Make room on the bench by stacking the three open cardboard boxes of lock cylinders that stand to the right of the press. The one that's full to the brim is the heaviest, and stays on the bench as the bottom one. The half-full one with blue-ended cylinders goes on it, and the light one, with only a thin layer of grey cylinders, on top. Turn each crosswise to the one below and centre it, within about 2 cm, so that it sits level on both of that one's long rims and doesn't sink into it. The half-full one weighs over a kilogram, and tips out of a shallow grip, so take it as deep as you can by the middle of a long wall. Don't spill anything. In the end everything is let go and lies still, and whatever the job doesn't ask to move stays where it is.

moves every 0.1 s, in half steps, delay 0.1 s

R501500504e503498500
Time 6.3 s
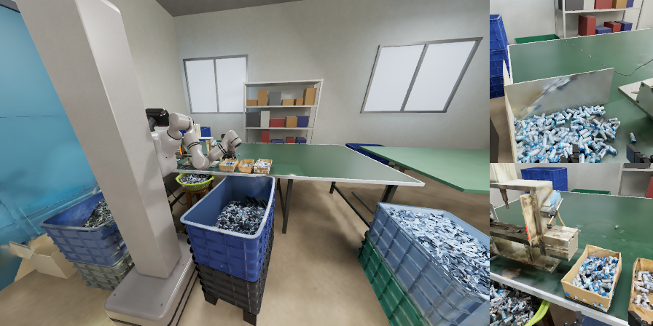C521 R468587500480560578597501524064e442565422 L269583561543556571585501448065e262566469

R504502513497502503500e510496502
R507506529493504504500e521490505
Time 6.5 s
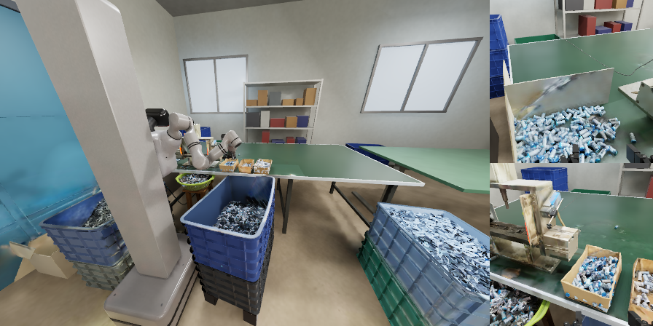C521 R468587500480560578597502524064e442565422 L269583561543556571585501448065e262566469

R510510543488504505500e531486510
R512510554486504505500e540480514
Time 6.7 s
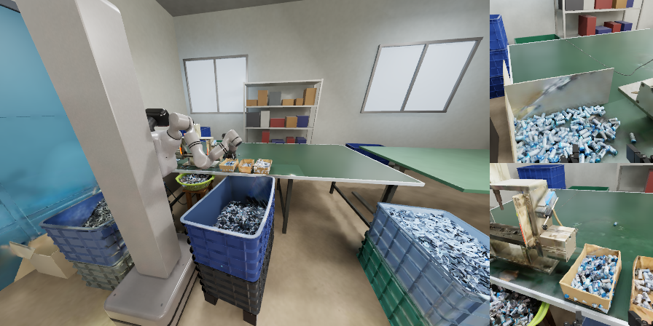C521 R468588504480562576597505522064e444564423 L269583561543556571585501448065e262566469

R515512563484506504500e547474516
R516516567483510502500e550468519
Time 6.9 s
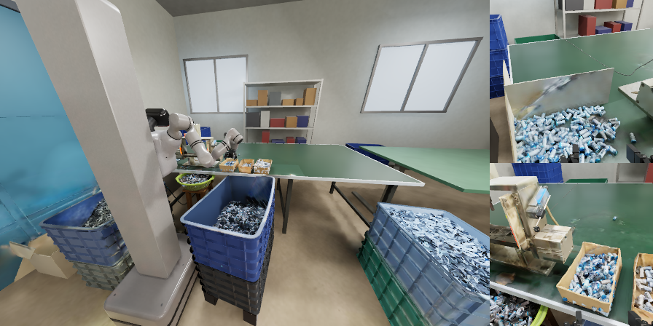C521 R469590509480566573598509519064e448562424 L269583561543556571585501448065e262566469

R514518571483512499500e552464520
R513520573483512497500e556458525
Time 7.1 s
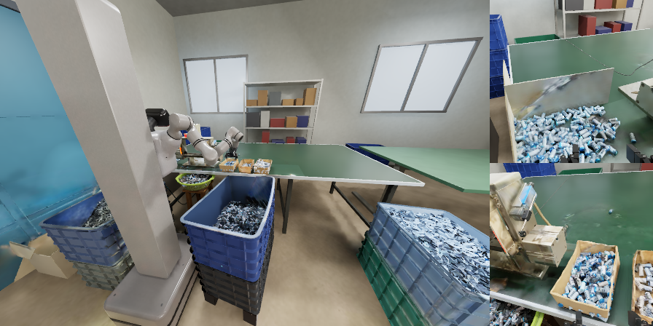C521 R470593518482571568598512513064e455558427 L269583561543556571585501448065e262566469

R511520571483512494500e556452528
R513520567486512491500e553448530
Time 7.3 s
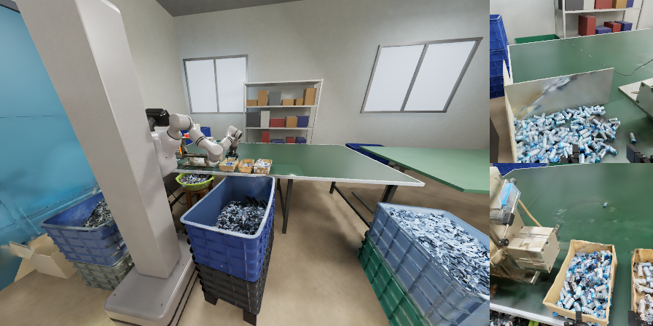C521 R471595525486576564599513507064e460553429 L269583561543556571585501448065e262566469

R513518561490514490500e550444530
R512518554492514491500e544442530
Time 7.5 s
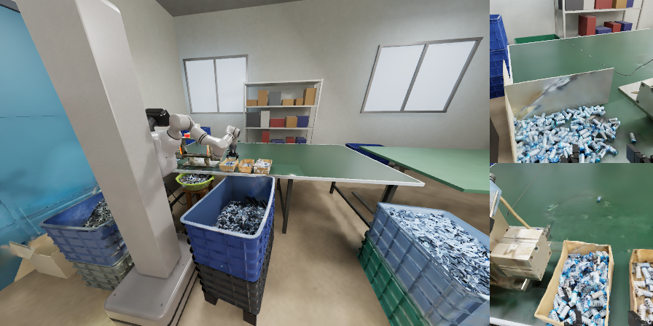C521 R472598531491578561599511501064e465548432 L269583561543556571585501448065e262566469

R512516546493512490500e541440533
R514514539495512488500e536440530
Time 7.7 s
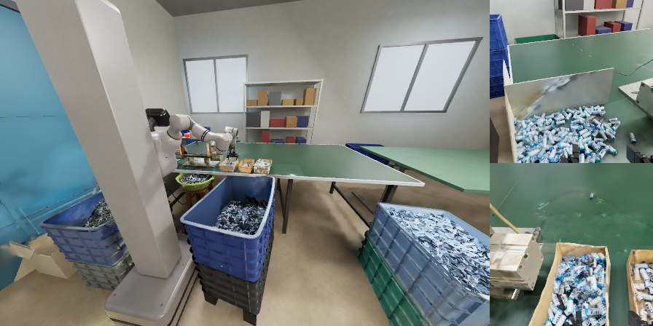C521 R472600535495580560600509497064e468544435 L269583561543556571585501448065e262566469

R514514530498512489500e530440527
R515510525500508492500e523444522
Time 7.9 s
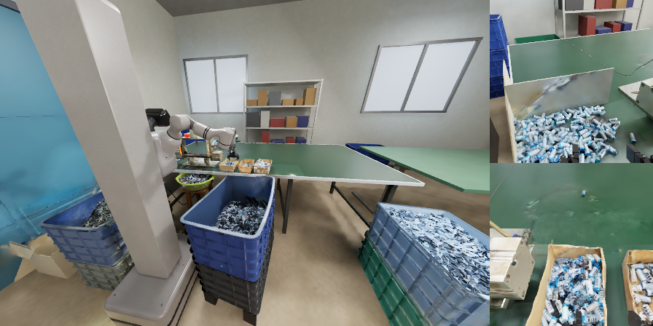C521 R473602538500581558599506491064e472538438 L269583561543556571585501448065e262566469

R515508516502506493500e518448519
R517504512502508493500e515456516
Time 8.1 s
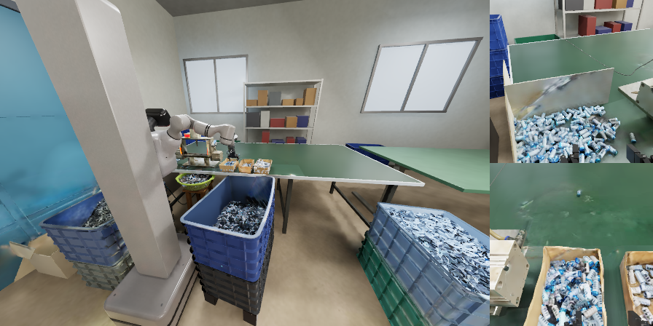C521 R474604540503581558599505488064e474532440 L269583561543556571585501448065e262566469

R512502508500506494500e511464515
R508500506e507472510
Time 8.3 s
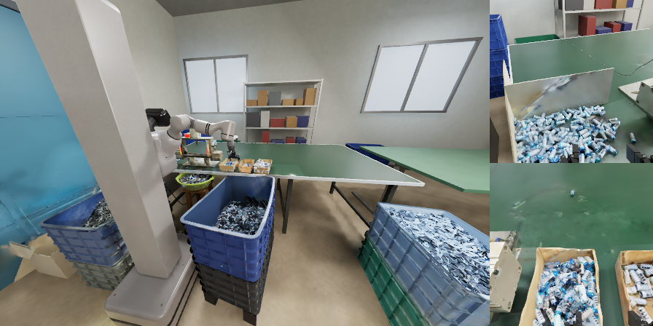C521 R475605541507581558599503485064e475528441 L269583561543556571585501448065e262566469

R506500503e504482504
R504500502e501492501
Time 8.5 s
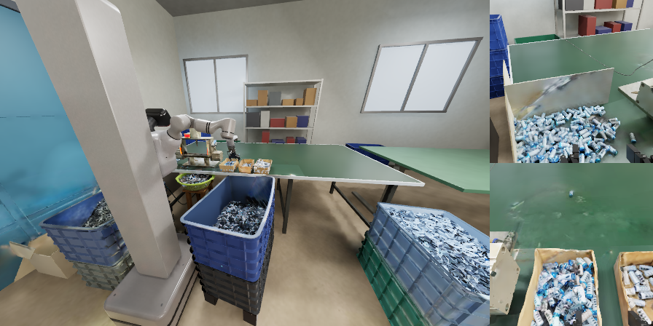C521 R476605541508581558599502484064e476526442 L269583561543556571585501448065e262566469

hold
hold
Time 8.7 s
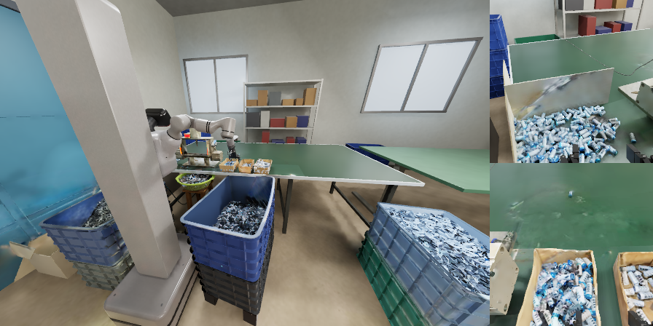C521 R476605541508581558599502485064e476525442 L269583561543556571585501448065e262566469

hold
hold
R501512510500500500460
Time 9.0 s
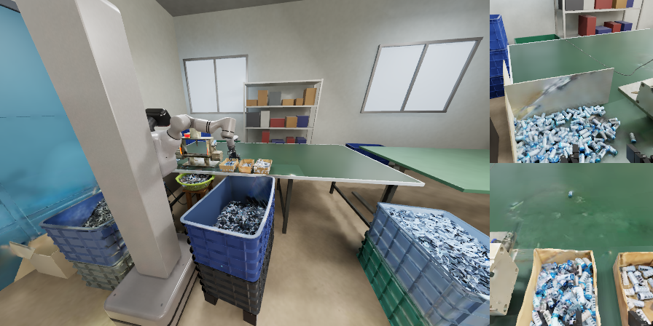C521 R476605541508581558599502484064e476526443 L269583561543556571585501448065e262566469

R501524518500500500460
R496530522500500500470
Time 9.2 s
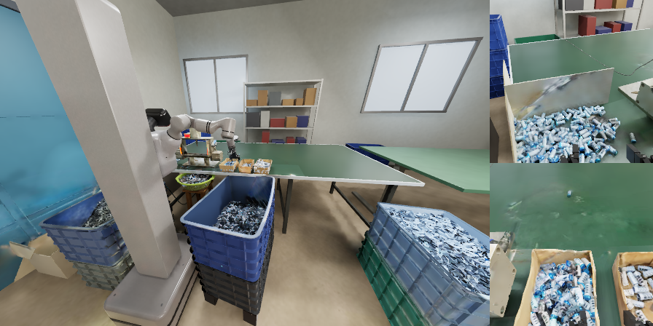C521 R477607542508581558599502484043e476526444 L269583561543556571585501448065e262566469

R498530524500498500489
R498530524
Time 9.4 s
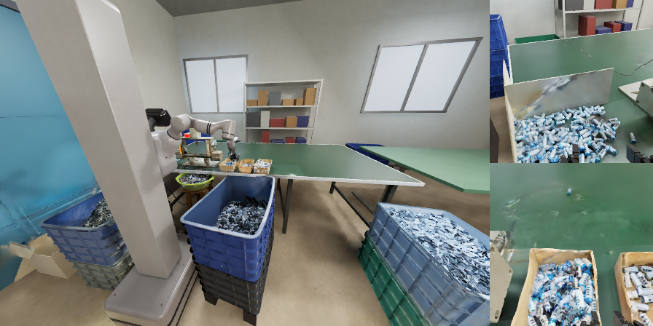C521 R477610544508581558599501484024e475529446 L269583561543556571585501448065e262566469

R496528522
R496528522503500500492
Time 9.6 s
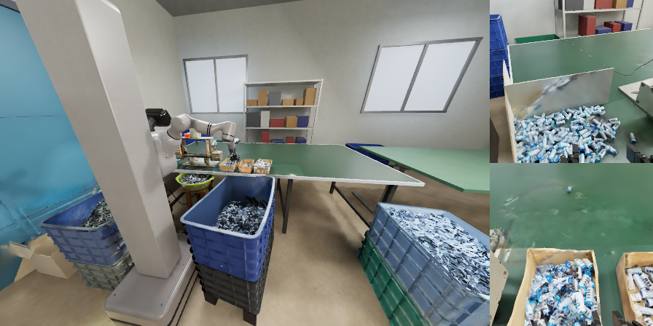C521 R477613547508581558599502484023e475532449 L269583561543556571585501448065e262566469

R498526521503500500492
R498526518500500500494
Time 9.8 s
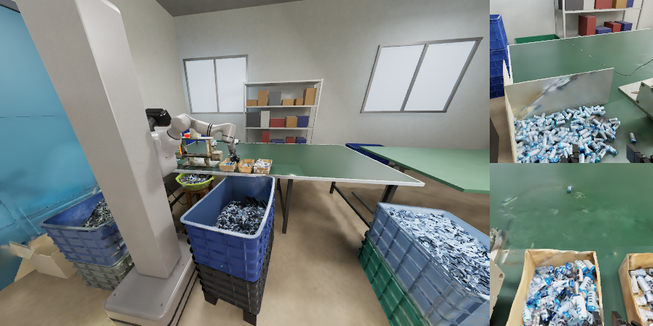C521 R477615549508581558599502484018e474534450 L269583561543556571585501448065e262566469

R498522518
R498518515
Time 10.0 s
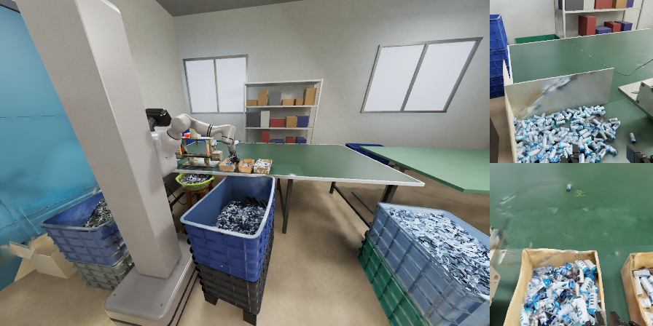C521 R477618550508581558599502484015e473536452 L269583561543556571585501448065e262566469

R497516511
R497512508
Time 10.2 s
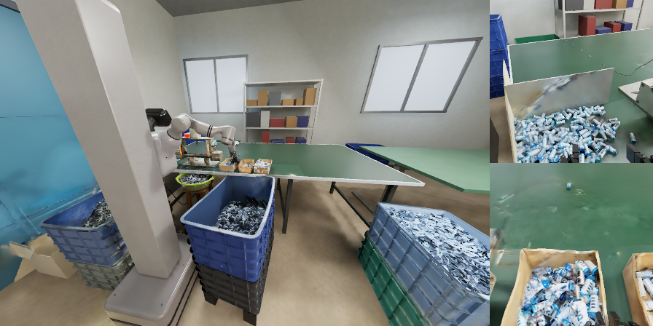C521 R478619552509581558599501483015e473537453 L269583561543556571585501448065e262566469

R497508506
R499506501500498500486
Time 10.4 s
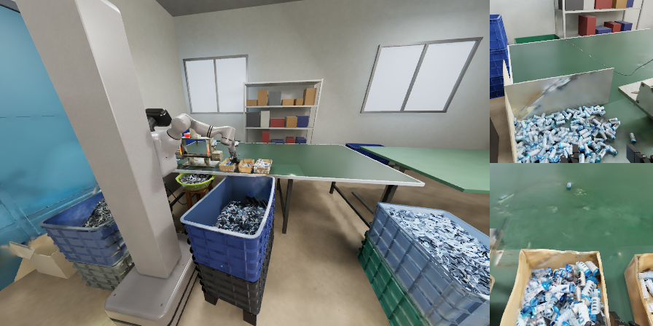C521 R478620552509581558599501484014e472538454 L269583561543556571585501448065e262566469

R499504499499498501486
R500504497499500501494
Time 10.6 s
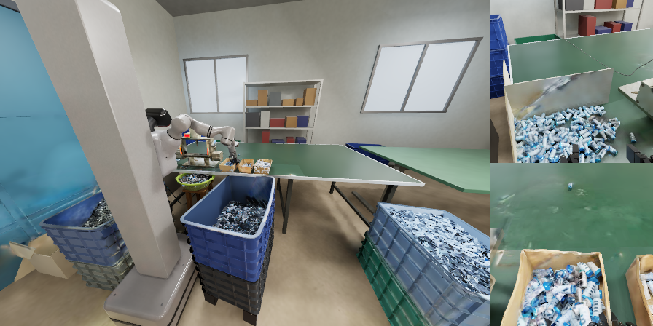C521 R477620553508581559599501485008e472538454 L269583561543556571585501448065e262566469

R499504499499502501494
R499504499500502500494
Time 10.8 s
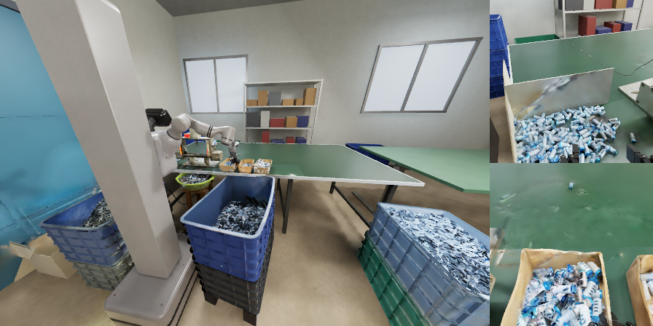C521 R477620553508581558599502485008e472538454 L269583561543556571585501448065e262566469

R499504499
R499502499
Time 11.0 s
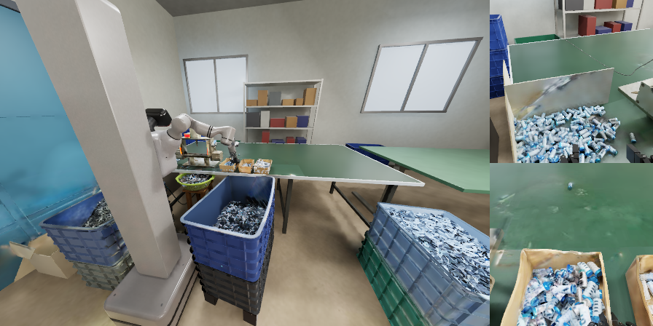C521 R477620553508581558599501484008e472538454 L269583561543556571585501448065e262566469

R499502499
R499502499
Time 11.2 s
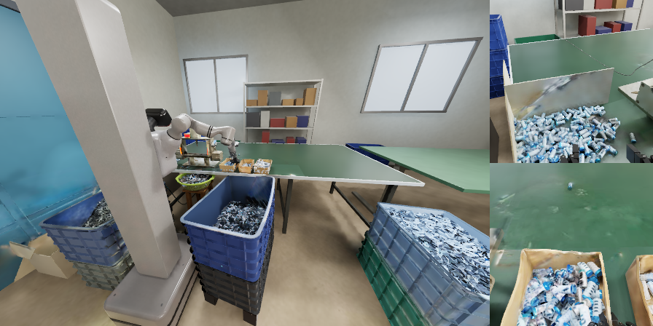C521 R477620553508581558599501484008e472538454 L269583561543556571585501448065e262566469

R499502499
R499502499
R499502499
R499502499
R499480499
R499456499
R501424504
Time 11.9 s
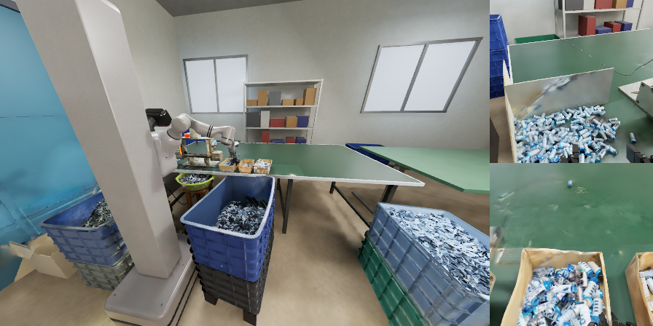C521 R477620550508583555599502484008e473536453 L269583561543556571585501448065e262566469

R504398519507498499493
R506388524509500498493
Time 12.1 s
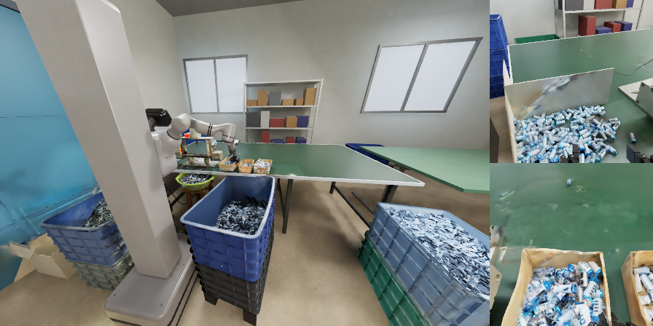C521 R477612550508583556599502484008e475531453 L269583561543556571585501448065e262566469

R508394517507502499493
R526416511507514499493
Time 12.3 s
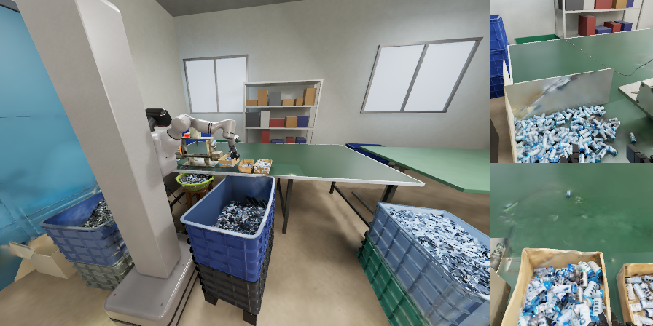C521 R477605550508583555598502483008e476527452 L269583561543556571585501448065e262566469

R544438503507526499493
R555458495506530495493
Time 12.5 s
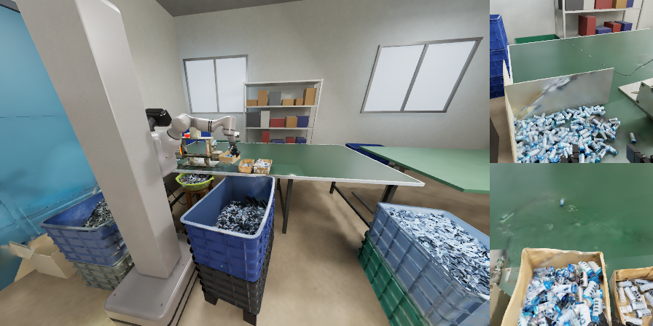C521 R482599548513583555596503472008e476523451 L269583561543556571585501448065e262566469

R557466494506532495493
R558472495507534496493
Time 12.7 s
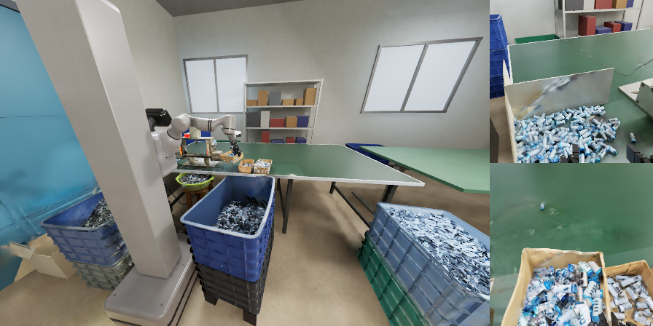C521 R486598546519583553593502463008e477522451 L269583561543556571585501448065e262566469

R560474497507534496493
R561476495507534496493
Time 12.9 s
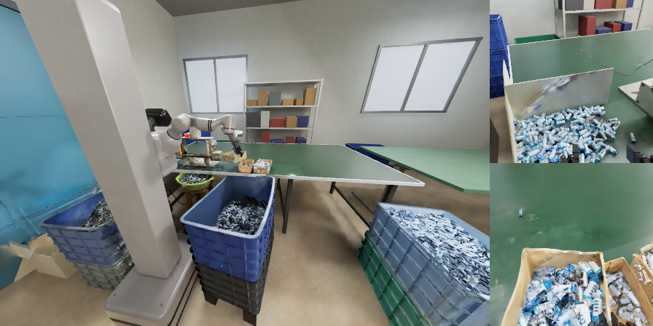C521 R492597544527582550587502451008e477522451 L269583561543556571585501448065e262566469

R561478495507536496493
R562478497507536496493
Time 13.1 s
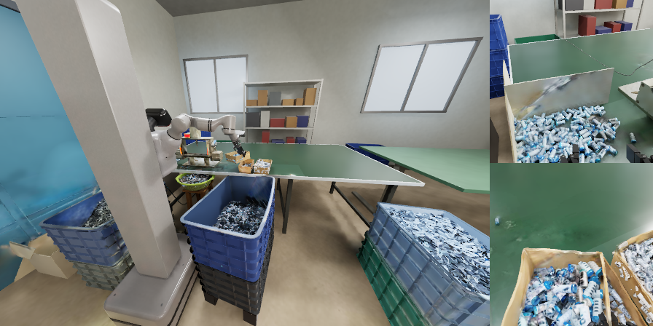C521 R499597540535582545577502436008e476523452 L269583561543556571585501448065e262566469

R562478497507536496493
R564480495507536496493
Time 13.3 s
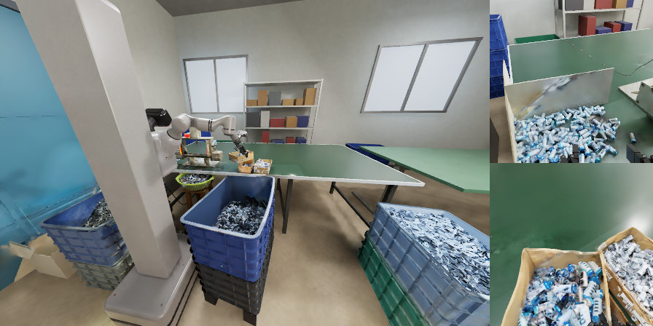C521 R505597538541582540567502426008e476524453 L269583561543556571585501448065e262566469

R564478495506536495493
R564480495504536496493
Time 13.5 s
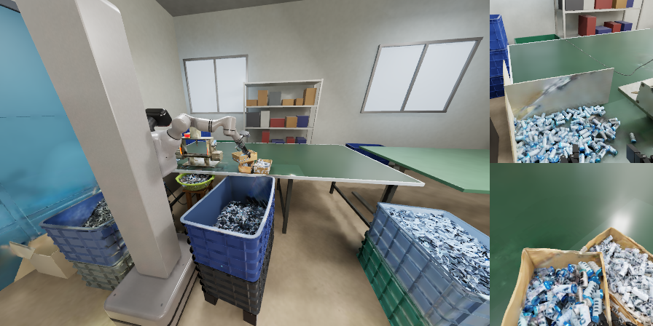C521 R512597535547581534555503417008e476525455 L269583561543556571585501448065e262566469

R564482495504536496493
R564482493506538495493
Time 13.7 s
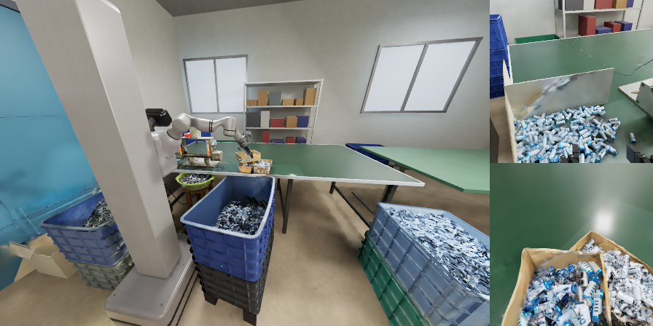C521 R516597534550582529546503411008e475525458 L269583561543556571585501448065e262566469

R565482491506538495493
R565482491504536496493
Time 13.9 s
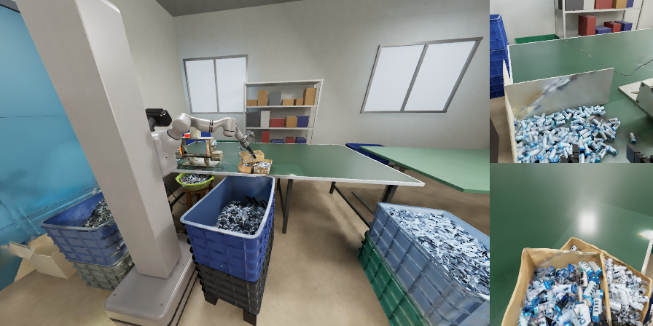C521 R522597531554581521533503406008e475526461 L269583561543556571585501448065e262566469

R565482491504536496493
R564482493504536496493
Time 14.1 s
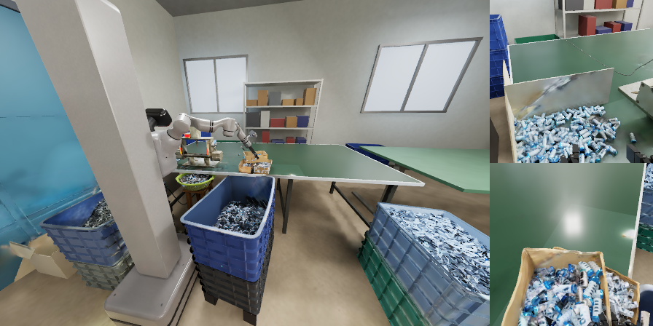C521 R528597528557581514519503402008e474527465 L269583561543556571585501448065e262566469

R561482492503536494493
R554486496503530494493
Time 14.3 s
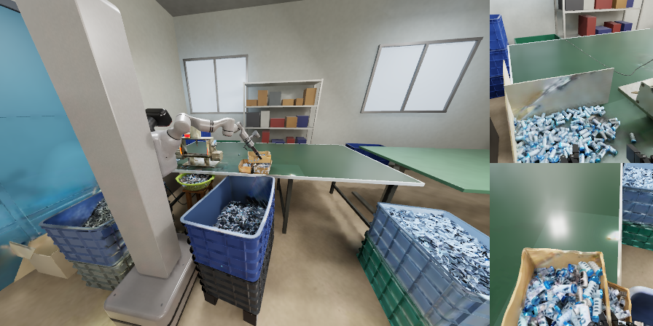C521 R535597526558581506505504400008e472527471 L269583561543556571585501448065e262566469

R548488499503526494493
R534498507504514496493
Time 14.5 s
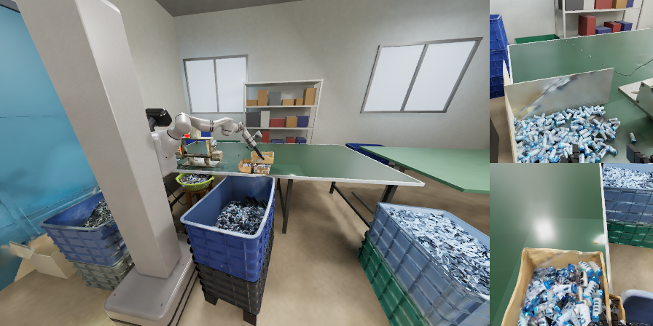C521 R539598524559581499493504400008e469527477 L269583561543556571585501448065e262566469

R522506512503506494493
R511510515
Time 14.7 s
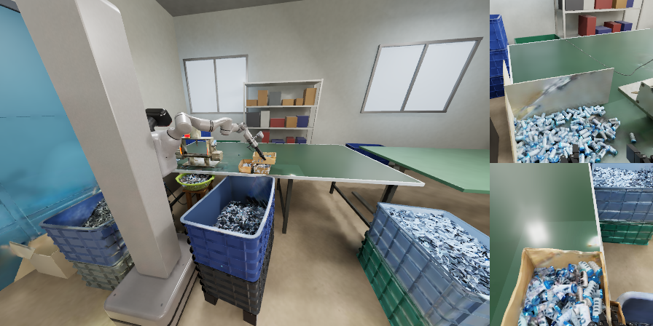C521 R542600523558581496487505401008e466527481 L269583561543556571585501448065e262566469

R509506513
R508500512
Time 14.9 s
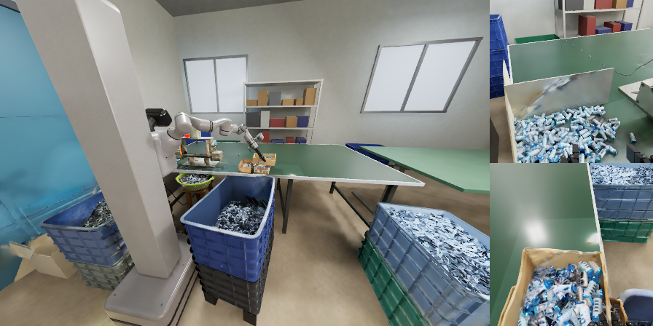C521 R541602523558581496486504401008e466528483 L269583561543556571585501448065e262566469

R505498509
R501500507
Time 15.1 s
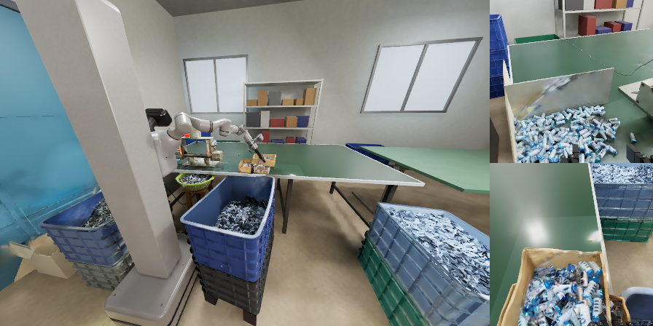C521 R541603524559581496487505401008e465529483 L269583561543556571585501448065e262566469

R497502503
R497502503
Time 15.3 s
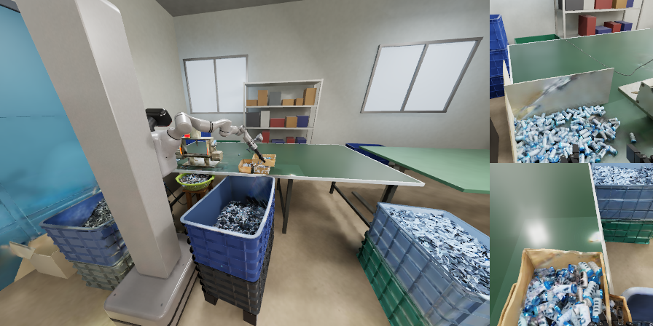C521 R541603524560580496487505401008e466530482 L269583561543556571585501448065e262566469

R497502503
R497500503
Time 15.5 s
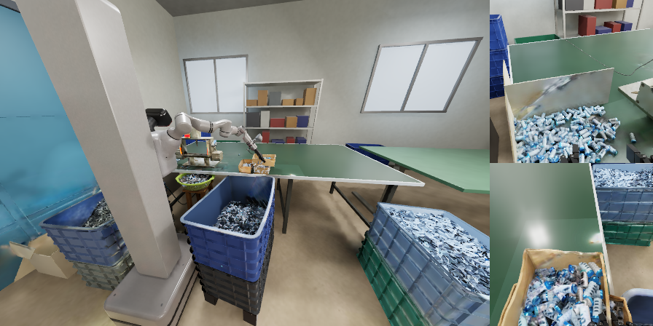C521 R541603524561579497488505401008e466530481 L269583561543556571585501448065e262566469

R497500503
R497500503
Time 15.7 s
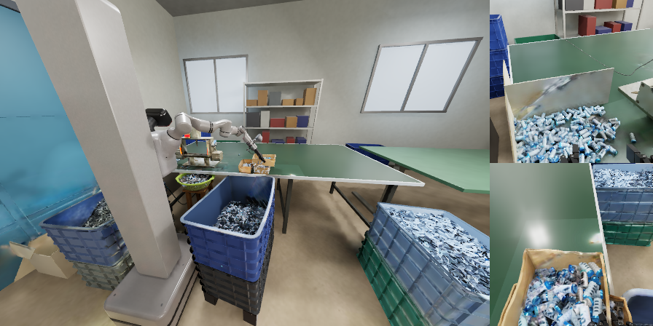C521 R541603524561579497488505401008e466530481 L269583561543556571585501448065e262566469

R497500503
R497502503
R497502503
R497500503
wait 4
R500502503501500501519
R500502503501500501519
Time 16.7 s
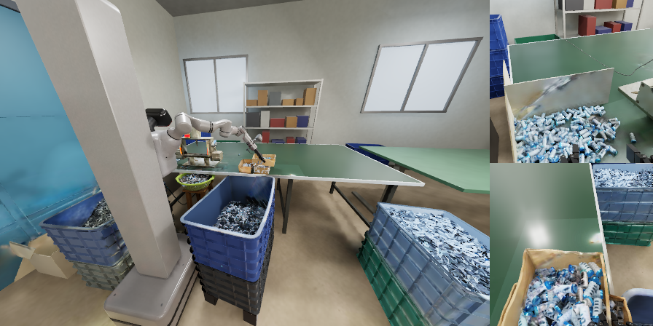C521 R541603524561579497488505401009e466530481 L269583561543556571585501448065e262566469

R499500501500500500515
hold
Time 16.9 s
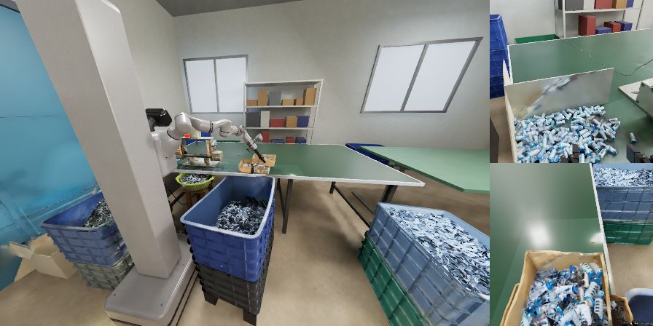C521 R541603525561580497488506401024e466530481 L269583561543556571585501448065e262566469

hold
R502504496
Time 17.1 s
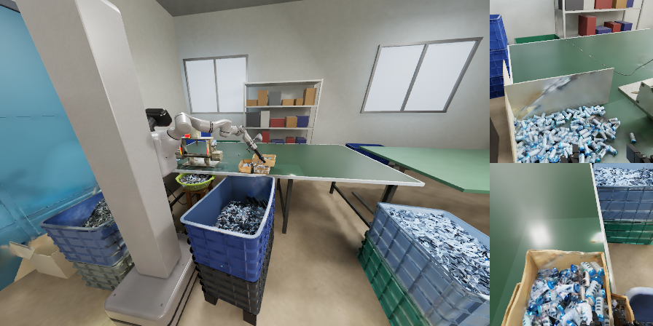C521 R541603525561580498488506401025e466530481 L269583561543556571585501448065e262566469

R502504496
R493482495
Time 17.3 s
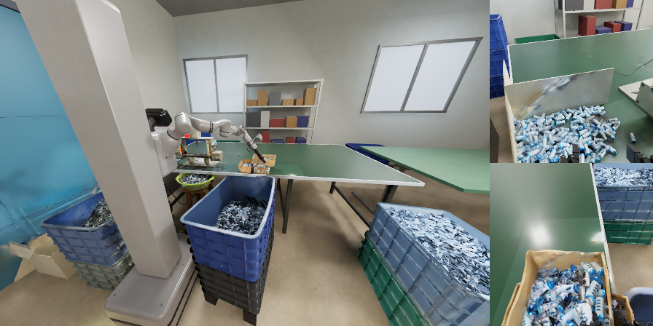C521 R541603525561580498488507401025e466530481 L269583561543556571585501448065e262566469

R483462497
R479432495
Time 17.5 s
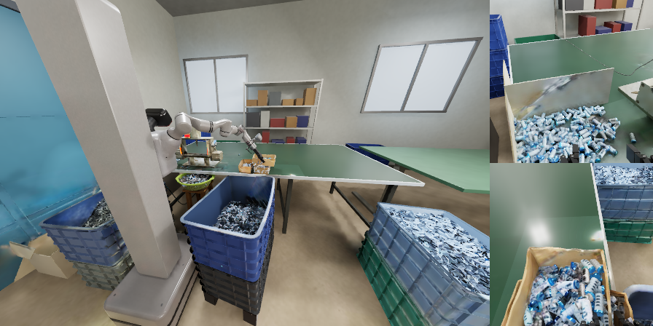C521 R539602525560580498488506401026e467529480 L269583561543556571585501448065e262566469

R475418493
R447456492500502506500
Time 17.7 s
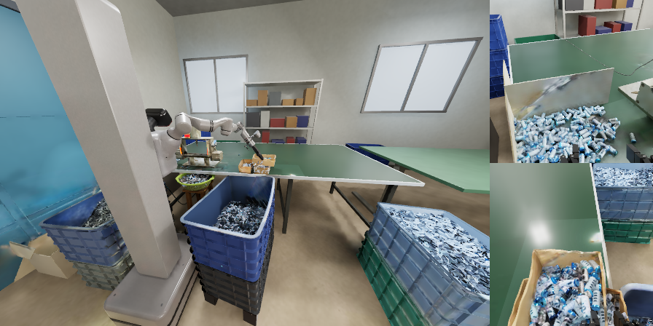C521 R535595526560580498488506401026e469526478 L269583561543556571585501448065e262566469

R418500491502506511500
R404536488502506517500
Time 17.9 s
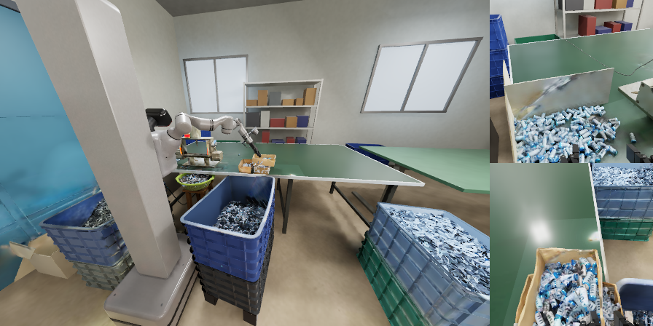C521 R528592525557582498486507401026e470525476 L269583561543556571585501448065e262566469

R403548489502506517500
R406552489502506517500
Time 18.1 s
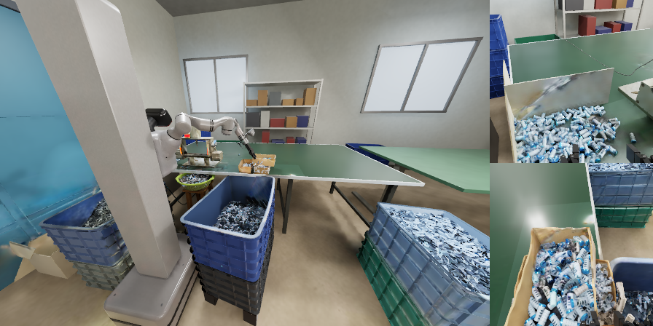C521 R518595525552585498483508402026e470526474 L269583561543556571585501448065e262566469

R403556492502504520500
R500500500500500500500
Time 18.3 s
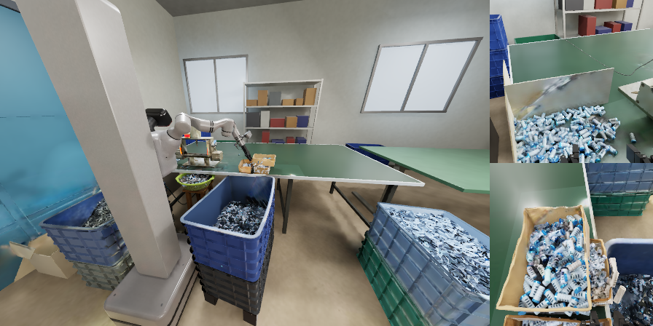C521 R510599525548588499481509402026e470529474 L269583561543556571585501448065e262566469

R500500500500500500500
R514486503504506496500
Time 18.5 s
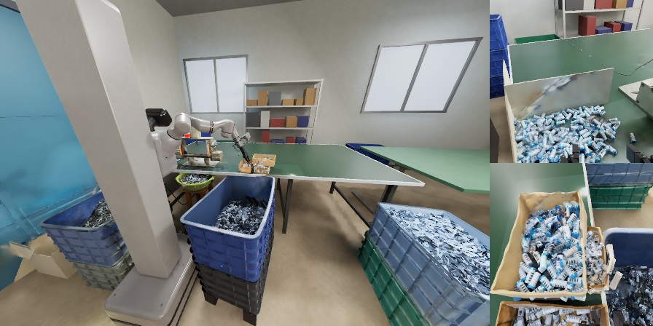C521 R509599525547588499480509403026e470529474 L269583561543556571585501448065e262566469

R492504500
R504500496
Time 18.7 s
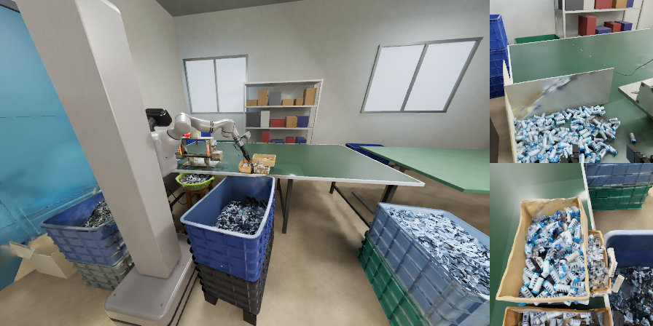C521 R508600525546589499480510403026e470529474 L269583561543556571585501448065e262566469

R506500497
R506500497
R504498499
R490508495499500501500
R476516492
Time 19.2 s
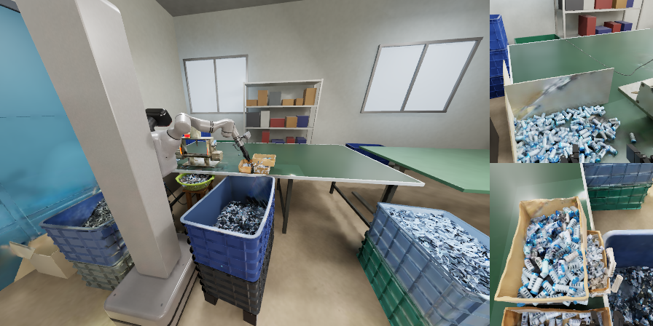C521 R507600525546589499479509403026e470529473 L269583561543556571585501448065e262566469

R462528489498500504500
R460534486498500507500
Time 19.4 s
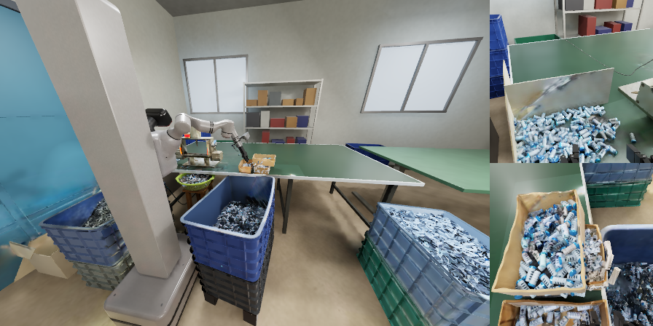C521 R504602524544590499479509403026e470530473 L269583561543556571585501448065e262566469

R476540489
R493542495
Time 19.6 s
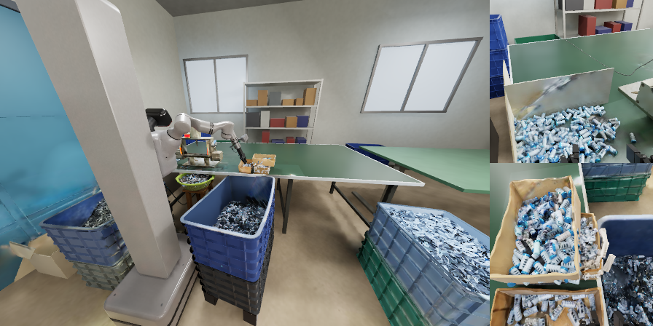C521 R500605523542591499479508403026e470532472 L269583561543556571585501448065e262566469

R504540502
R506536500
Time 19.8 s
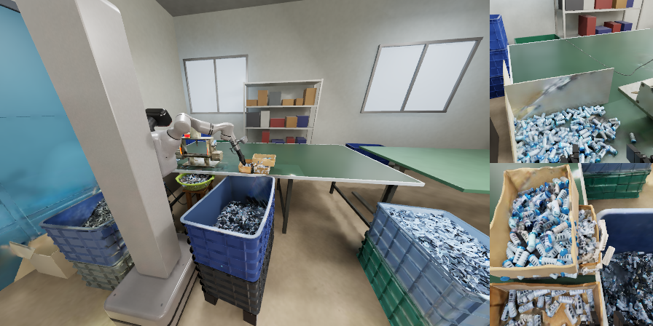C521 R499610523541591498479508403026e469535472 L269583561543556571585501448065e262566469

R506534500499500499488
R507532499499500499488
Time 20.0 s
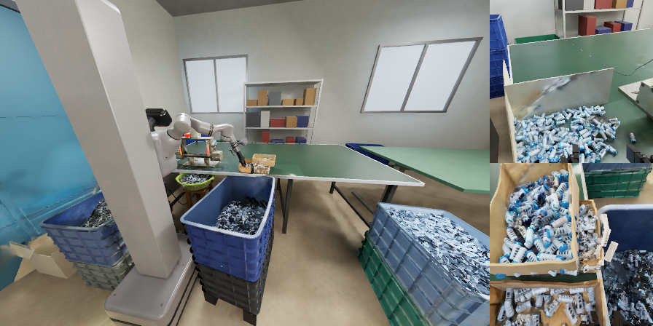C521 R499613524541591498478508403024e468536473 L269583561543556571585501448065e262566469

R507530502499498499492
R507528502
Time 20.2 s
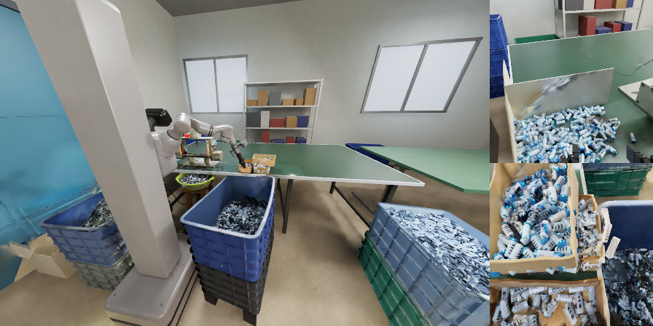C521 R499616524541591498478508403015e468538473 L269583561543556571585501448065e262566469

R506524500
R506520500
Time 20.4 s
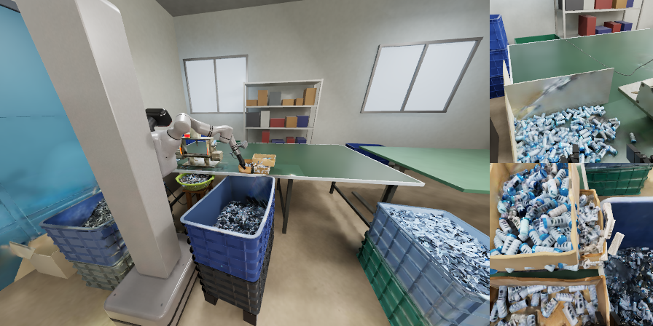C521 R499619524541591498479508403014e467539473 L269583561543556571585501448065e262566469

R507514499
R507510499
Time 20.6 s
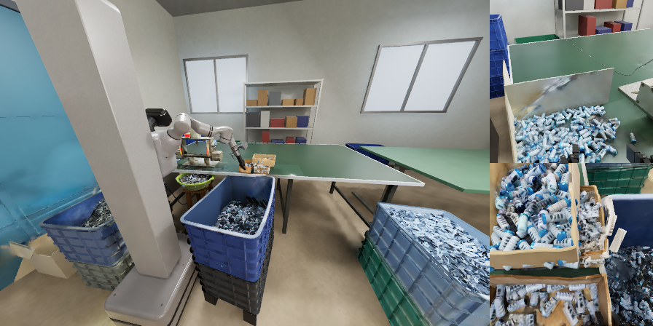C521 R499621524541591498479508403014e466540474 L269583561543556571585501448065e262566469

R509504498500500497486
R506502497500500497486
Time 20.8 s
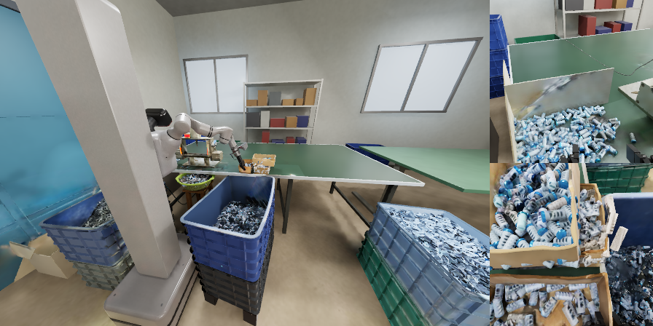C521 R499621524541591498479508403011e466540474 L269583561543556571585501448065e262566469

R506500497499500499494
R506500497
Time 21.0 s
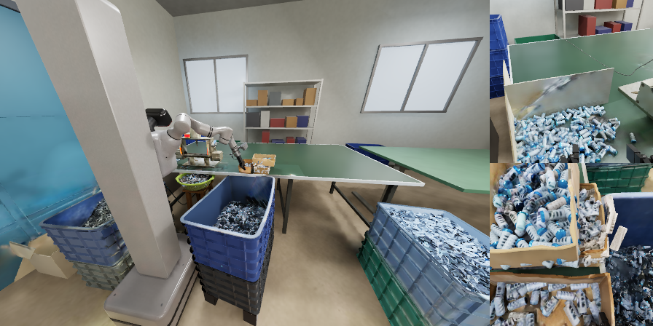C521 R499622524541591498479508403005e466540473 L269583561543556571585501448065e262566469

R506500497
R506500497
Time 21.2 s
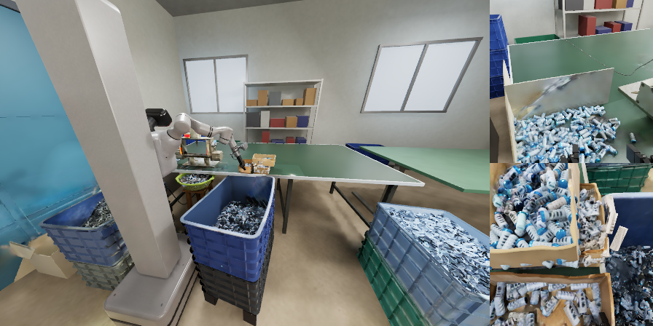C521 R499622524541591498479508403005e466540474 L269583561543556571585501448065e262566469

R506500497
R506500497
R506500497
R506500497
R506500497
R504500499
R504500499
R506500497
R494490500
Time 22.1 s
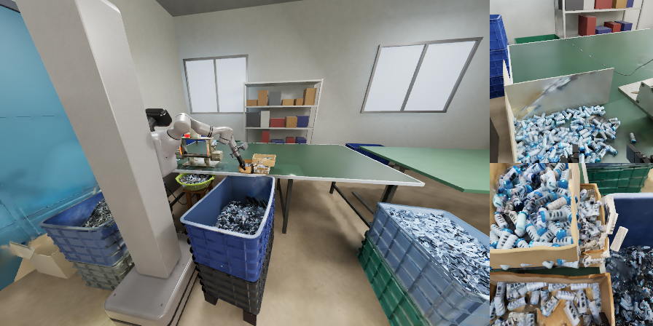C521 R499622524541591498479508403005e466540474 L269583561543556571585501448065e262566469

R481480504
R484446506
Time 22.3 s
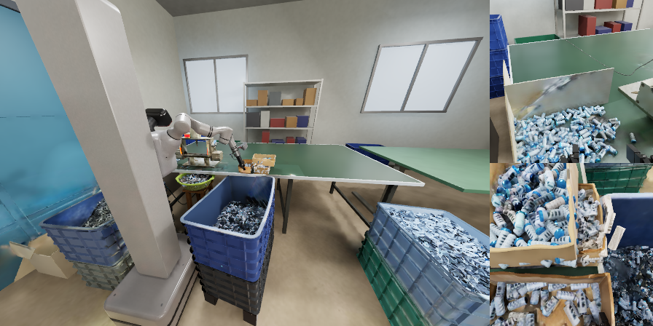C521 R498621524541591497478507403005e466540474 L269583561543556571585501448065e262566469

R495416507
R505392506
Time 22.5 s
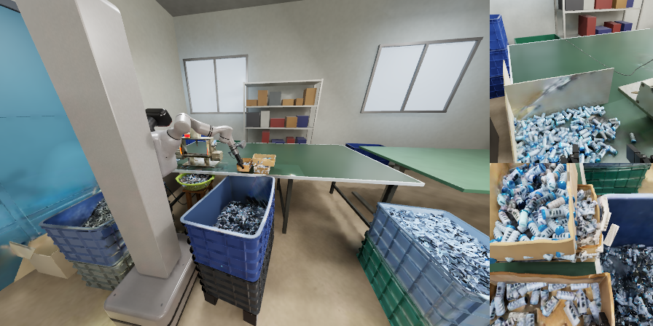C521 R495615524540592497479506402005e467538474 L269583561543556571585501448065e262566469

R504384504
R508378506
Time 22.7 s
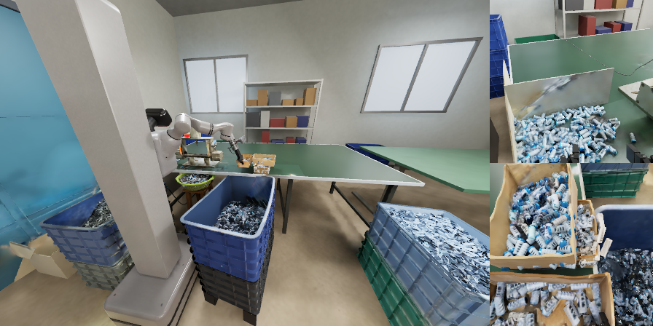C521 R495602524540591497478506403005e469531475 L269583561543556571585501448065e262566469

R513378505
R547404498
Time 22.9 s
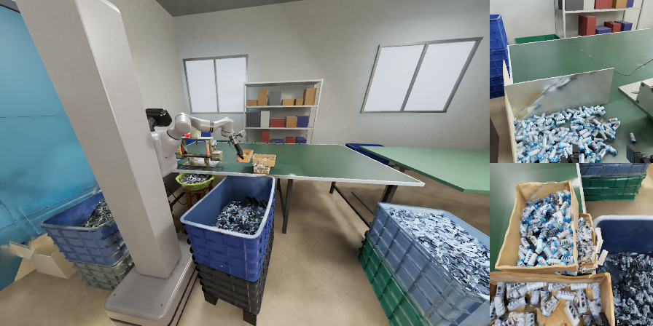C521 R495594524540591497479506402005e470527475 L269583561543556571585501448065e262566469

R581428490
R608462479502504496496
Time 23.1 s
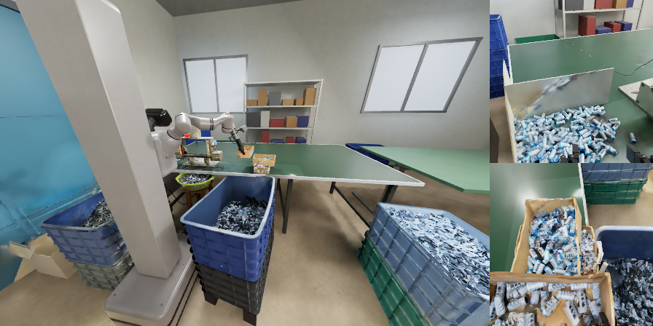C521 R500585523540591497480506402005e471522475 L269583561543556571585501448065e262566469

R615482480503504494496
R618494478502504496496
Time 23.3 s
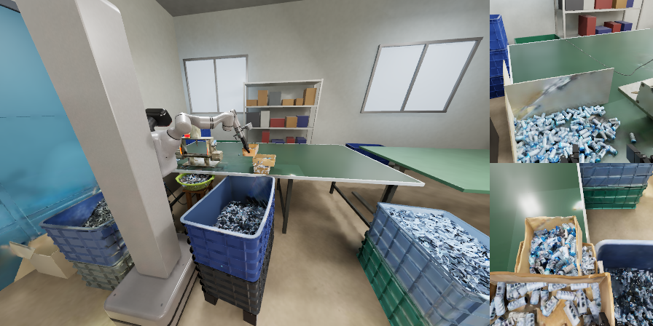C521 R513583521541591497479506402005e472518473 L269583561543556571585501448065e262566469

R620494479
R604496483
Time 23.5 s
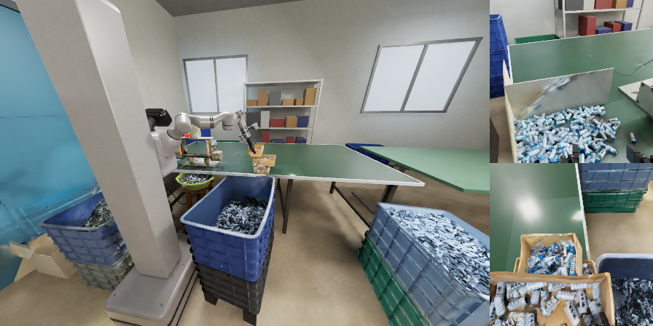C521 R522583519541591497479506402005e472517473 L269583561543556571585501448065e262566469

R590496488504504496496
R558510495
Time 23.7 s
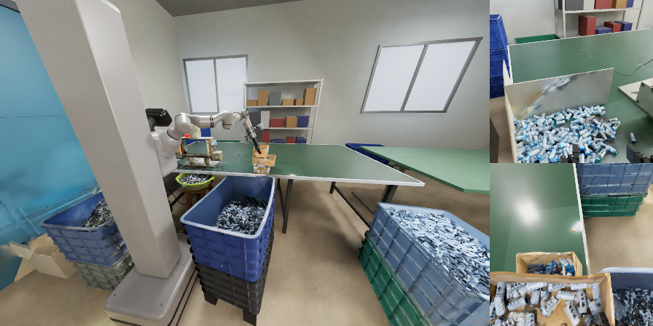C521 R532583516541591497478507403005e472516475 L269583561543556571585501448065e262566469

R531522501
R511524506
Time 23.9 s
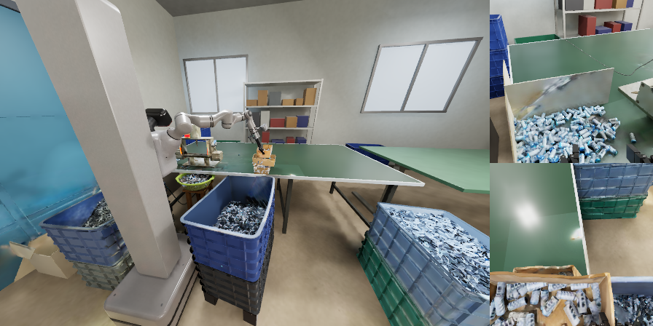C521 R537585516542591497477508403005e470516477 L269583561543556571585501448065e262566469

R506518503
R504514502
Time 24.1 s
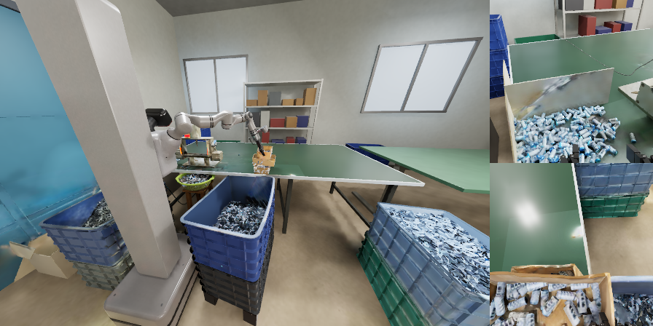C521 R538587516542591497477508403005e470517478 L269583561543556571585501448065e262566469

R504514499
R504506502
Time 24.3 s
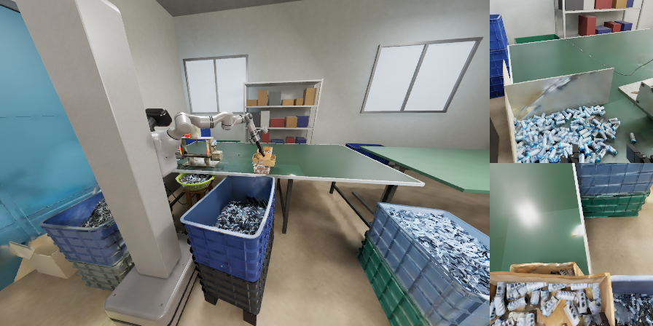C521 R538589516542591497477508403005e470518478 L269583561543556571585501448065e262566469

R504502502
hold
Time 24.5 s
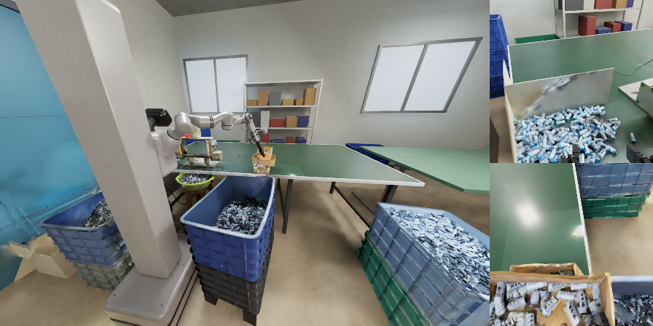C521 R538589516542591498477508403005e470518477 L269583561543556571585501448065e262566469

hold
hold
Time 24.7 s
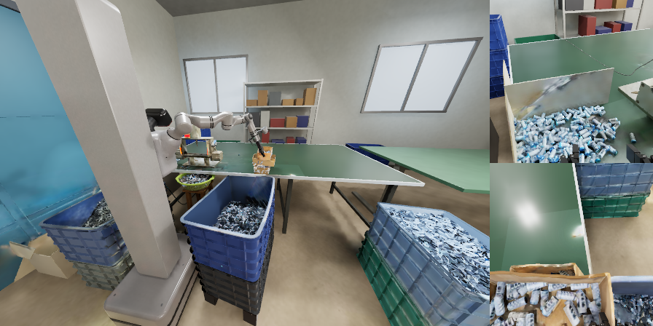C521 R538589516542591498477508403005e470518478 L269583561543556571585501448065e262566469

R501502501500498500522
R501502501500498500522
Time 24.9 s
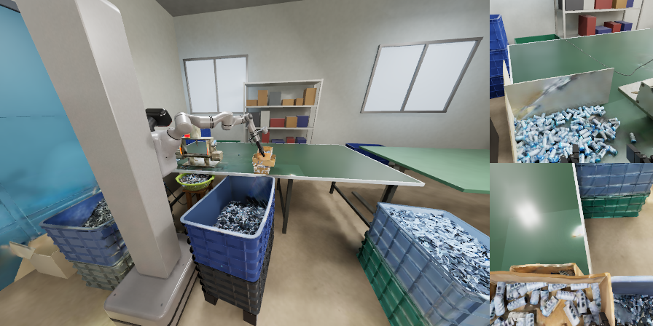C521 R538589516542591498477508403008e470518478 L269583561543556571585501448065e262566469

R500502500500500500518
R503500500
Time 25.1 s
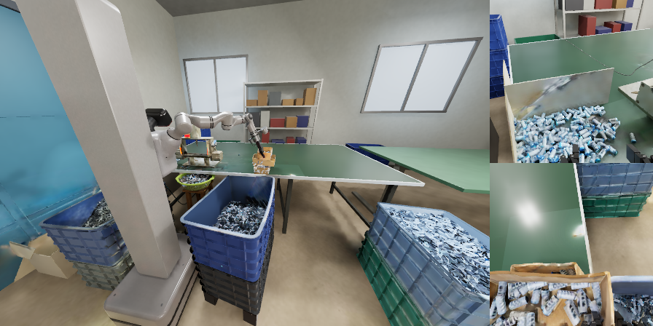C521 R538589516542591498478508403026e470518478 L269583561543556571585501448065e262566469

hold
hold
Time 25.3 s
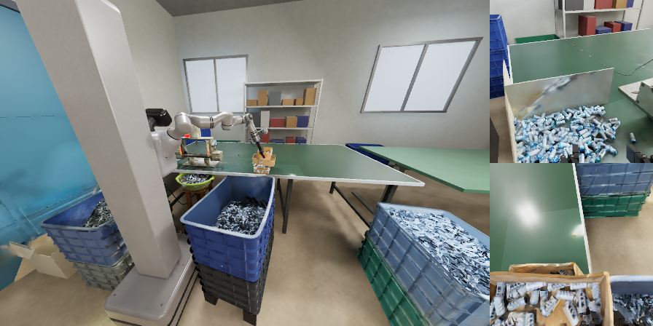C521 R538589516542591498477508403026e470518478 L269583561543556571585501448065e262566469

hold
R494482500
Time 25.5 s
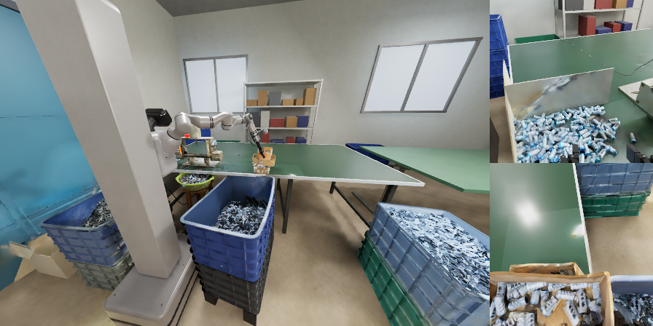C521 R538589516542591498477508403026e470518478 L269583561543556571585501448065e262566469

R487468501
R479452495
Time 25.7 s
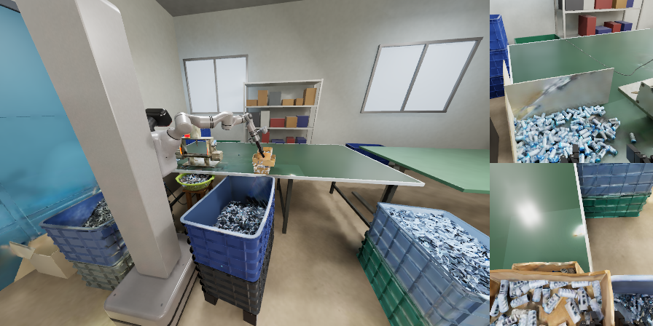C521 R537586517542591498478508403026e471517476 L269583561543556571585501448065e262566469

R473442492
R463444480
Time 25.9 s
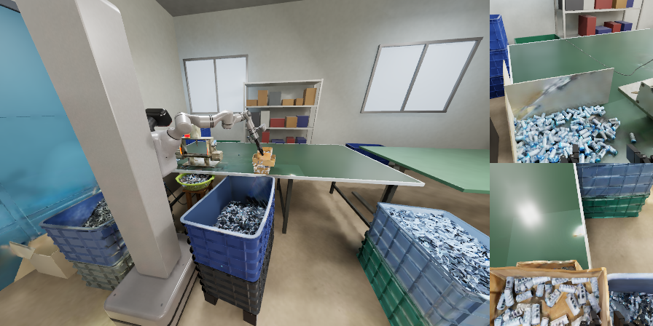C521 R534583517542591498478508403026e472516475 L269583561543556571585501448065e262566469

R454450471
R452458460
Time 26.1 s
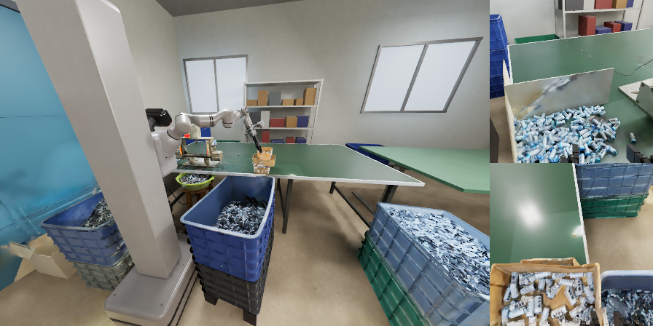C521 R530577515542591499478509403026e473513470 L269583561543556571585501448065e262566469

R452462457
R460470463
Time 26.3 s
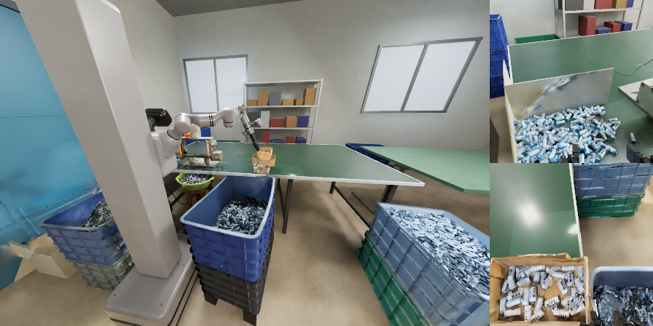C521 R524573512542591499478509403026e475512465 L269583561543556571585501448065e262566469

R470476471
R487486482
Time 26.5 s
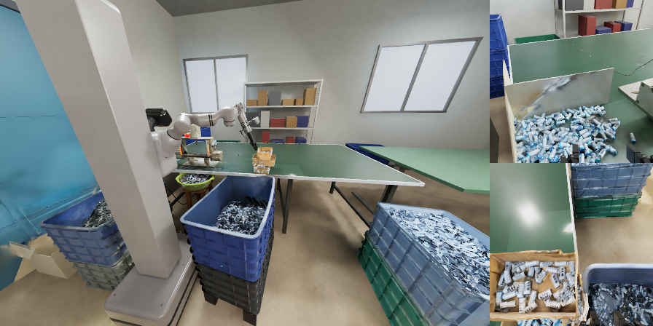C521 R520571509542591498478508403026e476511461 L269583561543556571585501448065e262566469

R498494491
R500498497
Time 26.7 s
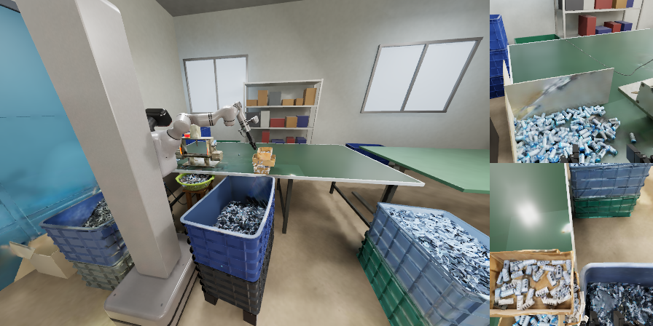C521 R519570508542591498478508403026e476510460 L269583561543556571585501448065e262566469

hold
hold
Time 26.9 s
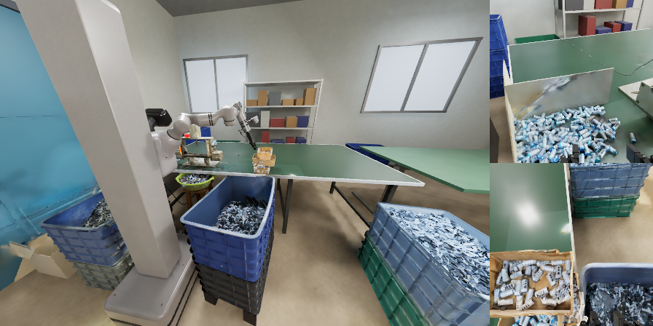C521 R519570508542591498478508403026e476510460 L269583561543556571585501448065e262566469

hold
hold
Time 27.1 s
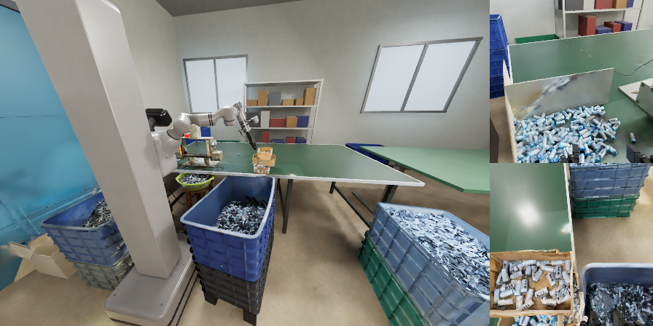C521 R519570508542591498478508403026e476510460 L269583561543556571585501448065e262566469

hold
hold
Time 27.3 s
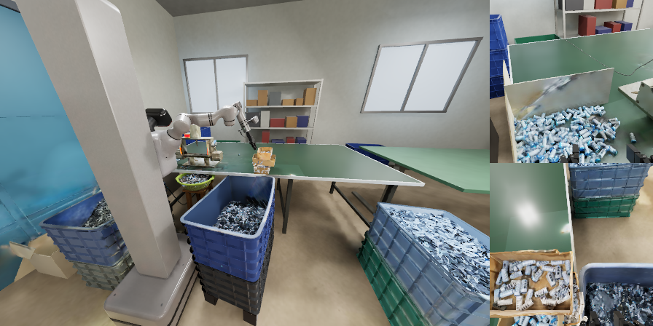C521 R519569507542591498477508403026e476510460 L269583561543556571585501448065e262566469

hold
hold
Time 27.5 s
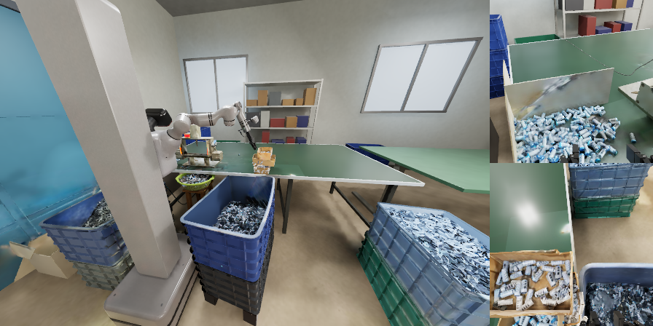C521 R519569507542591498477508403026e476510460 L269583561543556571585501448065e262566469

hold
hold
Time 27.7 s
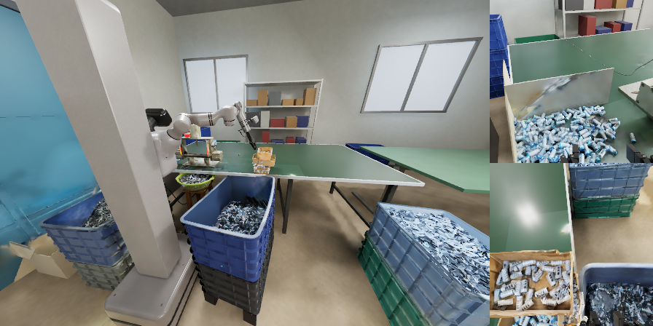C521 R519569507542591498477508403026e476510460 L269583561543556571585501448065e262566469

hold
hold
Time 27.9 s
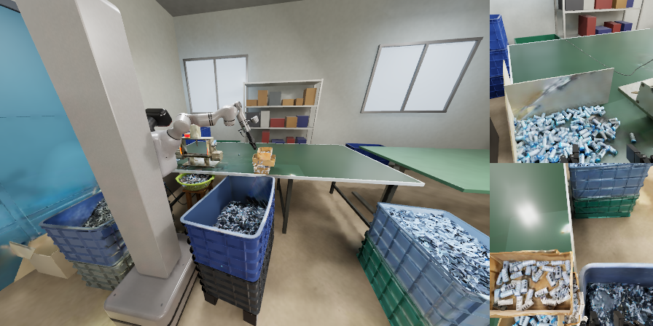C521 R519569507542591498477508403026e476510460 L269583561543556571585501448065e262566469

done
